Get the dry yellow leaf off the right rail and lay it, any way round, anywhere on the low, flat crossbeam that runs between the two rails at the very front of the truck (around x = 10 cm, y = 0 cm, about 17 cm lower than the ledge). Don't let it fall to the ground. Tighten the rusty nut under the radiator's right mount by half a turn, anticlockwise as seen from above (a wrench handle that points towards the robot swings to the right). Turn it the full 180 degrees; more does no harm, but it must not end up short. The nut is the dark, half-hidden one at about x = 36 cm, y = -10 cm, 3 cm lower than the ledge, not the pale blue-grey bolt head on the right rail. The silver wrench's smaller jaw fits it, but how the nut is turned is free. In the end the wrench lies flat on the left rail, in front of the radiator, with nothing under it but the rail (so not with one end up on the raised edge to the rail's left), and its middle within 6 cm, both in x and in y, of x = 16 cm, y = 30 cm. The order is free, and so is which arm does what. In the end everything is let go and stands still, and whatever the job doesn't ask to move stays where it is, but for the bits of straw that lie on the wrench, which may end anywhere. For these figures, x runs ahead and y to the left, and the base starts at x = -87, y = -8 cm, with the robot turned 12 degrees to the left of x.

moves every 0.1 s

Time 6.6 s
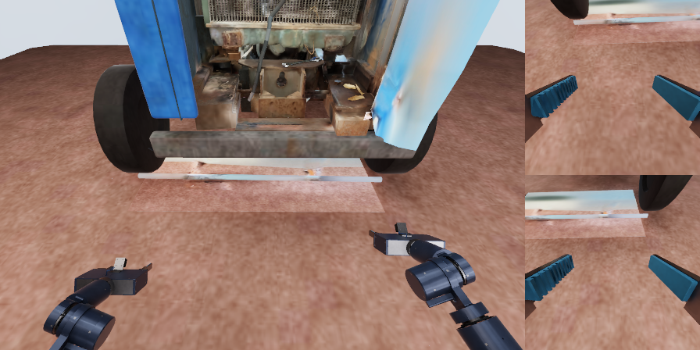C541 R603674378500565576600502498092e610636251 L396692359498568574600502500091e393639232 E500541

R500493500e500493500 L500493500e500493500 B500500502
R503485500e501486500 L501488499e500486500
R503481500e501482500 L501484499e500482500
R502482501e500482500 L501483500e500482500
R503482501e500482500 L500482500e500482500
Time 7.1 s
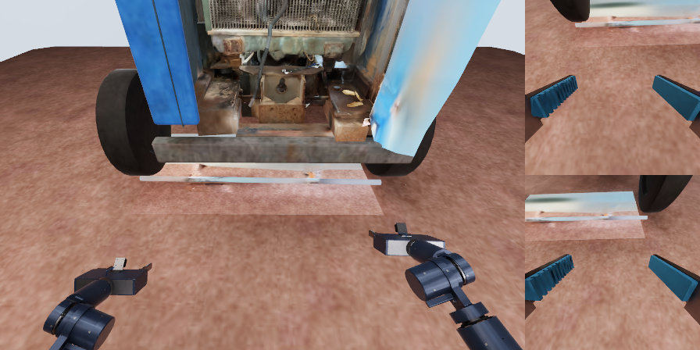C541 R599675374501565576600503497092e604637247 L391692358499568574600502499091e387640231 E500541

R503481500e501482500 L500482500e500482500
R502481500e501482499 L500483499e500482500
R502482500e501482500 L500483499e500482500
R502482500e500482500 L500483500e500482500
R503481500e500482500 L501483500e500482500
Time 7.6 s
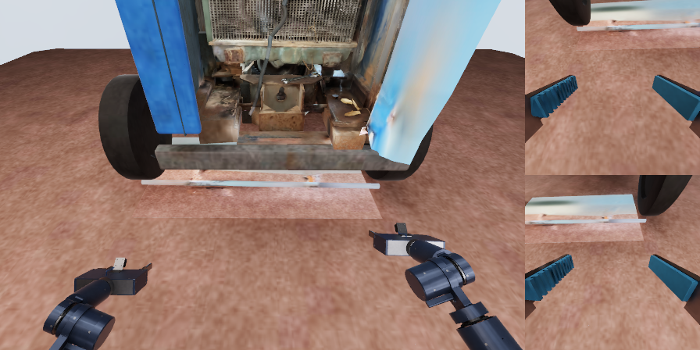C541 R602676377499565576600503499092e610639250 L395694357498568574600503500091e392642230 E500541

R502481500e501482500 L501483500e500482500
R502482501e501482500 L500483499e500482500
R502482501e500482500 L500482499e500482500
R502481500e500482500 L500482500e500482501
R503481500e501482499 L501483500e500482501
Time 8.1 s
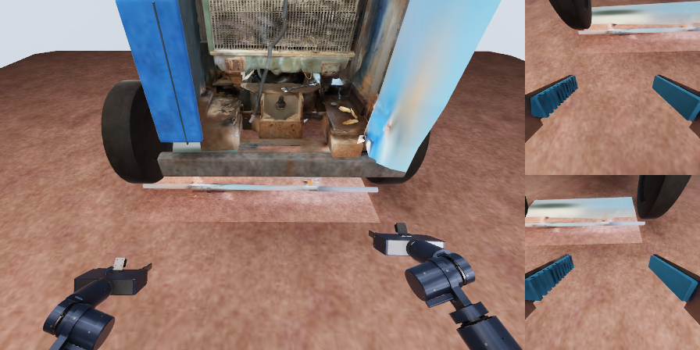C541 R598672375500565576600503498092e605635248 L390690356498568574600503500091e387638229 E500541

R503482500e501482500 L501483500e500482500
R502482500e500482500 L500483500e500482500
R502481500e500482500 L500483500e500482500
R502481501e501482500 L500482500e500482500
R502481501e501482500 L501482499e500482500
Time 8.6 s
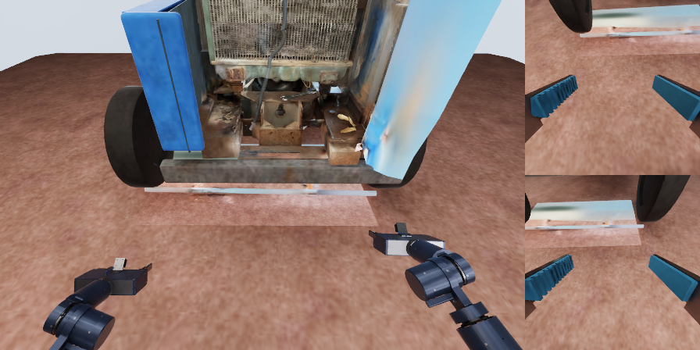C541 R602675374500565576600503497092e608638247 L394693356499568574600503499091e390641230 E500541

R502482500e501482499 L501483499e500482500
R502482500e500482499 L500483500e500482500
R503481500e500482500 L500483500e500482500
R503481500e501482500 L501482500e500482500
R502482500e501482500 L501482500e500482500
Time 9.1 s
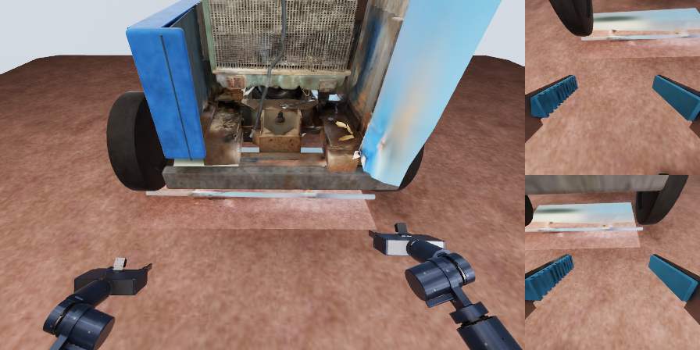C540 R602673378499565576600503499092e610636251 L395691357498568574600503501091e393639230 E500541

R502482501e500482500 L500483500e500482500
R502481501e500482500 L500483499e500482500
R502481500e501482500 L500482500e500482500
R502481500e501482499 L500482500e500482500
R502481500e500482500 L501483500e500482500
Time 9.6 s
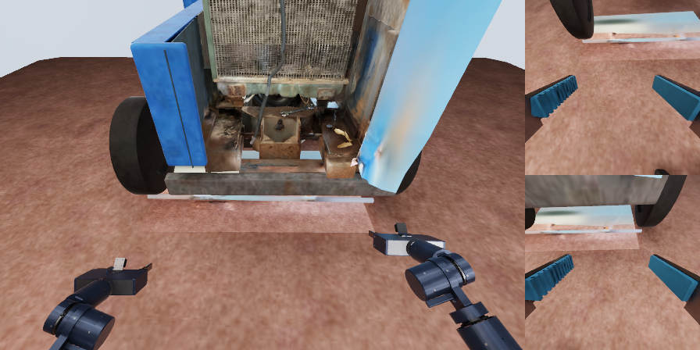C541 R606672376500565576600503498092e613635249 L399690358499568574600503500091e395638231 E500541

R503482500e500482500 L500483499e500482500
R503482500e501482500 L500483499e500482500
R502482501e501482500 L501483500e500482500
R502481501e501482500 L501483500e500482501
R502481500e500482500 L500482500e500482500
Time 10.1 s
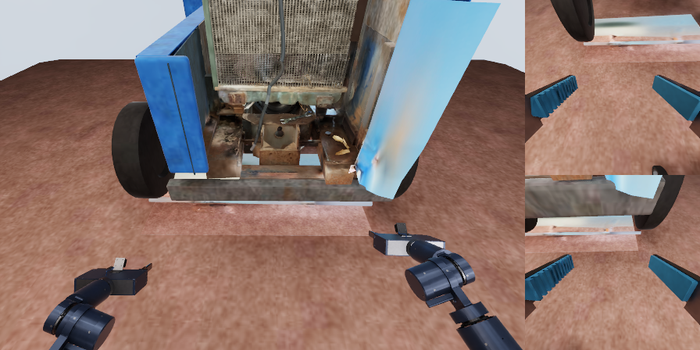C541 R603675373500566576600503498092e609638247 L395693355499568574600503500091e391641228 E500541

R502482500e500482499 L500482500e500482500
R502481500e501482500 L500483499e500482500
R503483500e501483500 L500484499e500483500
R503490501e501490500 L501491500e500490500
R502496501e500497500 L501497500e500497501
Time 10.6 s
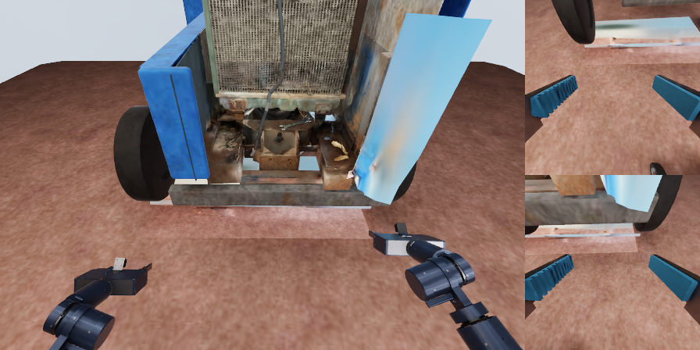C542 R605677375499565576600503499092e613639248 L397695355498568574600503501091e395643228 E498541

R502499500e500500500 Le500500500
R502499500e501500499 Le500500500
R502499500e501500500 Le500500500
R503499500
R502499500
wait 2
E260495
E260495
E303497
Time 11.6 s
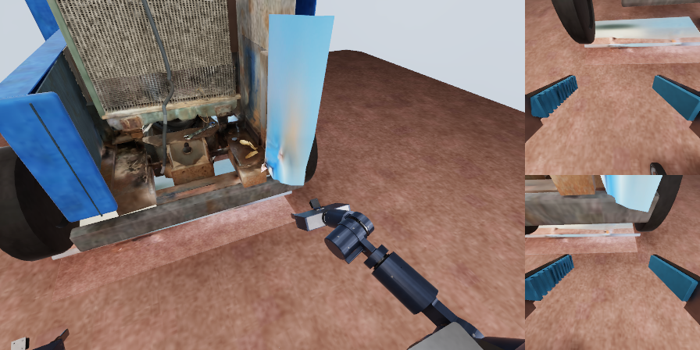C540 R537676400471565570593503536092e591639285 L352694303470568567592503538091e398642185 E475540

E373499
E445499
E488500
hold
hold
R505497502498505503500
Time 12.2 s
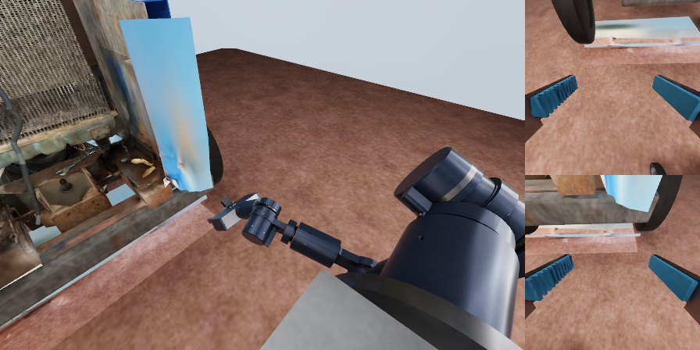C540 R460675403444565551569504572092e559638322 L335694236444568548567503574091e427642149 E452540

R510495503496510506500
R520492506493519512500e507504485
R530488509490526517500e505505476
R538485511488532521500
R541484511485538525500
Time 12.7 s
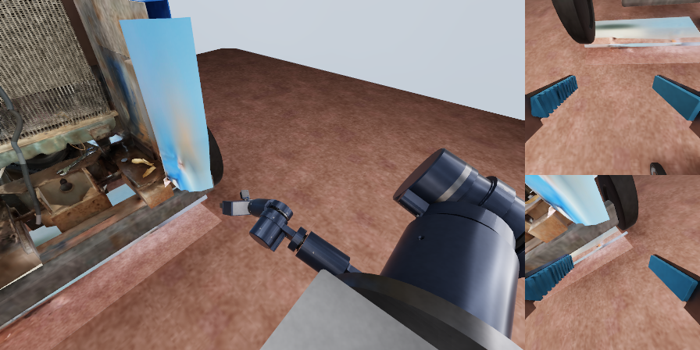C540 R475669409452560565588538530092e557640310 L335694236444568548567503574091e427642149 E452540

R543484511484539525500
R542483511485538524500
R541483512485538524500
R542483512485539525500
R542482511486538526500
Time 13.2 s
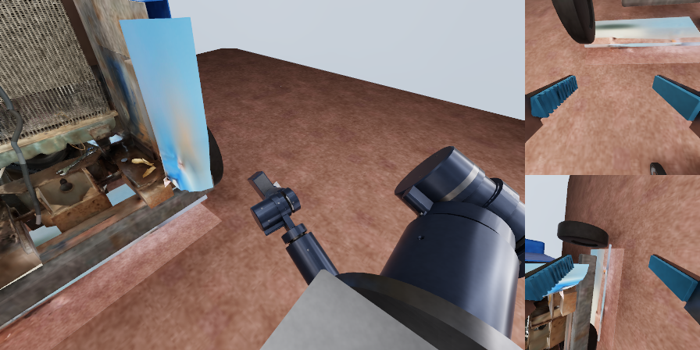C540 R499660416476564573553572455092e540637299 L335694236444568548567503574091e427642149 E452540

R541482509486538525500e475491514
R541481505490539527500e481492511
R541480503494538526500
R538483496498539527500
R537481492502540527500
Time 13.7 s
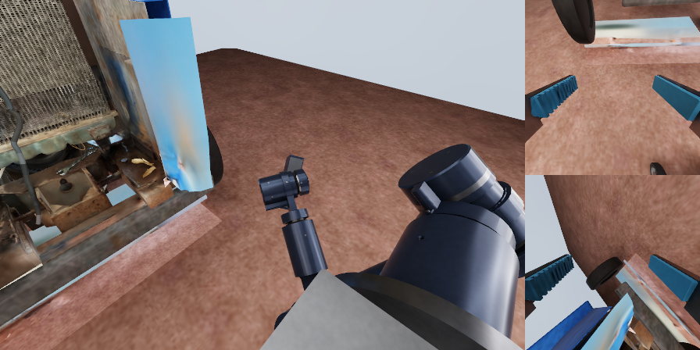C540 R521651417497567575469570436092e527632299 L335694236444568548567503574091e427642149 E452540

R536483489503539527500e493495488
R536482489504540527500e497497496
R539483488503539525500
R537483488503540526500
R536483488504540527500e487492517
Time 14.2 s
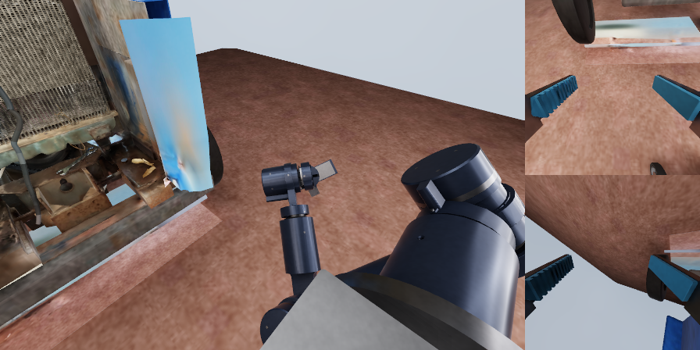C540 R541642411520567571408538491092e520627299 L335694236444568548567503574091e427642149 E452540

R535482489504539526500e492495526
R534484490503535523500
R529485492503531521500
R520490494502522515500
R512493496501514509500e505501520
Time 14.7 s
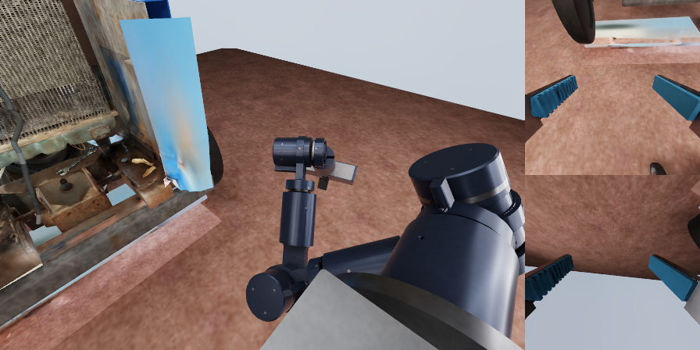C540 R555635407531574560410502544092e514623311 L335694236444568548567503574091e427642149 E452540

R506496498501507504500e509505512
R503499500
hold
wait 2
B504502504
B509505508
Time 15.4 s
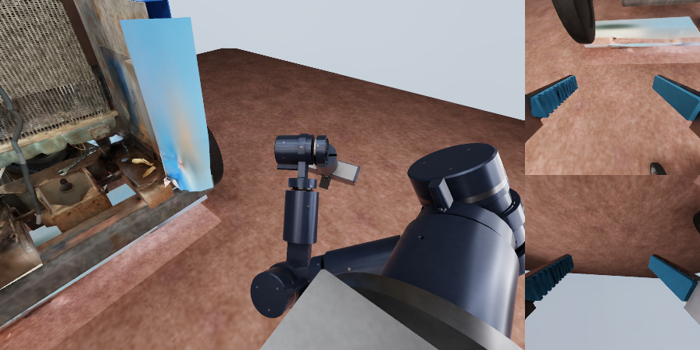C540 R556635407532574559412500548092e515624314 L335694236444568548567503574091e427642149 E452540

B513507511
B516508513
B518509515
B518510516
B518510516
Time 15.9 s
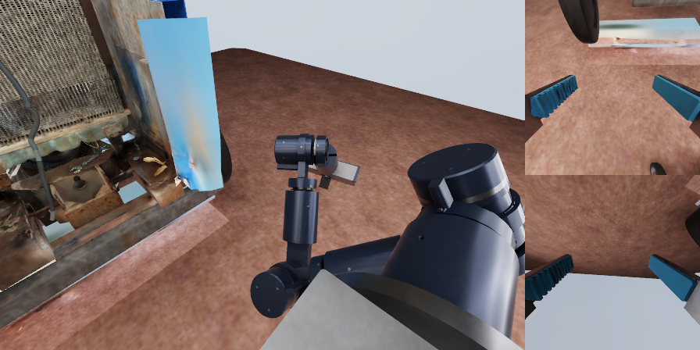C540 R554633406532574559412500548092e513623313 L332692236444568548567503574091e424640149 E452540

B518510516
B518510515
B518510515
B518510515
B518510516
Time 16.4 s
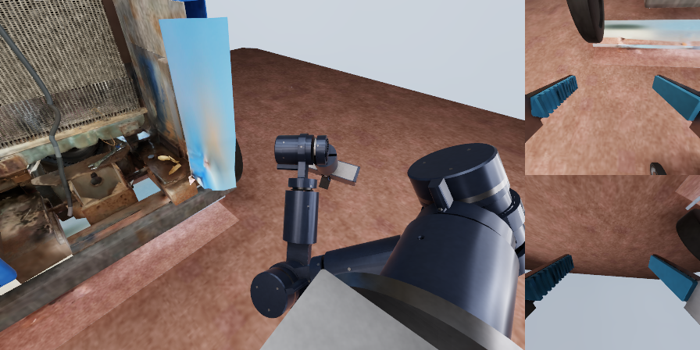C540 R555634406532574559413500549092e514624313 L332693238445568549568503574091e423641149 E452540

B518510516
B518509516
B518509516
B519509516
B519510516
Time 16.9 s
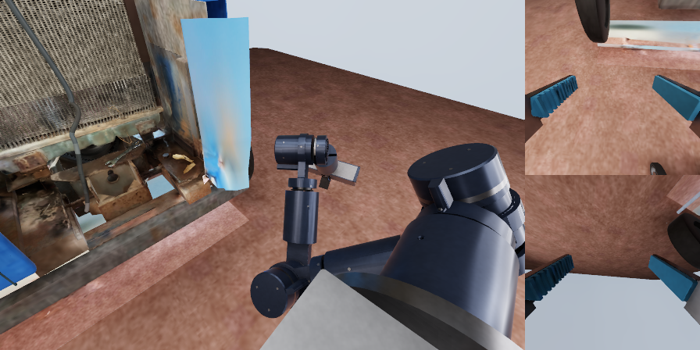C539 R555632409532574559412500548092e514621316 L333691239444568548567503574091e425639152 E452540

B519510515
B518510515
B518510515
B518510516
B518510516
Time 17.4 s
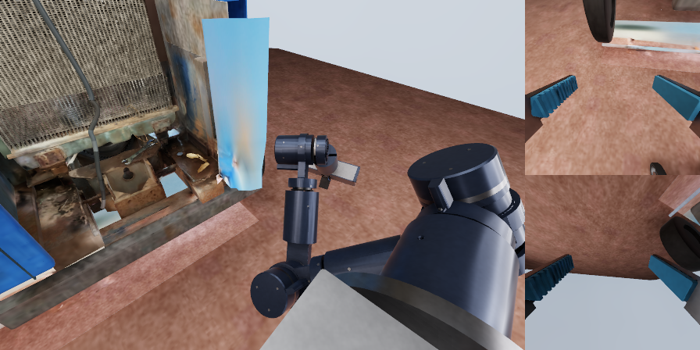C540 R555634408532574559412500547092e515623315 L335693236444568548567503574091e427641149 E452540

B518510516
B518509516
B518509516
B519509516
B519510516
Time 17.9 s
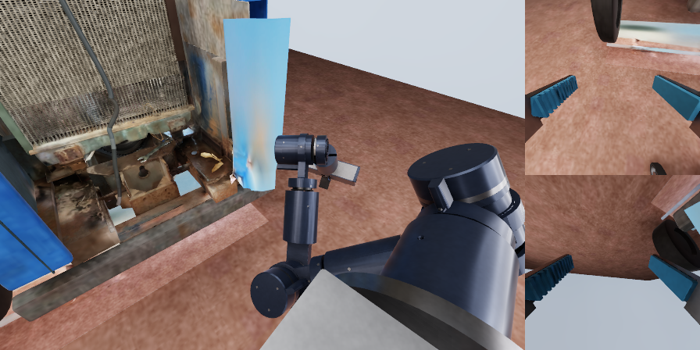C540 R557636407532574559412500548092e516625314 L335695237444568548567503574091e427643149 E452540

B519510516
B519510515
B518510515
B518510515
B518510516
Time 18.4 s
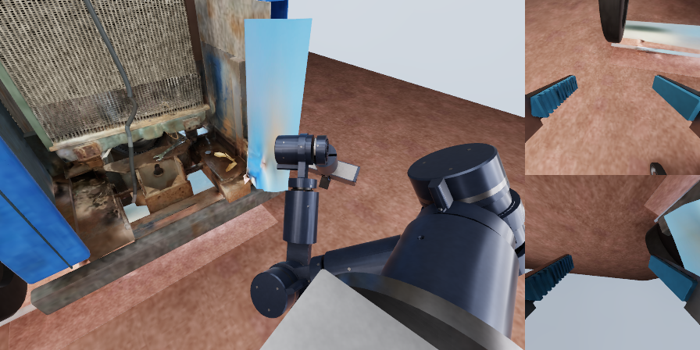C540 R556636409531574559412500547092e516626316 L336695237444568548566503575091e429643150 E452540

B518509516
B518509516
B519509516
B519509516
B519510516
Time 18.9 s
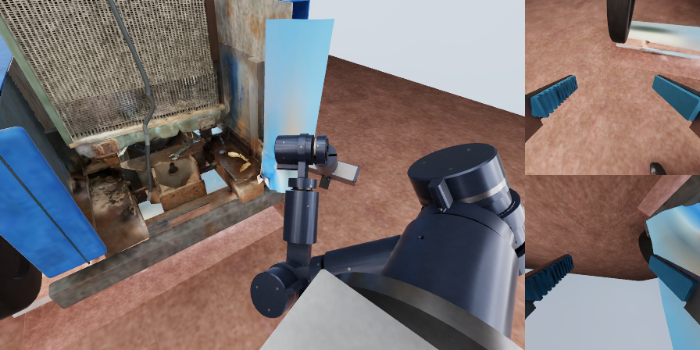C540 R560636409532574559412500548092e519625316 L338695239444568548567503574091e431643151 E452540

B519510516
B518510515
B518510515
B518509515
B518509516
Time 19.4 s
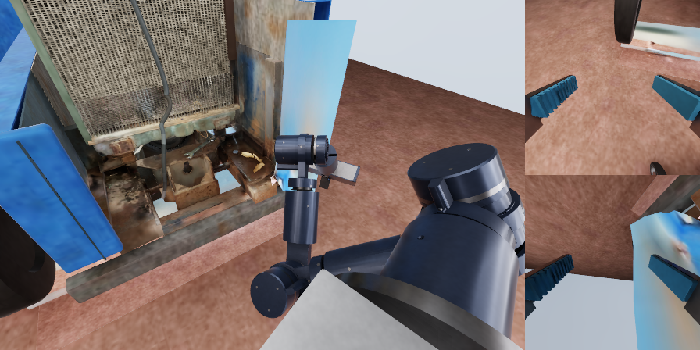C540 R559634412532574559412500548092e518624319 L337693241444568548567503574091e429641154 E452540

B519509516
B519510516
B519510516
B519510516
B518510516
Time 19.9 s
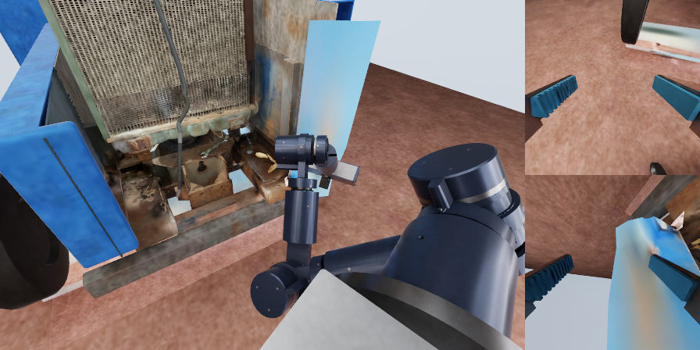C540 R559637412531574559412500547092e519627319 L338696240444568548566503575091e431644154 E452540

B518509515
B518509515
B519509516
B519509516
B519510516
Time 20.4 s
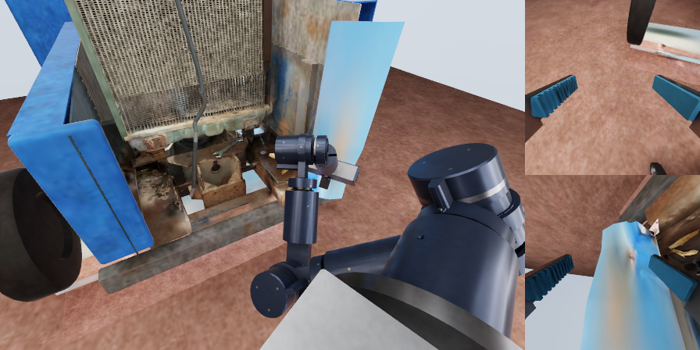C539 R558632407534574558414500550092e515622315 L332691243446568550569503572091e421639153 E452540

B519510516
B519510515
B519509515
B519509516
B518509516
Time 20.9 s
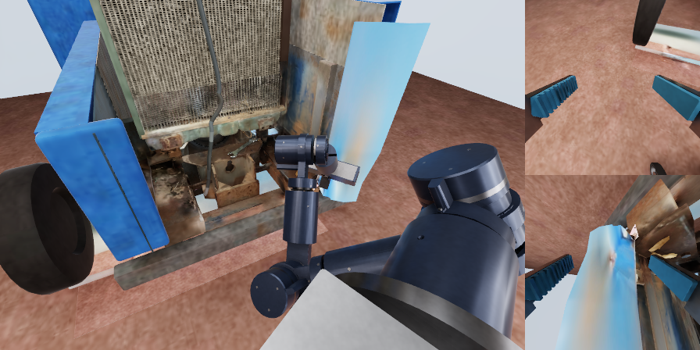C540 R556636408532574559412500548092e516625314 L335695236444568548567503574091e427643149 E452540

B518509516
B518509516
B518509516
B519510516
B519510516
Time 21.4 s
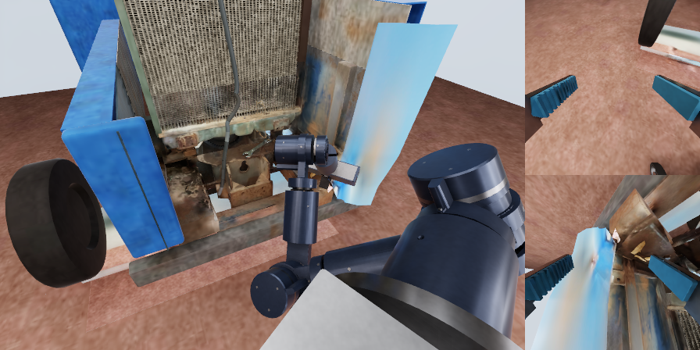C540 R552630407532574559412500548092e512620314 L331689236444568548567503574091e423637149 E452540

B519510515
B519509515
B519509515
B519509516
B519509516
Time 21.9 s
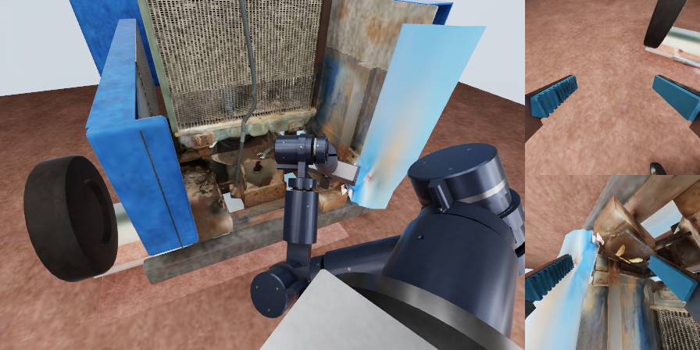C540 R554636403532574559412500548092e514625309 L332695232444568548567503574091e424643145 E452540

B519509516
B519509516
B519509516
B518509516
B518510516
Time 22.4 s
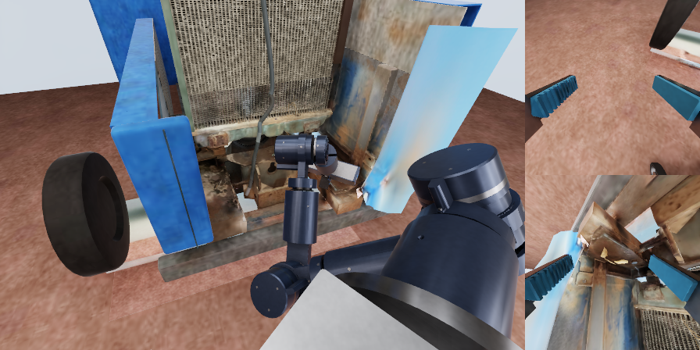C540 R557635409531574559412500547092e517624315 L337694237444568548566503575091e429642150 E452540

B518510515
B514507511
B510505507
B506503504
hold
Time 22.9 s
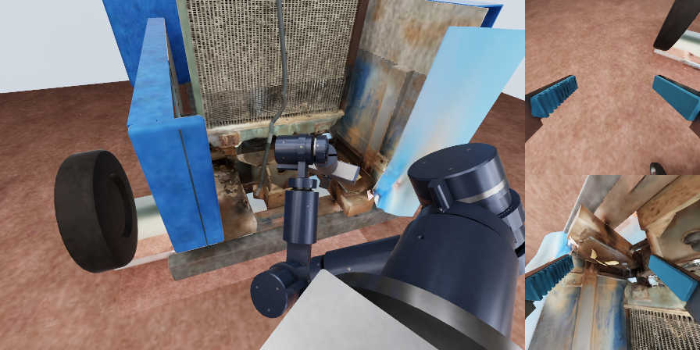C541 R557638405532574559412500548092e517628312 L336697234444568548567503574091e428645147 E452540

hold
hold
hold
hold
R505501504499501501460
R510504507498502502460
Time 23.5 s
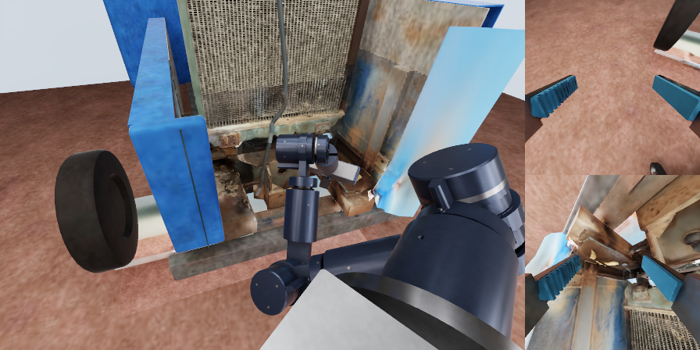C541 R558639406531575558412499548065e518628314 L336697234444568548567503574091e428645147 E452540

R521508514497505502462
R529512520496507503480e516502537
R537515526495508504492e521500546
R543517529494509504500
R540515527495509504500
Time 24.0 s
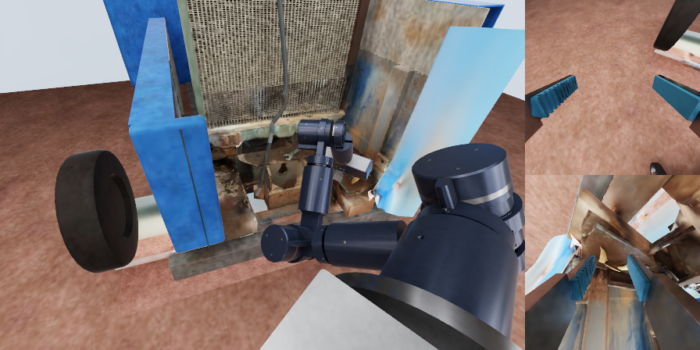C541 R575647418534582546420500560038e525627334 L336697234444568548567503574091e428645147 E452540

R534512523496508504500
R524508516497506503500
R516505511498504501500e518499516
R508502505e513502507
R504500501
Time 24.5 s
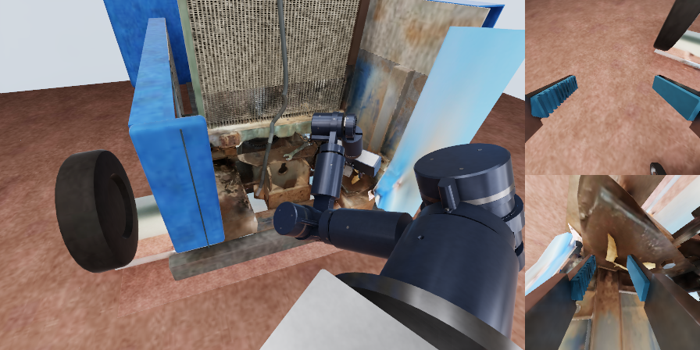C541 R585651424535585539425500566038e533626344 L336697234444568548567503574091e428645147 E452540

hold
hold
R500503501
R501506502
R503511503
R504515504500499500500
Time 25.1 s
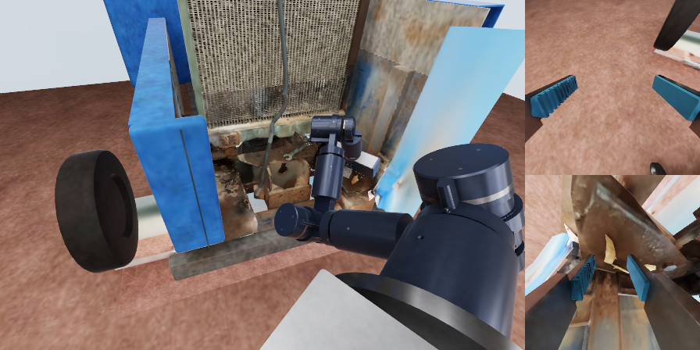C541 R585655426534585540425500566038e534627343 L336697234444568548567503574091e428645147 E452540

R505517505e512509495
R504518505500499500500e512509495
R504514502
R502510501
R501507501500500500470
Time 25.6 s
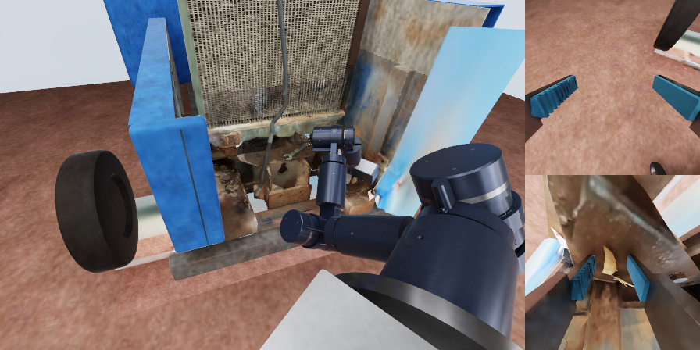C541 R587662427534585540424500565030e537630341 L336697234444568548567503574091e428645147 E452540

R500504500500499500470
R500501500500500500487
hold
hold
hold
R500500500500500500505
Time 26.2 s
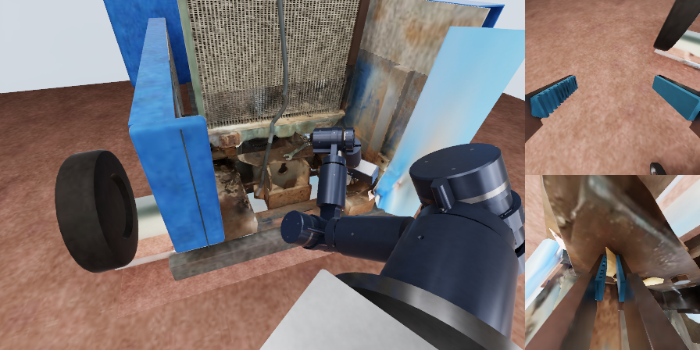C541 R587663427534585540424500565011e538631341 L336697234444568548567503574091e428645147 E452540

hold
R500498500
R499496499
R498492498
R497488498
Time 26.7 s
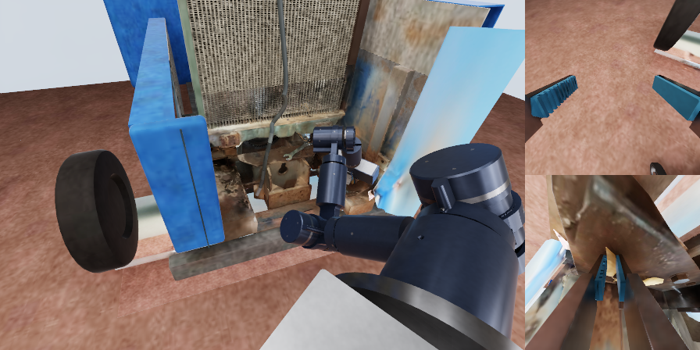C541 R587661427534585540424500565011e537630341 L336697234444568548567503574091e428645147 E452540

R496486498
R496485497
R497489498
R498492499
R499496499
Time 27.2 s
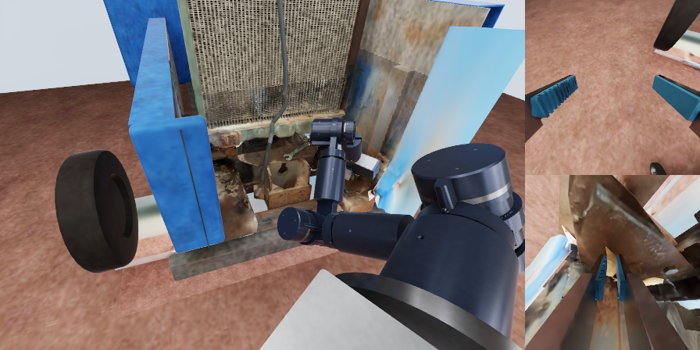C541 R585656426534585540424500565011e535628343 L336697234444568548567503574091e428645147 E452540

hold
hold
hold
R499496496500495500500
R497494491500491500500
R493489482500483500500
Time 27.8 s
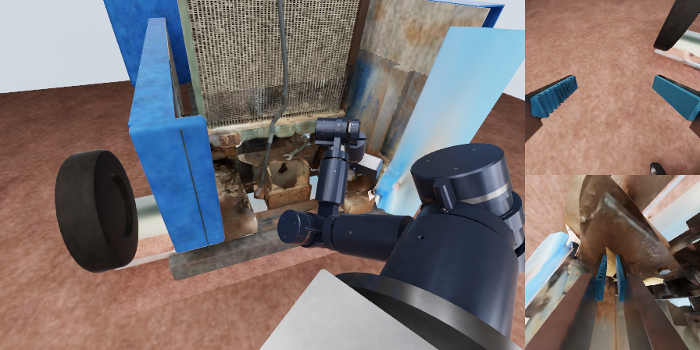C541 R584653423529585544417500556011e536629341 L336697234444568548567503574091e428645147 E452540

R490485475500476500500
R484484471500470501500
R479484467500465501500
R473491472500463501500
R468498476500463501500
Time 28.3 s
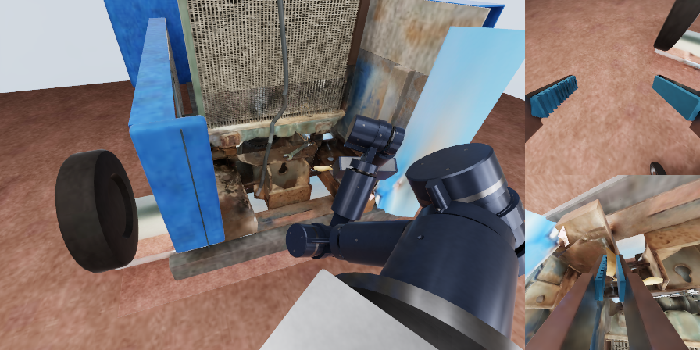C541 R572647407497585552400499496011e542634338 L336697234444568548567503574091e428645147 E452540

R462506481500464501500
R458512486500464500500e500504492
R460520491500468500500e498505488
R464526495500472501500
R470535501500478501500
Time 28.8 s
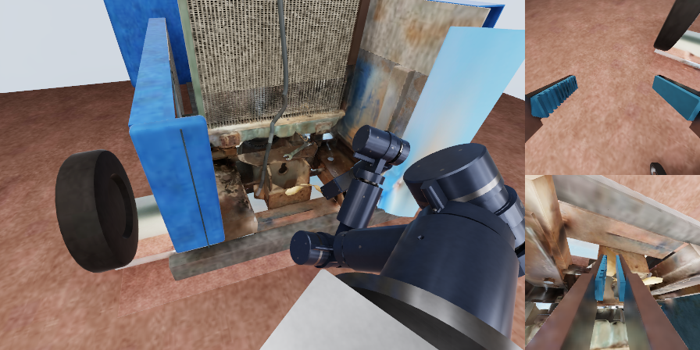C541 R553657402468585542420500440011e544637332 L336697234444568548567503574091e428645147 E452540

R475541506500483501500
R480544507500488500500
R485544507500492500500
R490538505499496500500
R495532504
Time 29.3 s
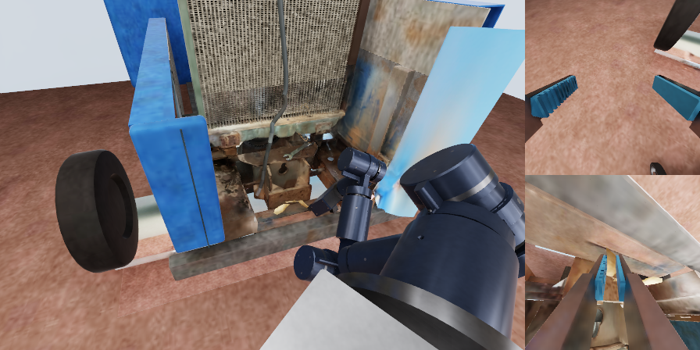C541 R544678406461585536431499427011e546641323 L336697234444568548567503574091e428645147 E452540

R497523503
R498518501
R499509500500499500526
R500504499500499500526
R501501500500500500512
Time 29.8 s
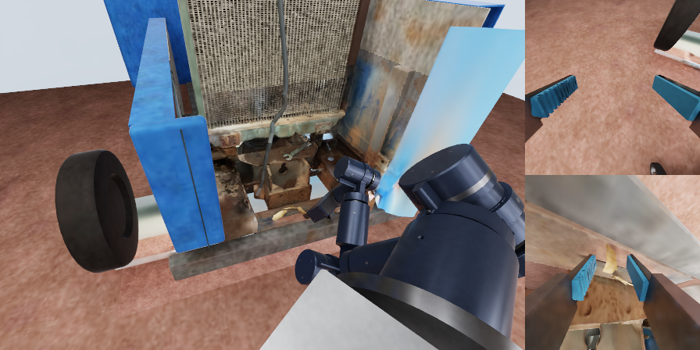C541 R543685406461585535432499427037e546642320 L336697234444568548567503574091e428645147 E452540

hold
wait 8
R500495500
R500490499
R500480502501502500500
R500472506502505501500
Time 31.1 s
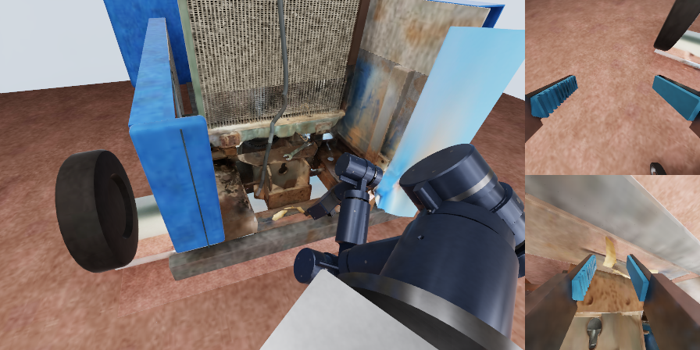C541 R543680406461585537430499428037e544641322 L336697234444568548567503574091e428645147 E452540

R499462513503510502518
R499455518504513502518
R498451525506517502505
R497451530507520503500
R496455536507519503500
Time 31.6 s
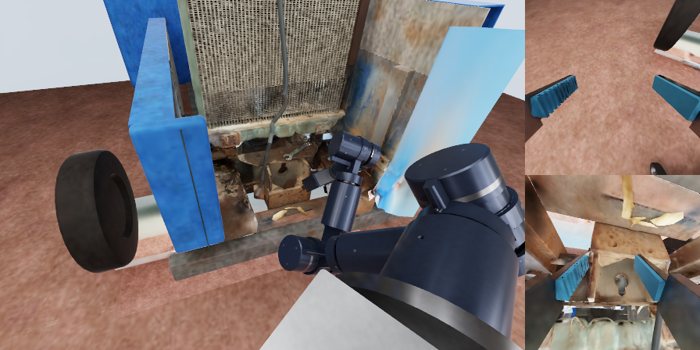C541 R543656419472579555412501453055e535635330 L336697234444568548567503574091e428645147 E452540

R497459540506518503500
R497466545505517503500
R496472548505515502500
R495478548505513502500
R493484545504511502500
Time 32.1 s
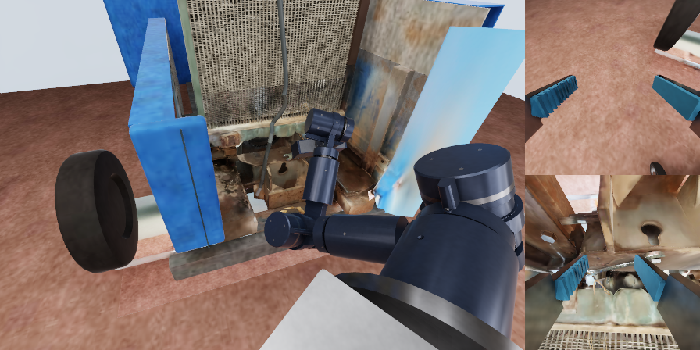C541 R540641443485572568402499479055e527625339 L336697234444568548567503574091e428645147 E452540

R491491537503507501500
R491496529502504500500e507496512
R493499519e511501509
R496501510
R498501504
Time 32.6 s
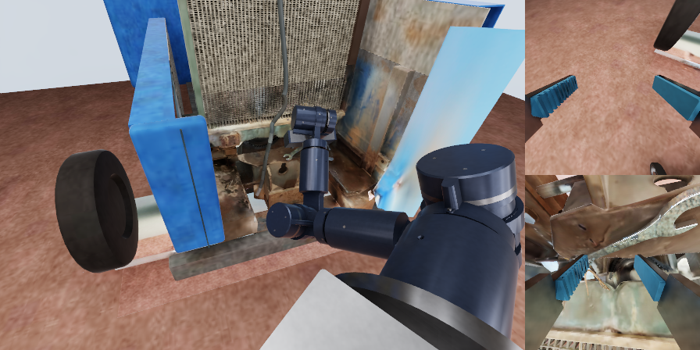C541 R536640454489571570401499485055e528623344 L336697234444568548567503574091e428645147 E452540

hold
hold
hold
R500500502
R501501503500501500500
R501503504499503500500
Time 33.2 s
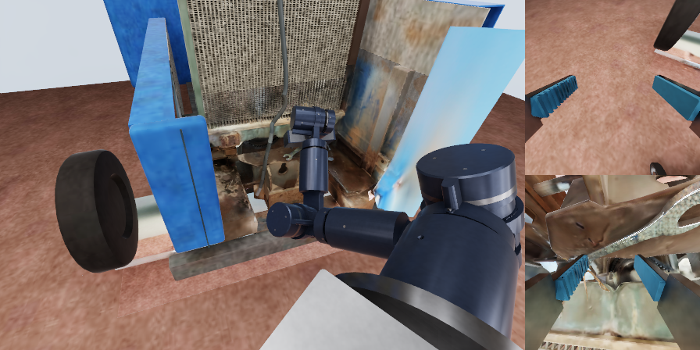C541 R536641455490571570401499486055e529623344 L336697234444568548567503574091e428645147 E452540

R501504506499503500500e510503503
R501504505e513506502
R503506503500501500500
R501505502
R500505500
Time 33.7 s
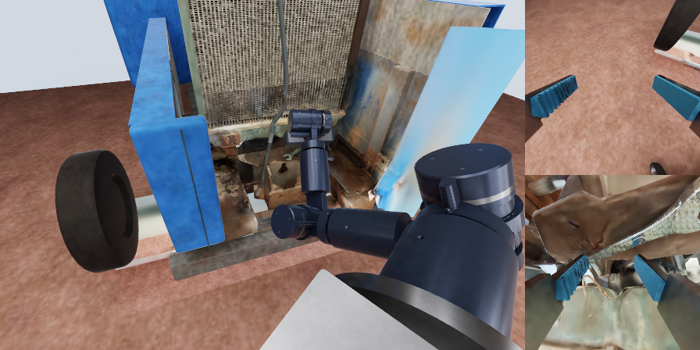C541 R536643457492571570401499489055e532624345 L336697234444568548567503574091e428645147 E452540

R500503500
R500502500e508504500
Re508504500
hold
hold
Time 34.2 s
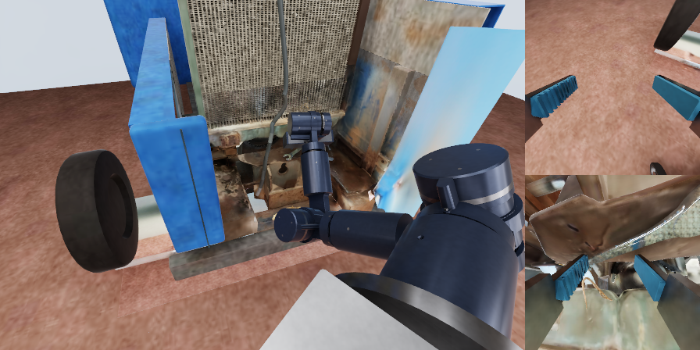C541 R536644457492571570401499489055e534626345 L336697234444568548567503574091e428645147 E452540

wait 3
R499499500500499500500
R499499500500498499500
R499500500500491500469
R499500500500485500469
R499499500500480500485
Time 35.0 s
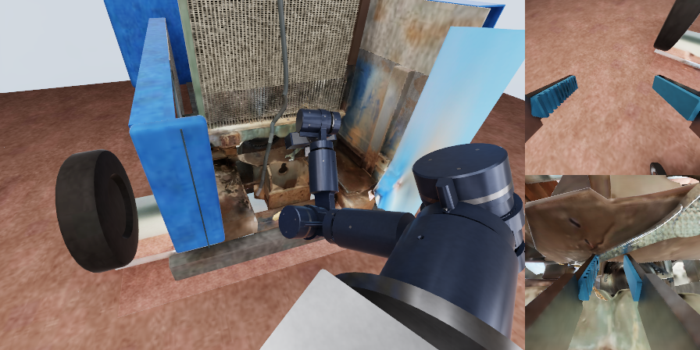C541 R535644457480571568404500473029e538626348 L336697234444568548567503574091e428645147 E452540

R499499500500476500495
R500499499500476500500e534498518
R500499499500477500500e534495519
R501499499500484500500
R501499499500491500500
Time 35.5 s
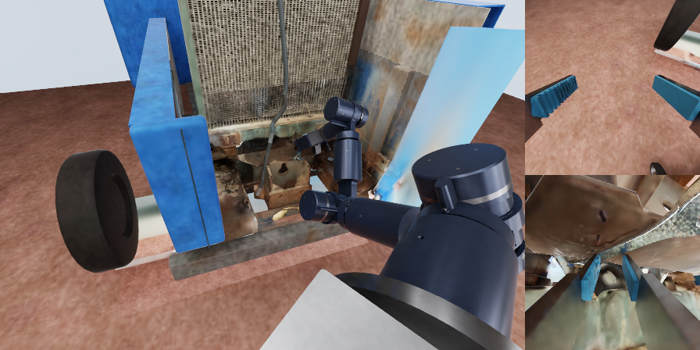C541 R536644457457571557420500440026e550624355 L336697234444568548567503574091e428645147 E452540

R500498500500504499500
R501497501500515500500
R501498500501523500500
R500499500501529499500
R498500499500529499500
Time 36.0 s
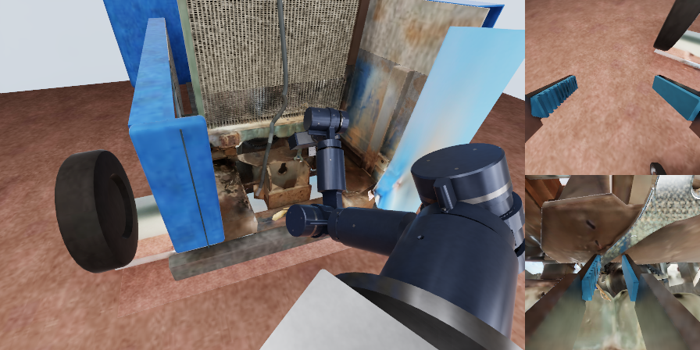C541 R537644457482571568403499476026e541626348 L336697234444568548567503574091e428645147 E452540

R499500499500529499500
R499500500500524499500
R499501500500518499500
R500501500500512499475e497499498
R499501500500506499475e503501500
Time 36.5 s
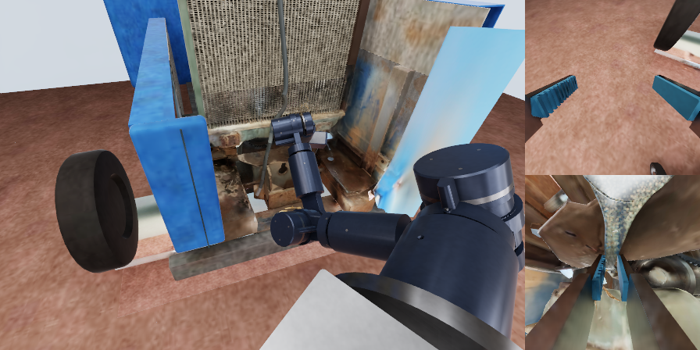C541 R537644458508571570401499512015e531625344 L336697234444568548567503574091e428645147 E452540

R500501500500502499487
R500500500500500500487
R500500500500499500487
hold
R500499499
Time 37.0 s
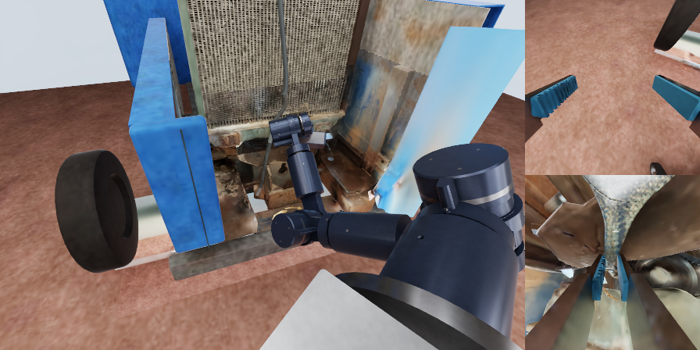C541 R537644458509571570401500513015e531625344 L336697234444568548567503574091e428645147 E452540

R500498498
R501495495
R502492493
R502492494
R501493496e505502501
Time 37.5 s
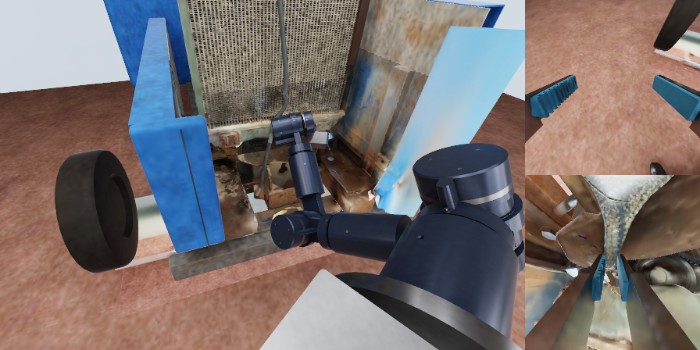C541 R537642455509571570401500513015e531625343 L336697234444568548567503574091e428645147 E452540

R500496498e506502501
hold
hold
hold
R502499495
R503499490500498500490
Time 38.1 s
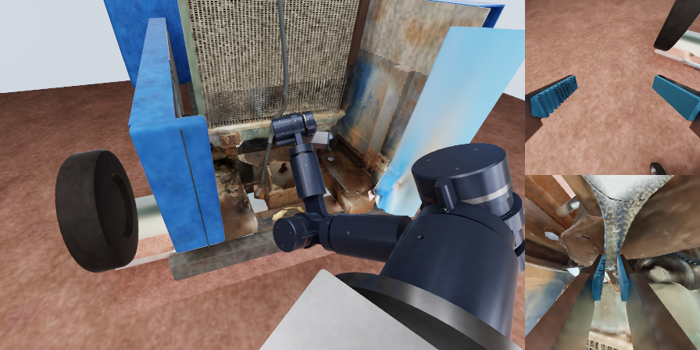C541 R538641453509571570401500513014e533627342 L336697234444568548567503574091e428645147 E452540

R505499480500495500490
R507499471500494500490
R506500461500490500490
R505499455500486500490
R499498451500482500490
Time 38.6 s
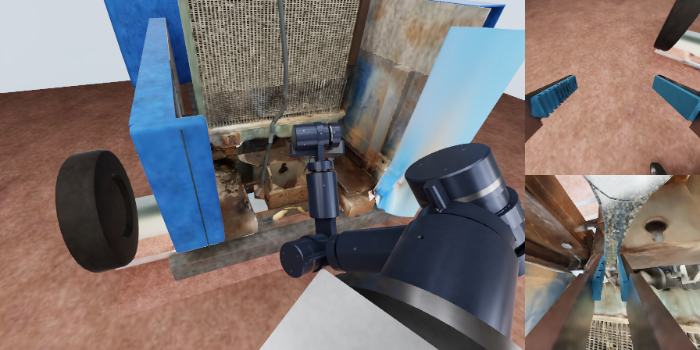C541 R542640434495571570400500493014e537634332 L336697234444568548567503574091e428645147 E452540

R494497451500479501490
R482499453500478501490
R473499457500479500490
R462502465500484500490
R455504471500488500490e483499474
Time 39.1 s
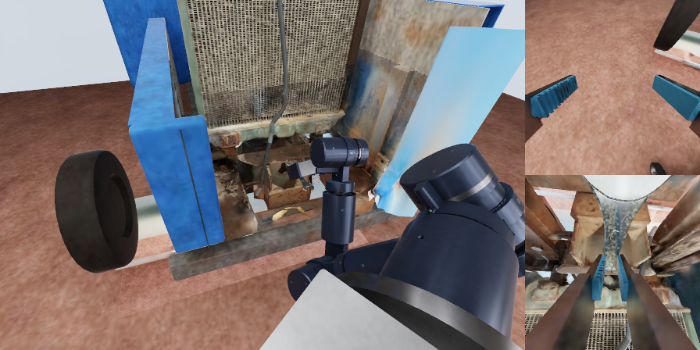C541 R528641412471571564409500459014e539639320 L336697234444568548567503574091e428645147 E452540

R449505475499489500490e478497472
R446505479500491500490
R447507486500493500490
R446509490500494500490
R446510497500496500490
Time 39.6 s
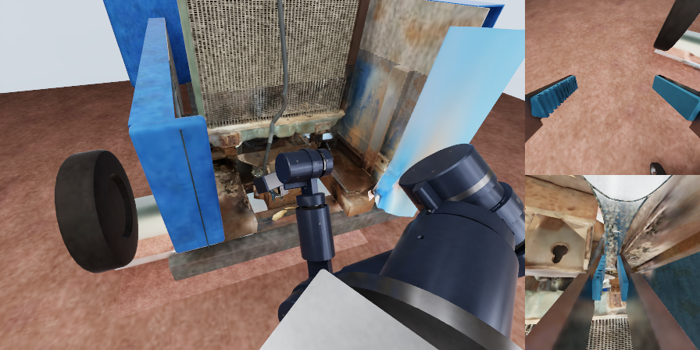C541 R500645404463571559415500447014e530637309 L336697234444568548567503574091e428645147 E452540

R445512502500496500490
R448513508500497500490e498498504
R452513512e501499511
R462515517501499500490
R467515519
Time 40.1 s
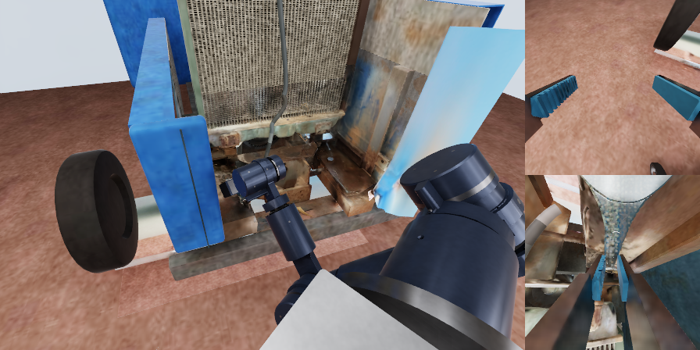C541 R474653409460571558417500444014e528635310 L336697234444568548567503574091e428645147 E452540

R476515519
R482514518
R489511513
R494509508e506501510
R497506505500499500521e508502509
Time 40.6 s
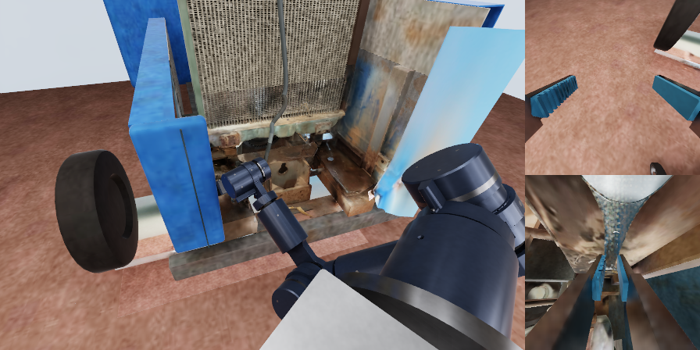C541 R468659416460571558417499444018e527634315 L336697234444568548567503574091e428645147 E452540

R500504503500499499521
R500501501500500500512
hold
hold
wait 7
R501496499
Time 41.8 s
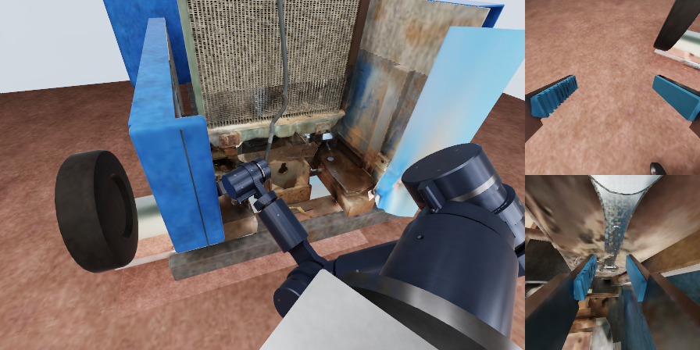C541 R467660416460571558417499444035e528634316 L336697234444568548567503574091e428645147 E452540

R502492497
R508486492
R514481489
R525479485501502501500
R533477482501504501500
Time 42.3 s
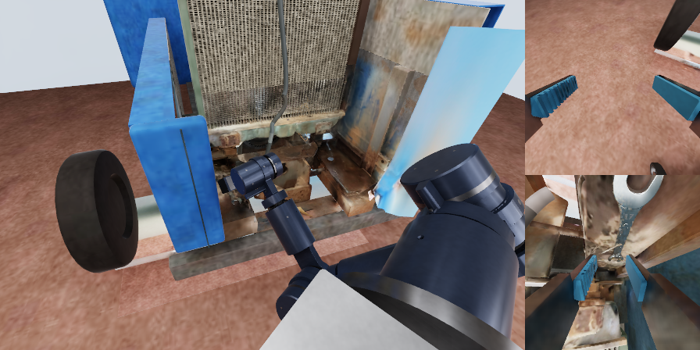C541 R476650412461570560416499446035e530636313 L336697234444568548567503574091e428645147 E452540

R541480482500504501500
R546482485501504501500e518509493
R550486492501505501500e521509499
R550488499501505501500
R551489508500505501500
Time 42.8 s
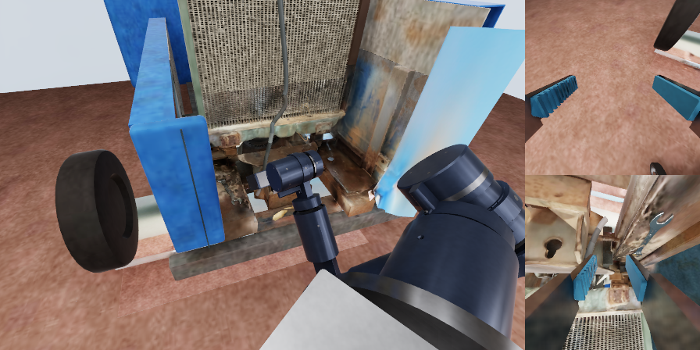C541 R501642407464568564412498452035e537639312 L336697234444568548567503574091e428645147 E452540

R552491515500505502500
R552492519500505502500
R552493520500505501500
R550493522501504501500
R551494524501504501500e515497527
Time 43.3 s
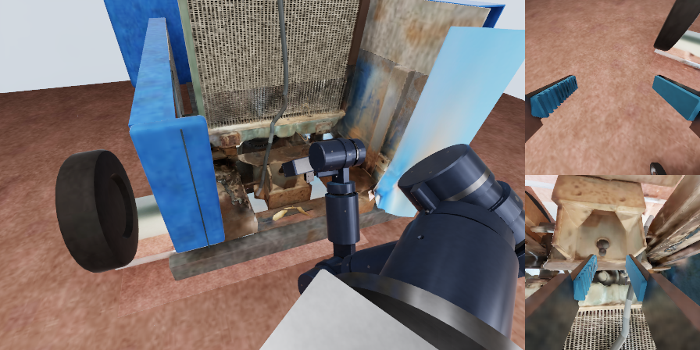C541 R529639418468567567409496460035e547640324 L336697234444568548567503574091e428645147 E452540

R550497526e516496528
R548499528500501502500
R547500529
R548501531500501502500
R545502532
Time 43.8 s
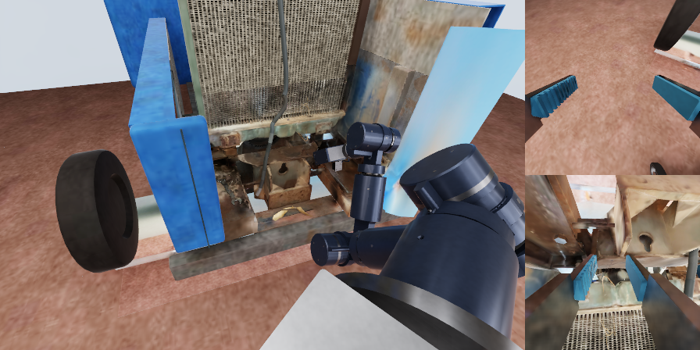C541 R554640434467567567408494461035e559638338 L336697234444568548567503574091e428645147 E452540

R541502531500500502500
R532506534
R524509536e510488520
R513514537e503488517
R505516539
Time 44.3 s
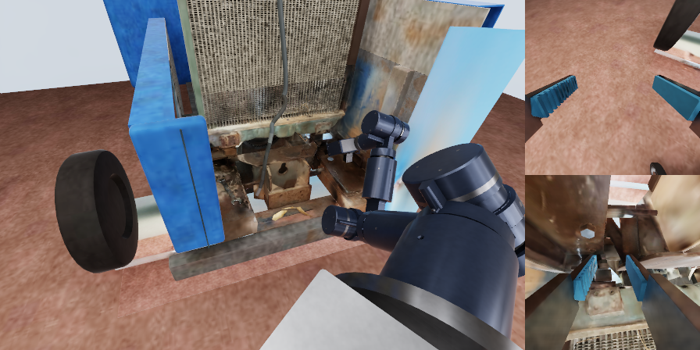C541 R566646453466566567408492461035e567632349 L336697234444568548567503574091e428645147 E452540

R501515534
R500512529
R500508521
R500505514
R500502507
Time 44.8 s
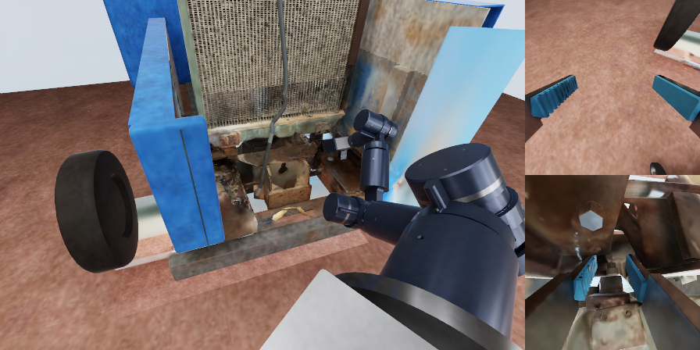C541 R566652464466566567408492461035e568628354 L336697234444568548567503574091e428645147 E452540

hold
hold
hold
R499501503500500500494
R498503506500500500494
R495506511
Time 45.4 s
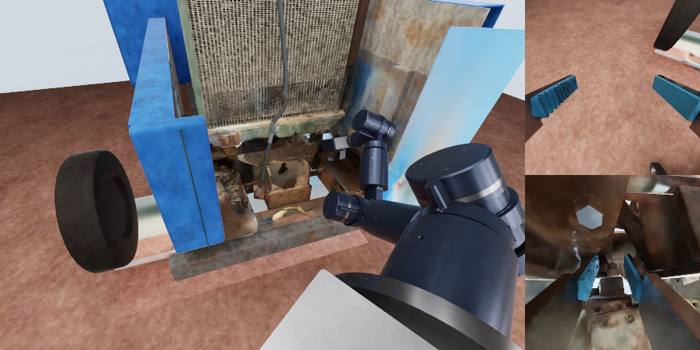C541 R565653466466566567408491461031e568627355 L336697234444568548567503574091e428645147 E452540

R493509515500501501500
R492509518
R491508520
R493505517
R494503513
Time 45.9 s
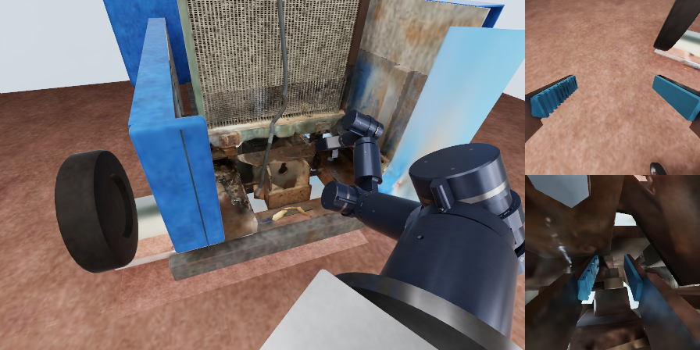C541 R561657475466566567408490462031e566624359 L336697234444568548567503574091e428645147 E452540

R496501509
R498500505
R499500502
hold
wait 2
R500500501500506500500
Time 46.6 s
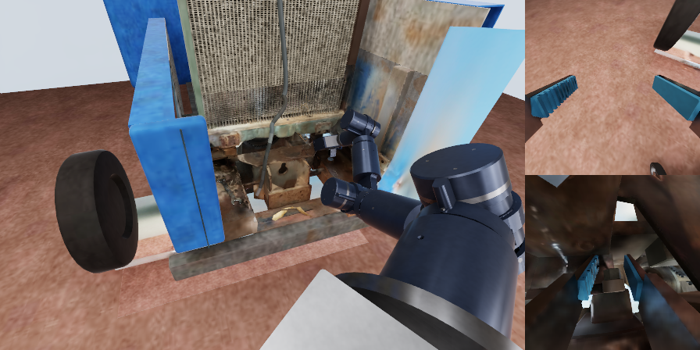C541 R560657477467566568407490464031e566622360 L336697234444568548567503574091e428645147 E452540

R500501501501512500500
R498501500501510499479
R499501499500506499479
R500500499500501500491
R500499500500496500491
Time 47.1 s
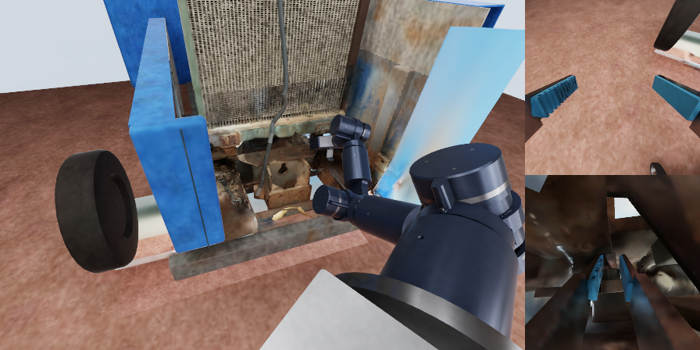C541 R560658478475565571404491474019e562624358 L336697234444568548567503574091e428645147 E452540

R500500500500489500490
R500499500500485500490
R501499500500484500490
R501499500500483500490
R501499500499488500490
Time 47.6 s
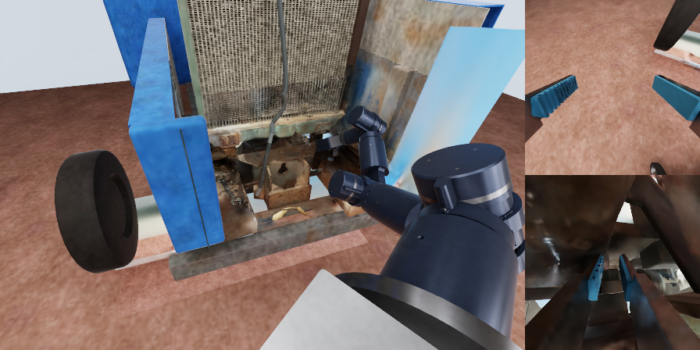C541 R559658477456566562415492449019e572619364 L336697234444568548567503574091e428645147 E452540

R502499500499494501490
R501499500500498501514
R500499500500500500509
R500499500500507500500
R500499501500514500500
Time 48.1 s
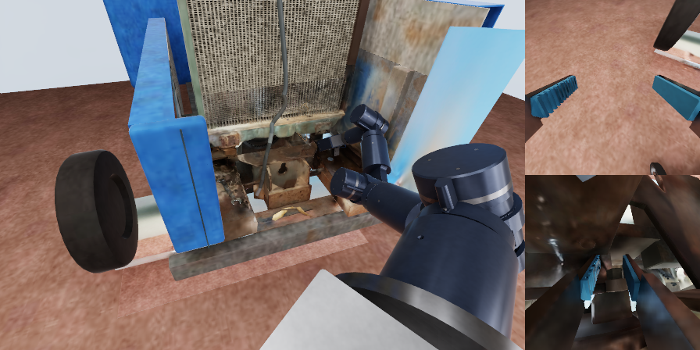C541 R561657477459566563413491452027e572618364 L336697234444568548567503574091e428645147 E452540

R499501500500519499500
R499500500501521499500e474520480
R499500500501514499481e484512487
R499501499500507499481
R500500499500501500490
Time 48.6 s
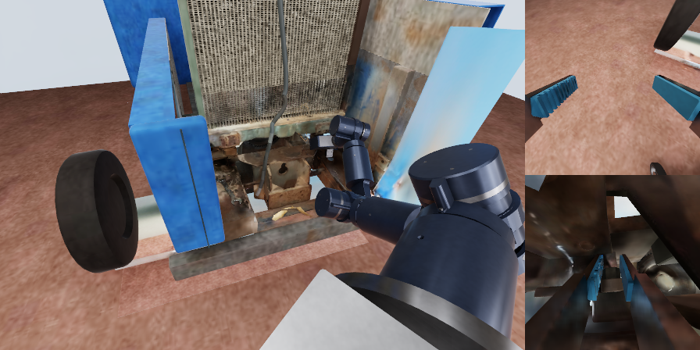C541 R560657478476566572403491476020e563625357 L336697234444568548567503574091e428645147 E452540

R500500500500496500490
R500500500500489500490
R500499500500484500490
R501499500500483501490
R501499500500484501490
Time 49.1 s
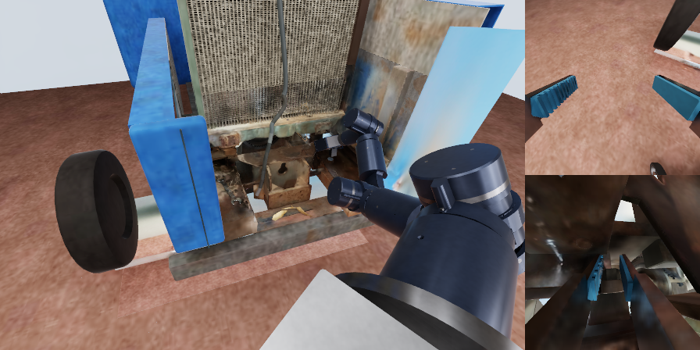C541 R559658477459565564412492452020e571620362 L336697234444568548567503574091e428645147 E452540

R501499500500489501490
R502499500500494500490
R501499500500498500514
R500499500500500500508
hold
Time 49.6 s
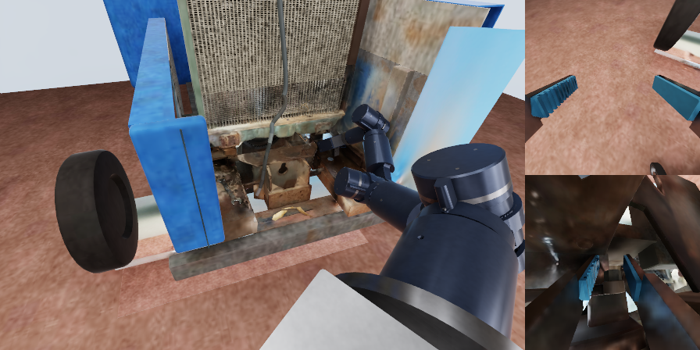C541 R560658477454566560416492446029e575617364 L336697234444568548567503574091e428645147 E452540

hold
hold
hold
R499499500499507500500
R499499500499514500500
R500502499499518499500
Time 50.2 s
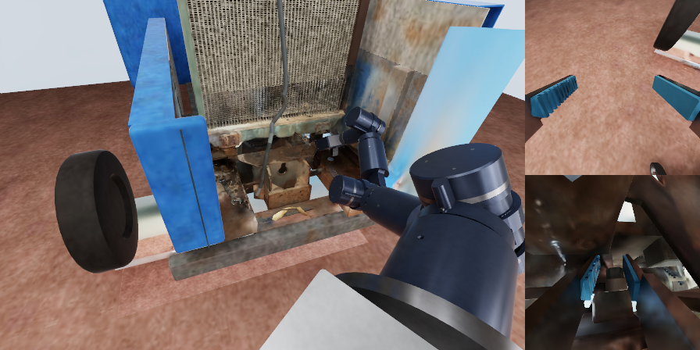C541 R561657477463566566409490459028e571621362 L336697234444568548567503574091e428645147 E452540

R499500500500521499500
R498501499500513499482
R498501499500506499481
R499500500500501500491
R500500500500497500490
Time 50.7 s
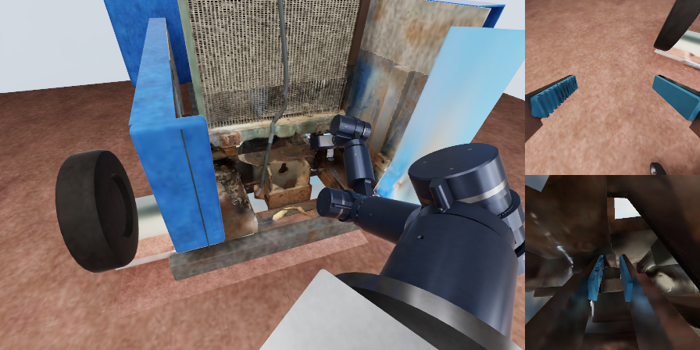C541 R560657477475566571404491474019e565624358 L336697234444568548567503574091e428645147 E452540

R500499500500489501490
R500499500500484501490
R501499499500484500490
R501499499500484500490
R501499500500488501490
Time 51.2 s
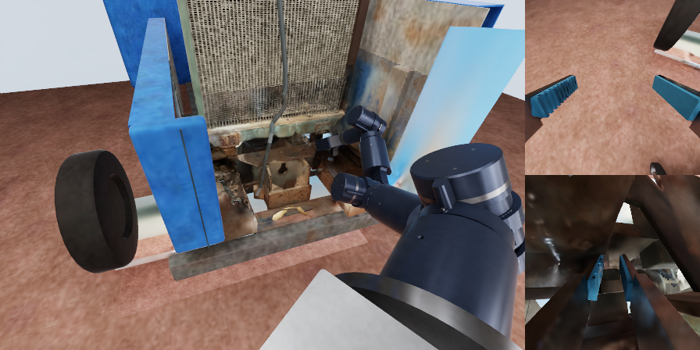C541 R559658477457566561415492449019e574619363 L336697234444568548567503574091e428645147 E452540

R501499500500494501490
R501498501500498500514
R500499500500499500508
R500499500500507500500
R500499501500515500500
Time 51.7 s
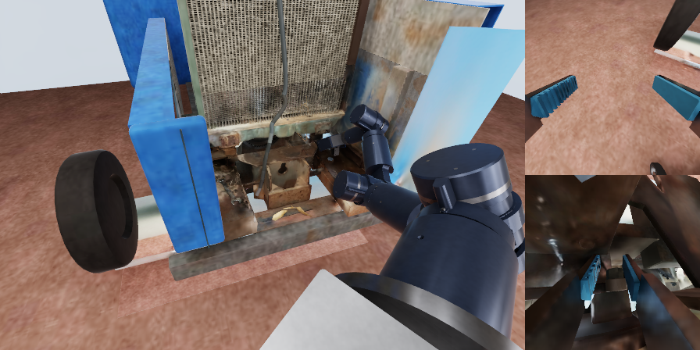C541 R561657477459566563412490453027e574618363 L336697234444568548567503574091e428645147 E452540

R500502500500518499500
R499501500500521499500
R499501499500514499482
R499500499501506499482
R499500500500501500492
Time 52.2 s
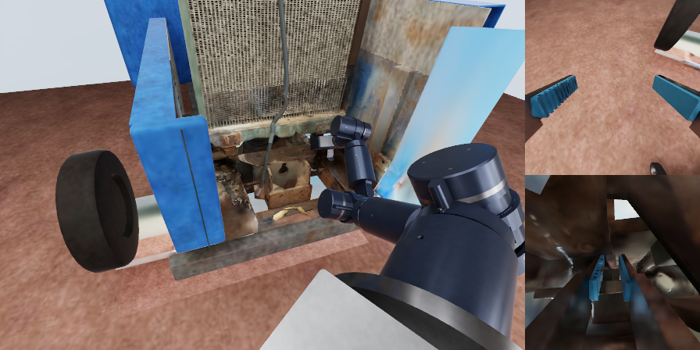C541 R560658477476566571404491475018e565625357 L336697234444568548567503574091e428645147 E452540

R500499500500496500492
R499499500500489500492
R500499500500485500490
R501499500500484501490
R501499499500483501490
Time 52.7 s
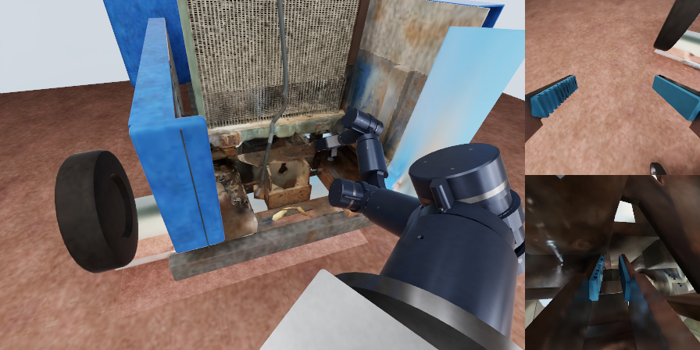C541 R560658477460566563412492453018e572620362 L336697234444568548567503574091e428645147 E452540

R501498500500489501490
R501498500500494500490
R501499500500497500514
R501498501500500500510
hold
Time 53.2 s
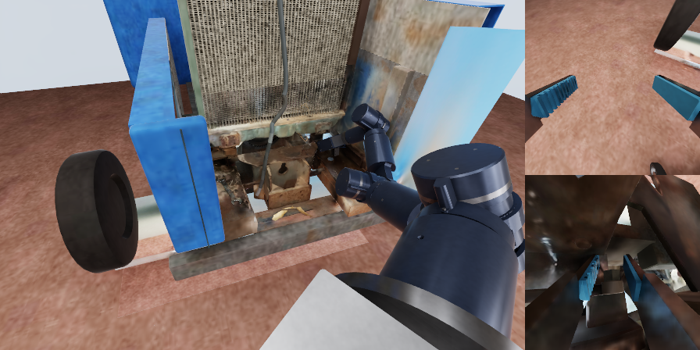C541 R560658477454566559417491446028e576617364 L336697234444568548567503574091e428645147 E452540

hold
hold
hold
R500500500500507500500
R500500500500514500500
R499501500500518500500
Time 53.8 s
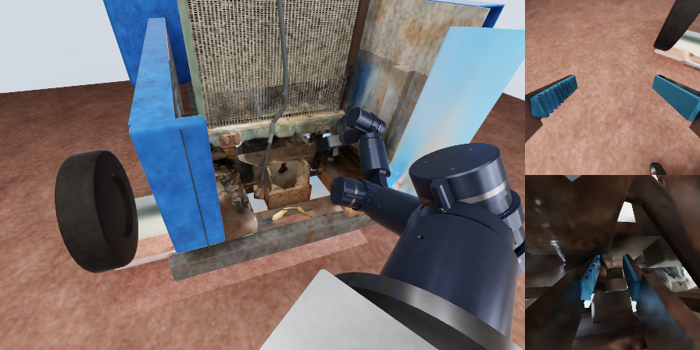C541 R561657477463566566409490459028e572621361 L336697234444568548567503574091e428645147 E452540

R499501499500521500500
R498501499500514499482
R498501499500507499482
R500500500500501500491
R500500500500496500491
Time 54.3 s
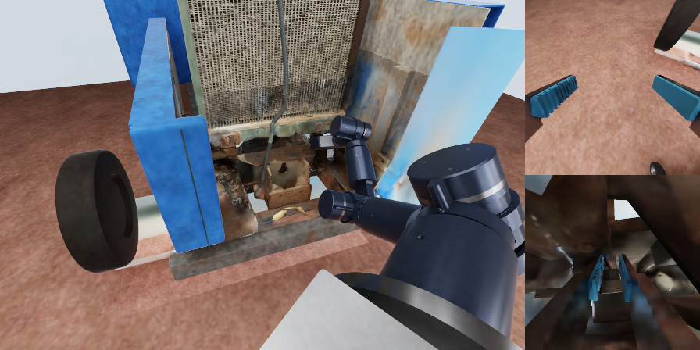C541 R560658477475566571404491474018e566625357 L336697234444568548567503574091e428645147 E452540

R499499500500489500491
R500499500500485500490
R500500499500484500490
R501499499500483501490
R501499500500488501490
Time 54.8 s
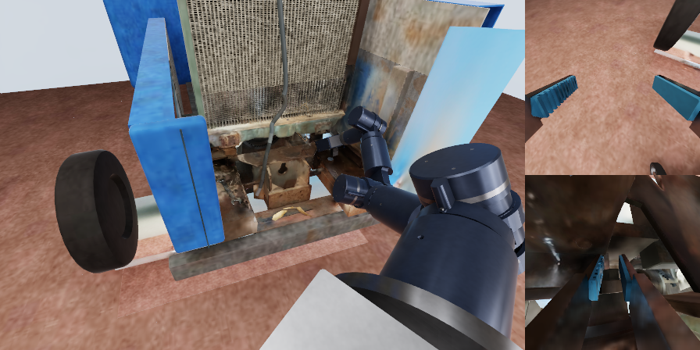C541 R560658477456566561415492448018e575619363 L336697234444568548567503574091e428645147 E452540

R501499500499494501490
R501499500500498500514
R500498500500500500510
R500499500500507500500
R500500501500514500500
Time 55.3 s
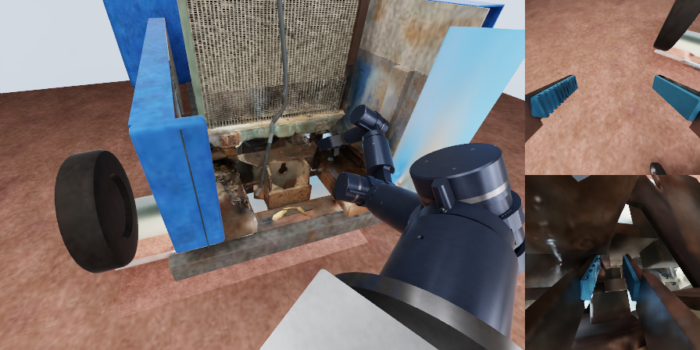C541 R560657477458566563413490452027e575619363 L336697234444568548567503574091e428645147 E452540

R499501500500519499500
R499500500500521499500
R498501499500514499482
R498501499500507499482
R500500500500501500491
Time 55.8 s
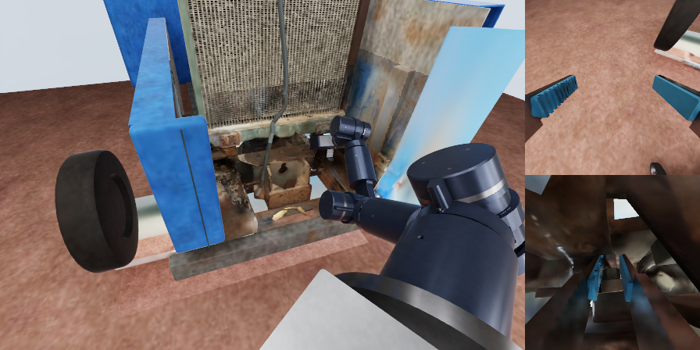C541 R560658477476566571403491476020e566625357 L336697234444568548567503574091e428645147 E452540

R500500500500496500490
R500500500500489500490
R500500500500484500490
R500499499500484501490
R501499499500484501490
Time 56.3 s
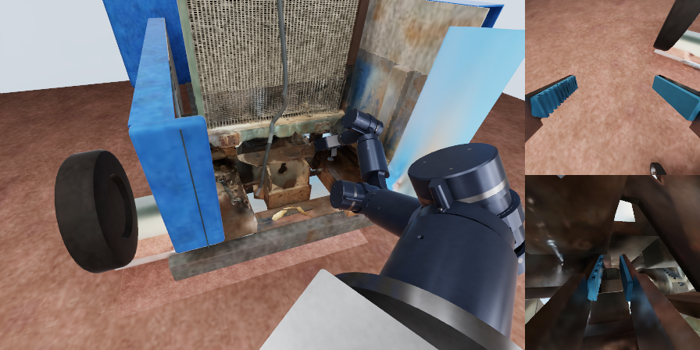C541 R559658477460566564412492453019e573621361 L336697234444568548567503574091e428645147 E452540

R501499500500488500490
R501499500500494500490
R501498500500498500514
R501499500500500500508
hold
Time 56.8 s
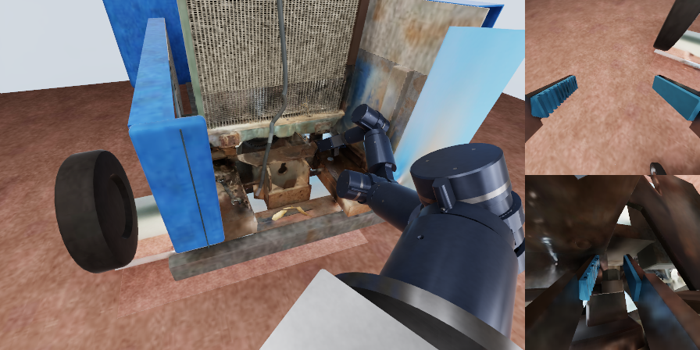C541 R560658477454566560417491446028e577617364 L336697234444568548567503574091e428645147 E452540

hold
hold
hold
R499500501500507500500
R499499501500514500500
R499500500500518500500
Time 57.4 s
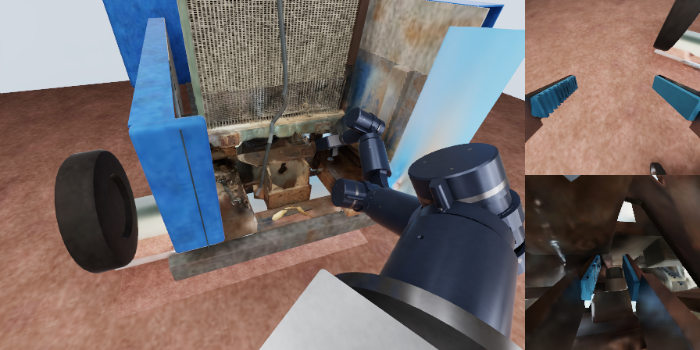C541 R560657477463566566409490459027e573621361 L336697234444568548567503574091e428645147 E452540

R499501500500521500500
R499501500500514499482
R499500499500506499482
R499500500500500500490
R500500500500496500490
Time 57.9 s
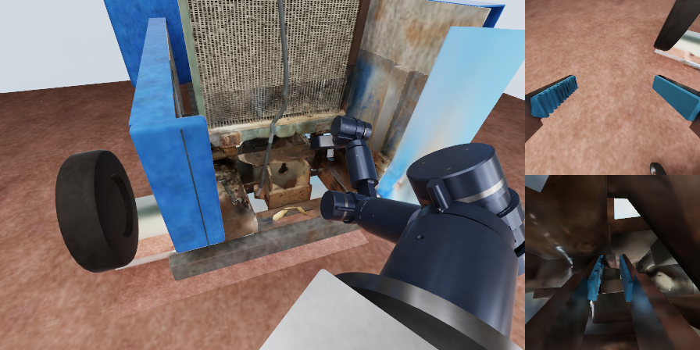C541 R560658477474566571404491474020e567625358 L336697234444568548567503574091e428645147 E452540

R500500499500490500490
R500499499500485500490
R500499500500483500490
R500499500500483501490
R501499500500489501490
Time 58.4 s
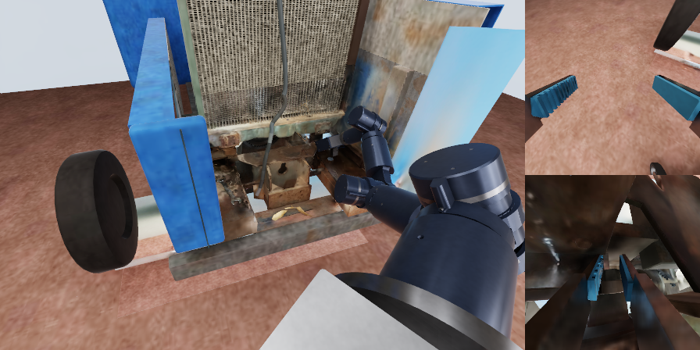C541 R559658477456566561415491448020e576619363 L336697234444568548567503574091e428645147 E452540

R501498500500494501490
R501499500500497500514
R501499500500500500508
R500500500500508500500
R500499501500515500500
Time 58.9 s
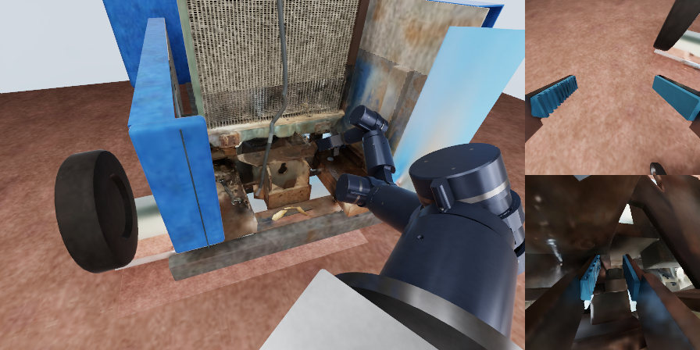C541 R560657477459566563413490453027e576619363 L336697234444568548567503574091e428645147 E452540

R499500500500518499500
R499501500500521499500
R499501499500514499482
R498501499500506499482
R499500500500500500492
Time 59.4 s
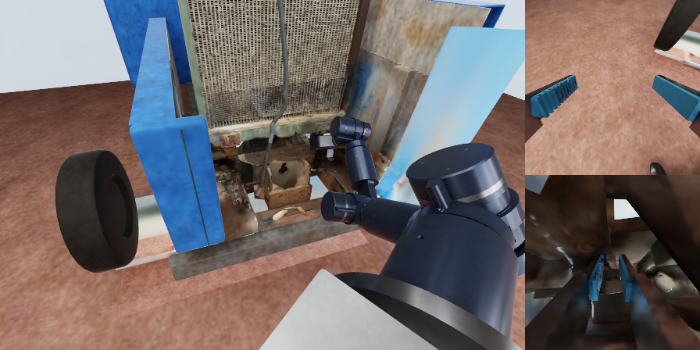C541 R560658477476566571404491475018e567625357 L336697234444568548567503574091e428645147 E452540

R500500500500496500492
R500499500500490500492
R500499499500485500490
R501499499500483501490
R502499500500484501490
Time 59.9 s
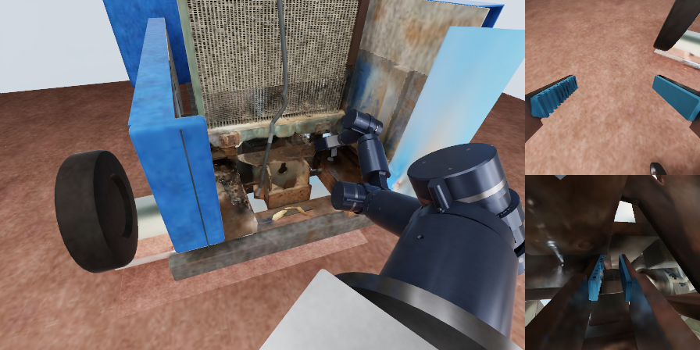C541 R559658477460566564412492454018e574621361 L336697234444568548567503574091e428645147 E452540

R500500500500500500490 B500500500
R500500500500500500490 B500500500
R502500500501492499490
R506497499501491498490
R505496498502490497490
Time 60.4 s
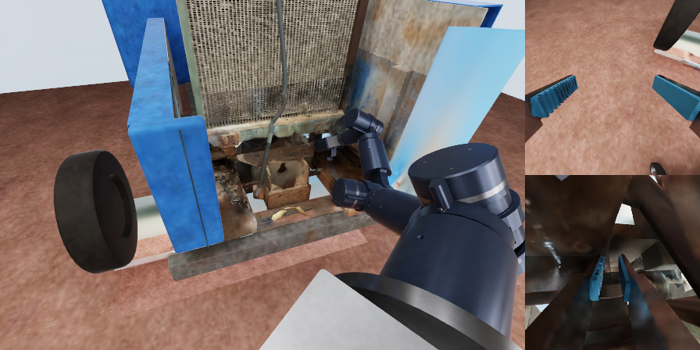C541 R559659478459566563413491452017e575620362 L336698234444568548567503574091e428645147 E452540

R503497500
R506492495
R501496496
R506492497
R507491497
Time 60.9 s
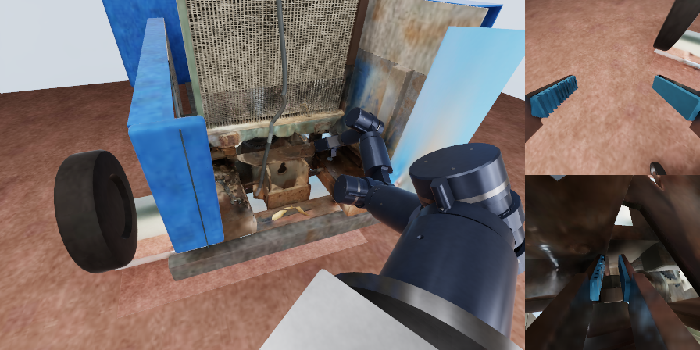C541 R558660478458567561413489452015e576618363 L336698234444568548567503574091e428645147 E452540

R508485492502499497490
R508481489503499497500
R498496494
R504484493503498498500
R505481492505498497507
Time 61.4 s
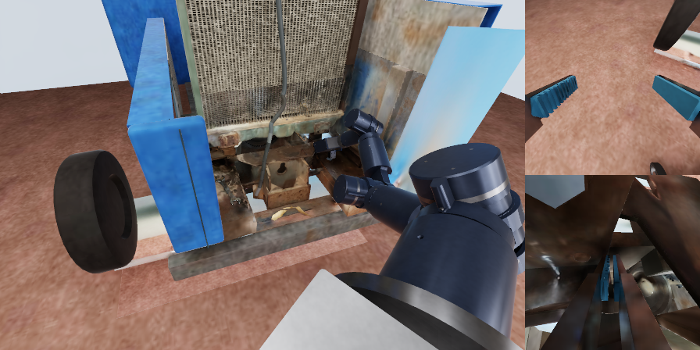C541 R559660476458568561412488453006e575619363 L336698234444568548567503574091e428645147 E452540

R506476489506497495500e501510491
R504494493501499498519
R500500500500500500518
R500500500500500500505 B500500500
R505491505
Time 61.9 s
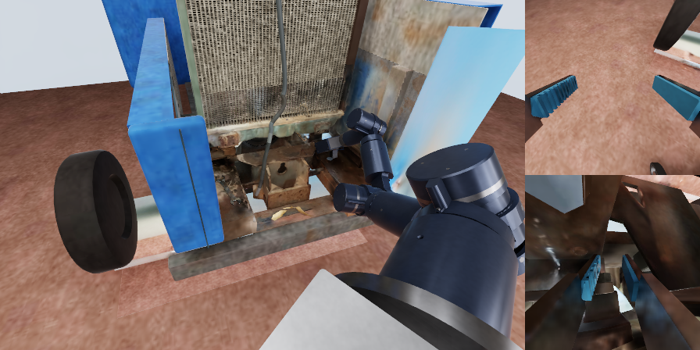C541 R559658473458567561413490451026e575622360 L336698234444568548567503574091e428645147 E452540

R501497501
hold
hold
hold
R500501504500502500500
R500502508501504500500
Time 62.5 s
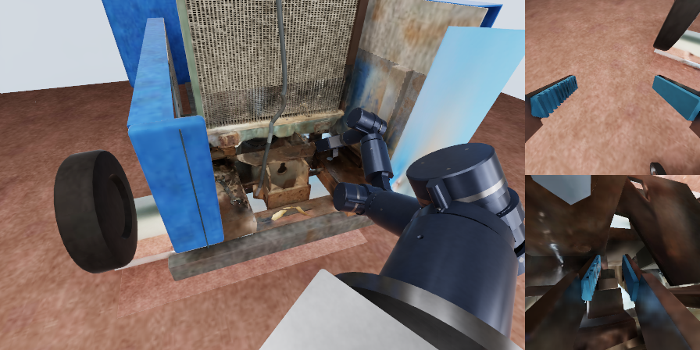C541 R559657475460566563412491453026e575622360 L336698234444568548567503574091e428645147 E452540

R500501509501504500500
R500501509501504500500
R500500506501512500500
R500501502500519500500
R499501500500513499482
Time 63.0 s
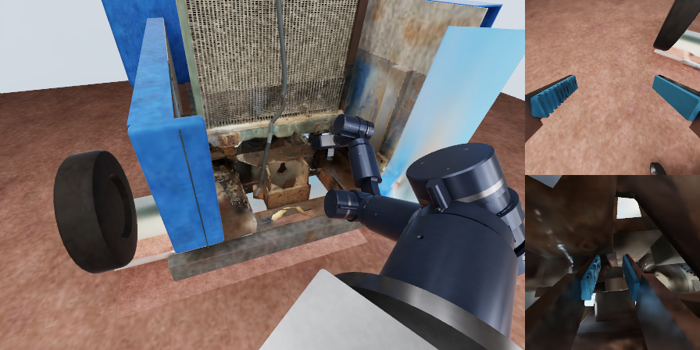C541 R559658478473566570405491472022e569624358 L336698234444568548567503574091e428645147 E452540

R499500499500507499482
R499500499500501500492
R500500500500496500492
R500500500500490500492
R500500500500485500490
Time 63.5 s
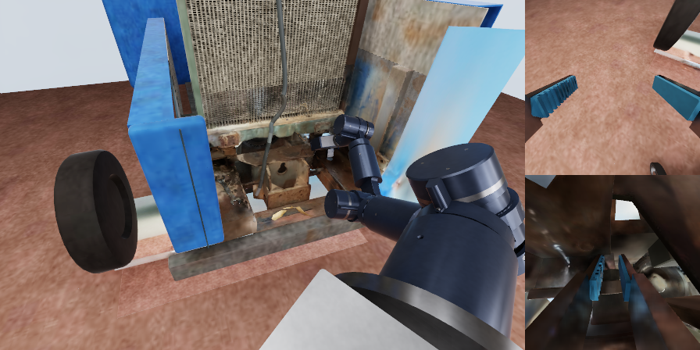C541 R559658478469566568407492465017e570624358 L336698234444568548567503574091e428645147 E452540

R502498500500484501490
R501498500500484501490
R501498500500489501490
R501498500500494501490
R500500500500498500514
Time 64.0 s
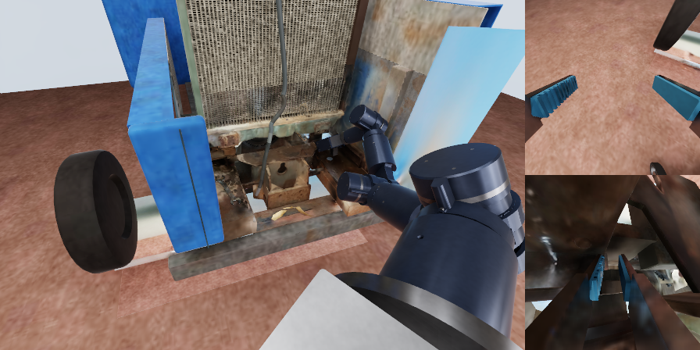C541 R559658477454566560417492446021e577617364 L336698234444568548567503574091e428645147 E452540

R500499500500500500510
R500500500500507500500
R501500501500514500500
R500501500500518499500
R499500500500521499500
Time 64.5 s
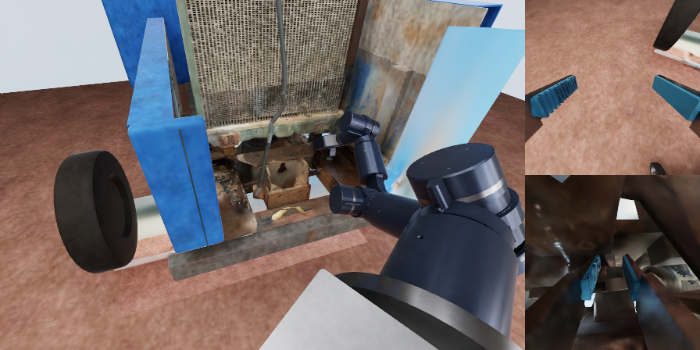C541 R560657478469566569406491467027e572623359 L336698234444568548567503574091e428645147 E452540

R498501499500514499482
R499501499500506500482
R500500500500500500491
R500500500500497500491
R500499500500490500491
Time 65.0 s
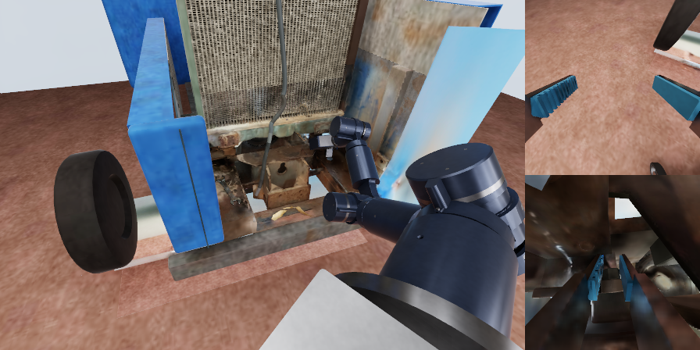C541 R559658478472566570405492470019e569625358 L336698234444568548567503574091e428645147 E452540

R500499500500485500490
R501499499500484501490
R501499499500484501490
R500499500500489501490
R502498501500494500490
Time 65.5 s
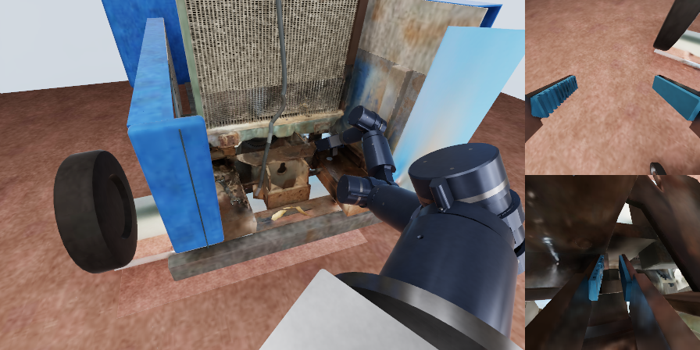C541 R559658477455566561416491447018e578618363 L336698234444568548567503574091e428645147 E452540

R501499500500497500514
R500499500500500500509
hold
hold
hold
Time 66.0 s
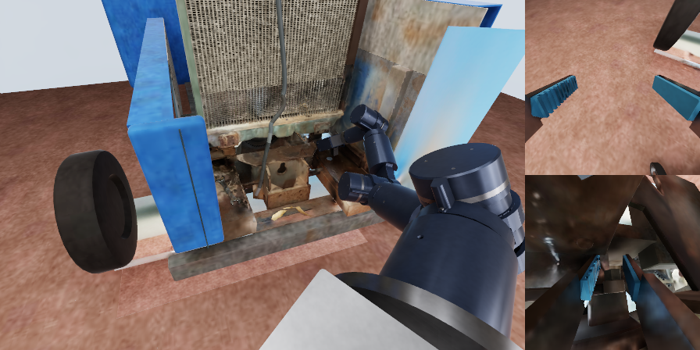C541 R559658477454566560416491446027e578618363 L336698234444568548567503574091e428645147 E452540

hold
R500501500500508500500
R499501499500516500500
R498501499500519500500
R499502499500519500500
R499502499500512499482
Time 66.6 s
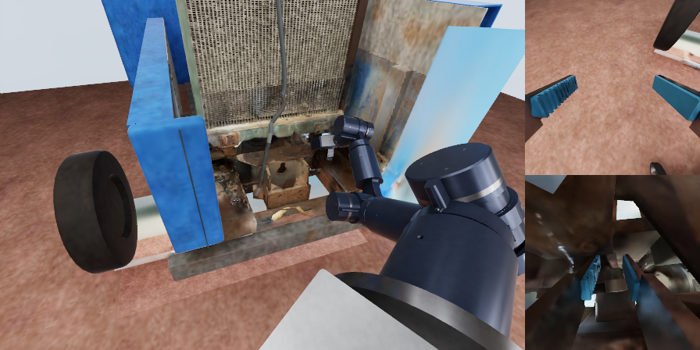C541 R559658477473566570404490473022e570625357 L336698234444568548567503574091e428645147 E452540

R498501500500506499482
R499500500500501500492
R500500500500496500494
R500499500500490500494
R500499500500486500494
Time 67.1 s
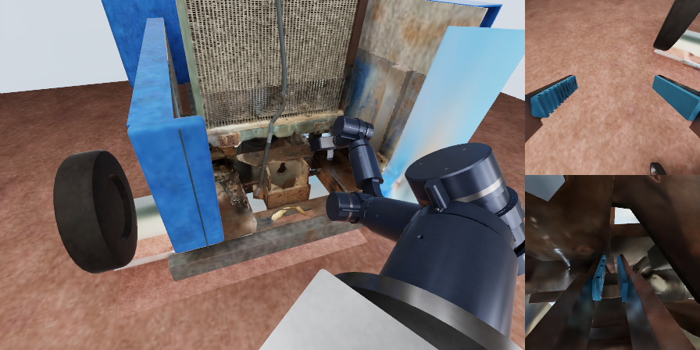C541 R559659477469566568407491465014e571624358 L336698234444568548567503574091e428645147 E452540

R501499500500485501495
R501498500500485501495
R500498500500490501495
R500500500500495500504
R500499500500498500514
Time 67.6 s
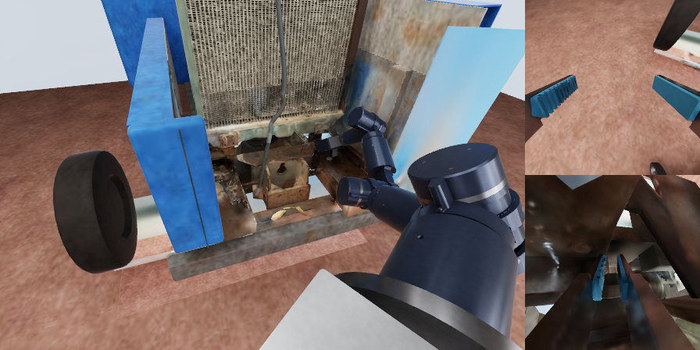C541 R559659477456566561415491448018e577619362 L336698234444568548567503574091e428645147 E452540

R500499500500500500513
R500499500500507500500
R500500500500513500500
R499501500500516500500
R499501500500519500500
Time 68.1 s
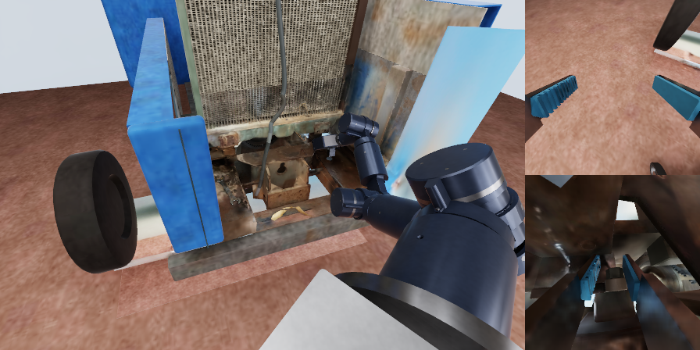C541 R559657478469566569406490467027e573623359 L336698234444568548567503574091e428645147 E452540

R499501499500513499482
R499501499500506499482
R500501500500501500491
R500500500500497500491
R499500500500490500491
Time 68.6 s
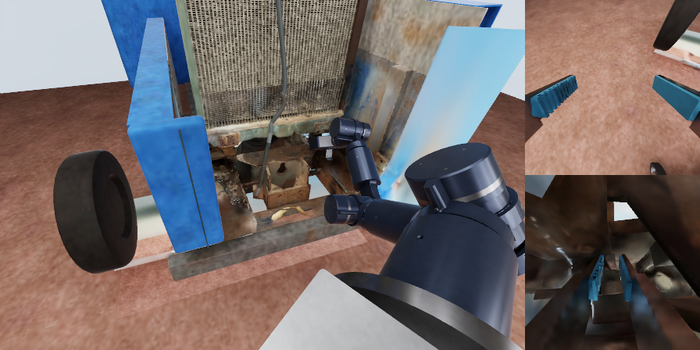C541 R559658477472566570405491471019e570625357 L336698234444568548567503574091e428645147 E452540

R500500500500485500490
R501499500500485500490
R500499499500485500490
R501500499500489500490
R501499500500494500490
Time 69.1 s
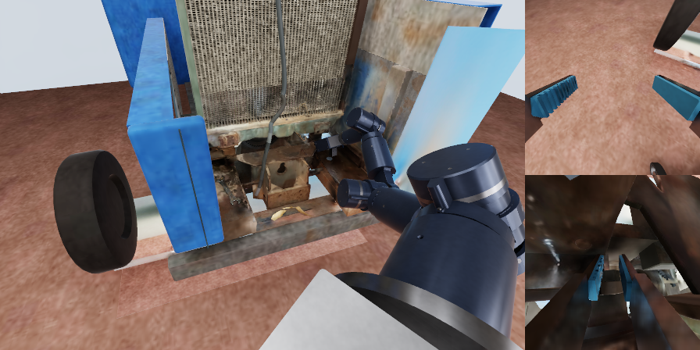C541 R558658477457566562415492448019e578619362 L336698234444568548567503574091e428645147 E452540

R500499500500498500514
R500499500500500500509
hold
hold
hold
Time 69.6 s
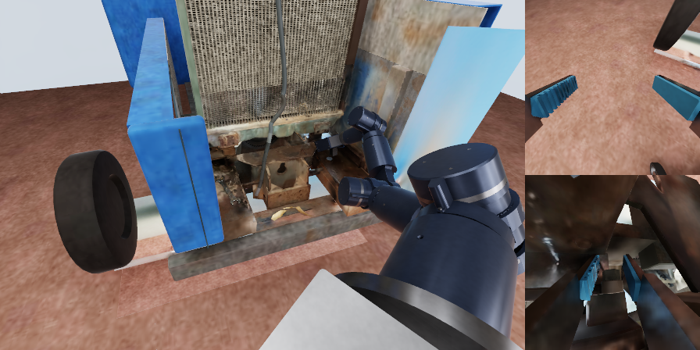C541 R559658477456566561415492448028e578619362 L336698234444568548567503574091e428645147 E452540

hold
R500501500499507501500
R500501500499513501500
R499502500500516499500
R499502500500519499500
R498501499500513499481
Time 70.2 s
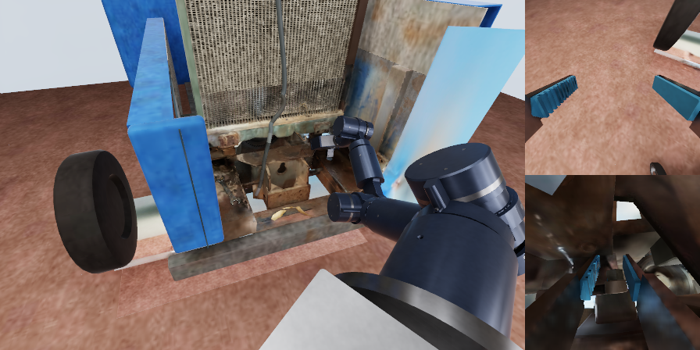C541 R559658478473566570404490472022e571625357 L336698234444568548567503574091e428645147 E452540

R499500499500506499481
R500500500500500500493
R500500500500496500493
R500500500500491500492
R500500500500486500490
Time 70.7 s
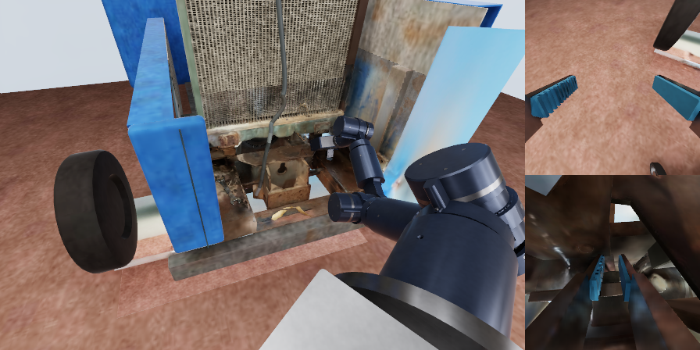C541 R559658477469566568407491466017e572624358 L336698234444568548567503574091e428645147 E452540

R501499500500485501490
R501497500501485501490
R501499500500490501490
R500499500500494501490
R500499500500497500514
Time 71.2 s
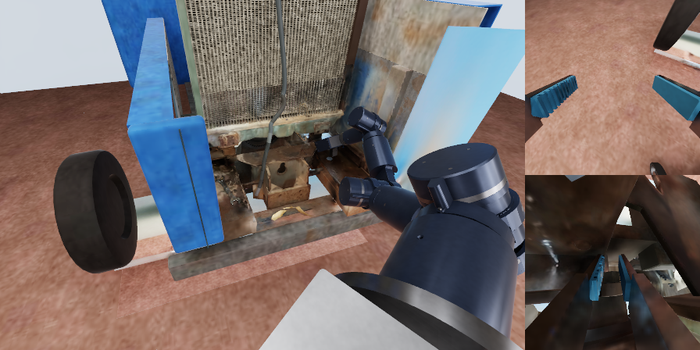C541 R558658477455566561415491447021e579619362 L336698234444568548567503574091e428645147 E452540

R500499500500500500510
R500499500500507500500
R500500500500513500500
R499502500500517499500
R499501500500520499500
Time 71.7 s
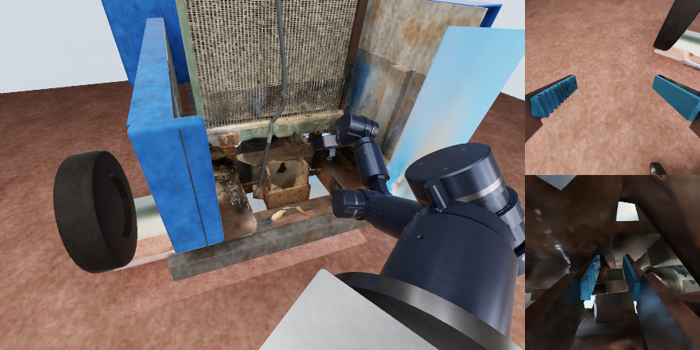C541 R560658478469566569406490468028e574623358 L336698234444568548567503574091e428645147 E452540

R498501499500513499481
R499501499500505499481
R499501500500500500492
R500500500500497500492
R500499500500491500492
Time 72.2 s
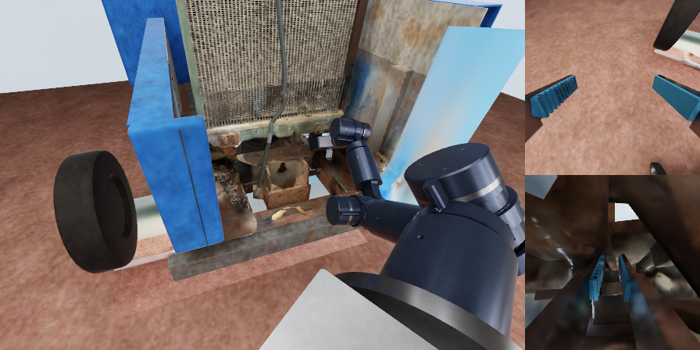C541 R559658477473566570405491471018e571625357 L336698234444568548567503574091e428645147 E452540

R500499500500485500490
R500500499500484501490
R501499500500485501490
R501499500500490501490
R501499500500494501490
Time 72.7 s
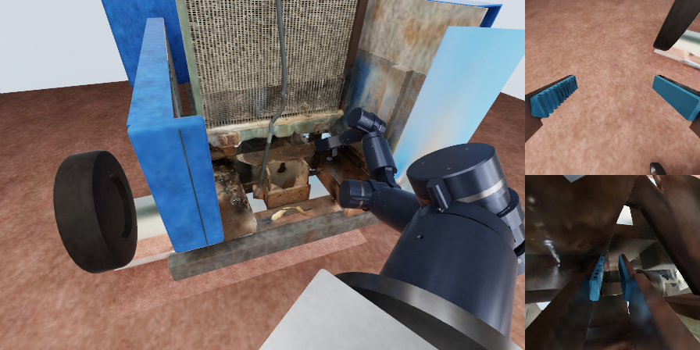C541 R559658477456566561415491448017e579619362 L336698234444568548567503574091e428645147 E452540

R500499500500497500514
R500499500499500500510
hold
hold
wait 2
R500500500501507500500
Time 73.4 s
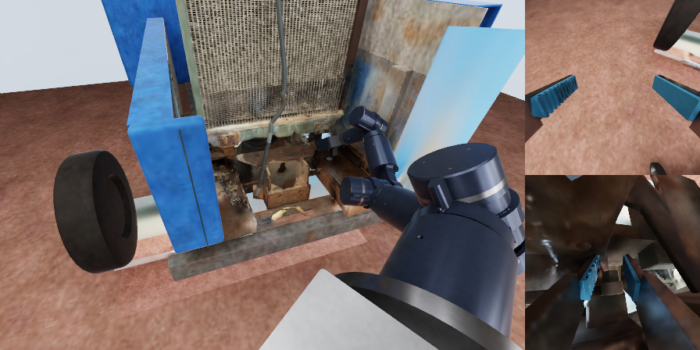C541 R559658477456566562414490450028e579618362 L336698234444568548567503574091e428645147 E452540

R500500500501514499500
R498501500500517499500
R499501500500519499500
R499501499500513499481
R498501499500506499481
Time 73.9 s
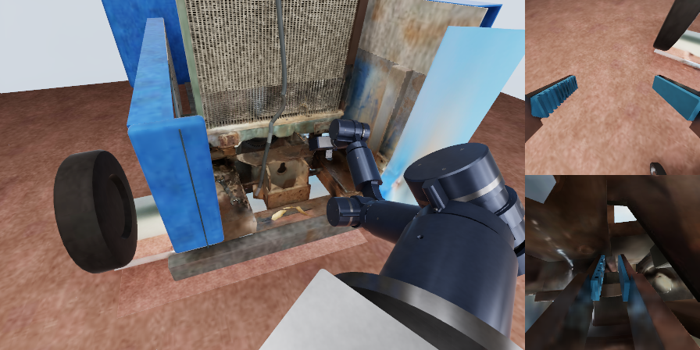C541 R559659477475566571404491475016e571626356 L336698234444568548567503574091e428645147 E452540

R500500500500500500494
R500499500500496500494
R500499500500491500495
R500499500500486500504
R500499500500485501500
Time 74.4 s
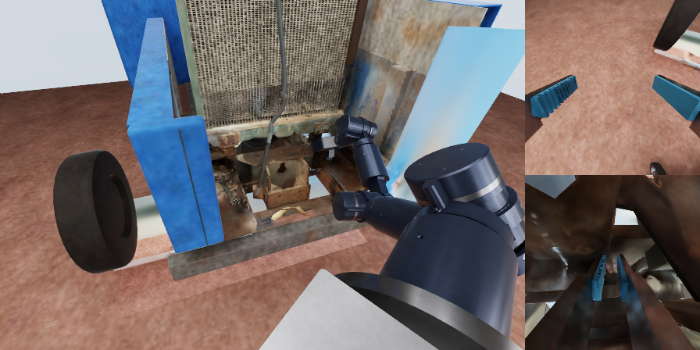C541 R559659477465566566409492460014e575623358 L336698234444568548567503574091e428645147 E452540

R502499500500485501500
R500498501500489501500
R500498501500494501500
R500498500500498500514
R500498501500500500513
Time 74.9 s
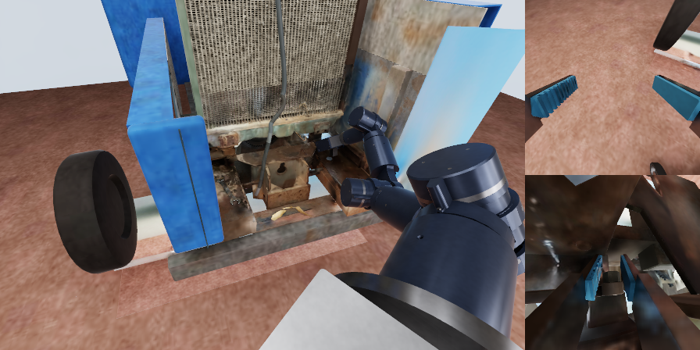C541 R559658477455566561415491447025e580618362 L336698234444568548567503574091e428645147 E452540

hold
hold
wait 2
R501500500500507500500
R501500500500514500500
R499501499501517499500
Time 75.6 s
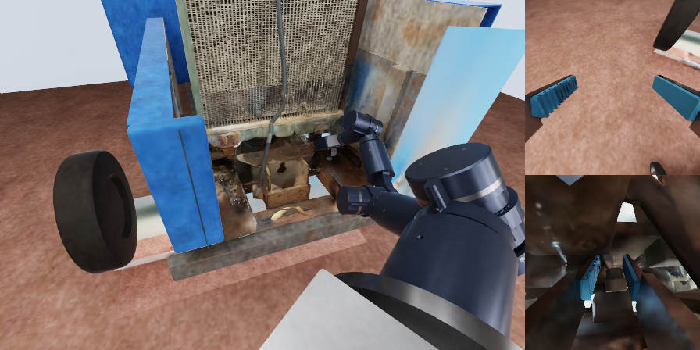C541 R559657478464566567409491461027e577622360 L336698234444568548567503574091e428645147 E452540

R499501500500519499500
R499501500500513499482
R499501499500507499482
R499501500500500500491
R500500500500496500491
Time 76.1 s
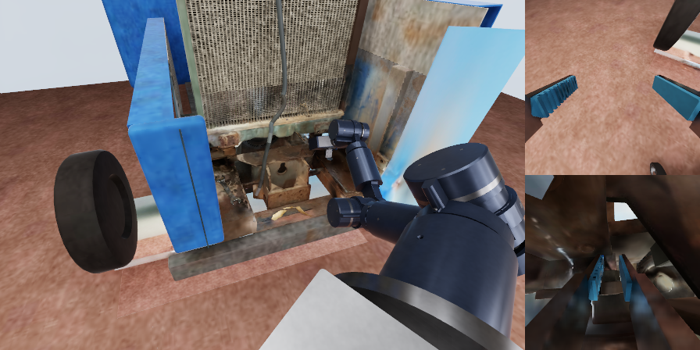C541 R559658477475566571404491474018e572626356 L336698234444568548567503574091e428645147 E452540

R500499500500491500491
R500500500500486500490
R500500500500484500490
R501499500500484501490
R501499500500490501490
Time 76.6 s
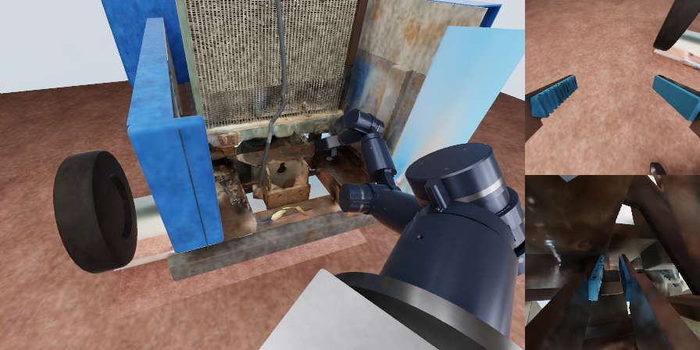C541 R558658477458566563414492450018e579620361 L336698234444568548567503574091e428645147 E452540

R501498500500495501490
R500499500500497500514
R501500500500500500509
hold
hold
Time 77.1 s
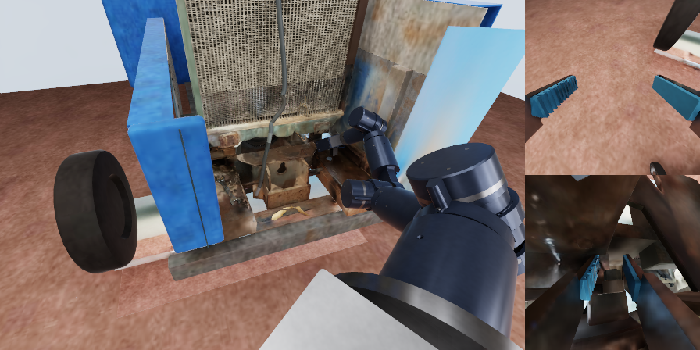C541 R559658477456566561415492448028e581618362 L336698234444568548567503574091e428645147 E452540

hold
hold
R500500499500501500500
R501500497500503500500
R504498492500505499500
R506496488500506499500
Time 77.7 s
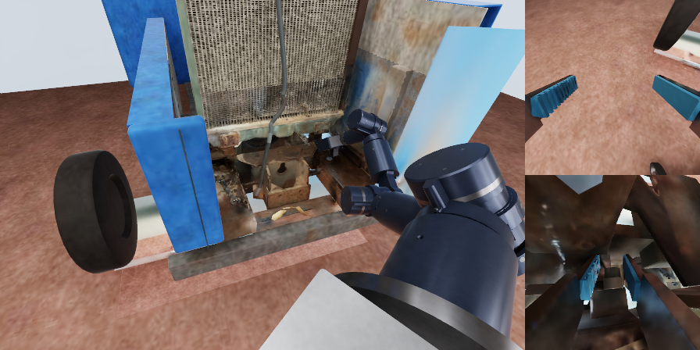C541 R560657475460565564412492453028e580622359 L336698234444568548567503574091e428645147 E452540

R508493481500506499500
R510490477500506499500
R510484471500505499517
R509480467500504498517
R507476464499503498500
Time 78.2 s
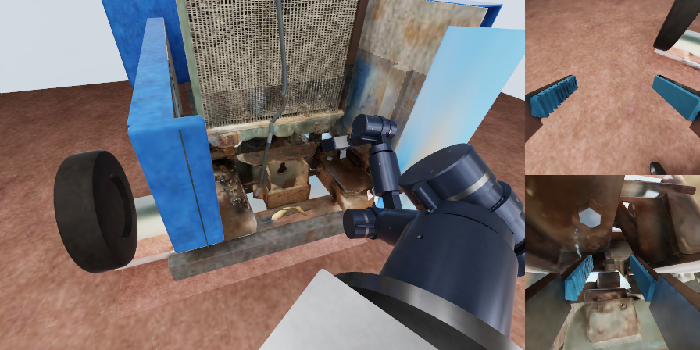C541 R565648461467566567408494461045e581630349 L336698234444568548567503574091e428645147 E452540

R505474461499503498500
R503475464499503497500
R501479469499503497500
R501485478
R501490486
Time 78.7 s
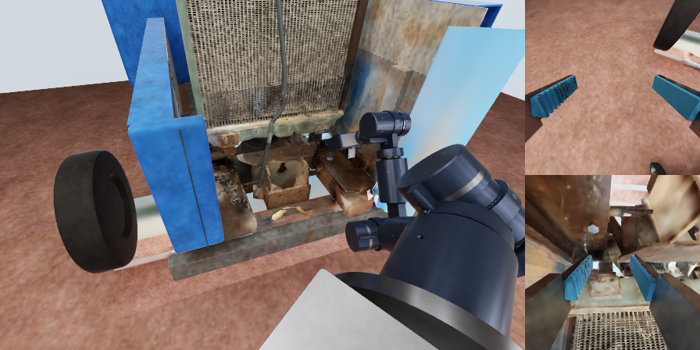C541 R567637446472568568406497465045e582633345 L336698234444568548567503574091e428645147 E452540

R500495493
R500498498
hold
hold
hold
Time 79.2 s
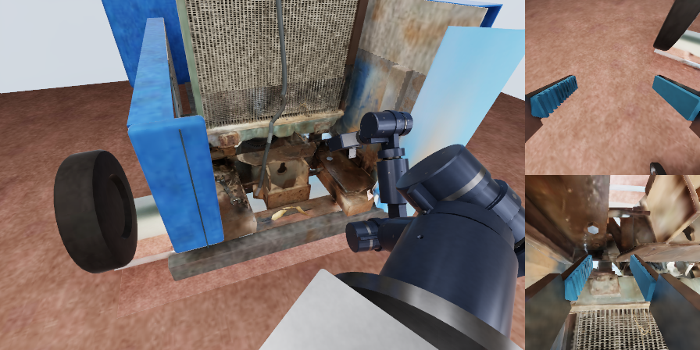C541 R567636445472568568406497465045e582633345 L336698234444568548567503574091e428645147 E452540

hold
hold
hold
hold
hold
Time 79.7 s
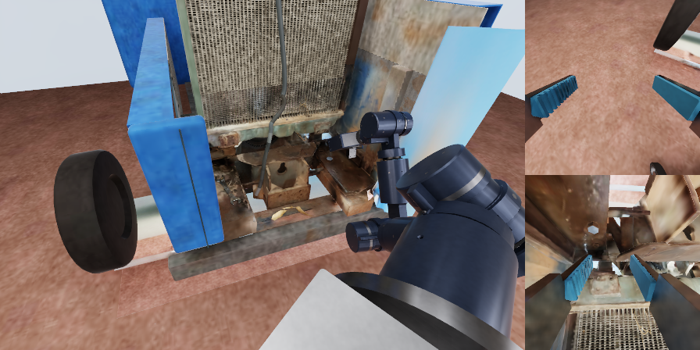C541 R567636445472568568406496465045e582633345 L336698234444568548567503574091e428645147 E452540

hold
hold
hold
hold
hold
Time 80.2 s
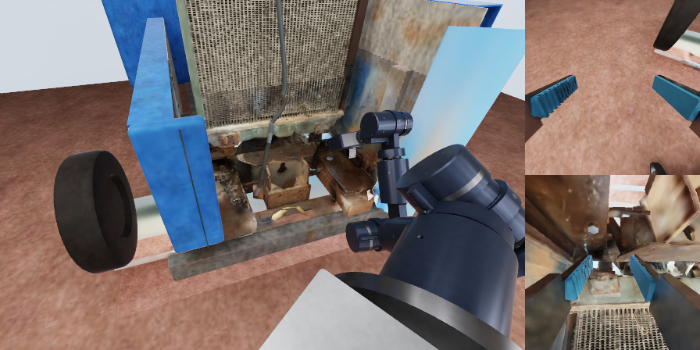C541 R567636445472568568406496465045e582633345 L336698234444568548567503574091e428645147 E452540

done
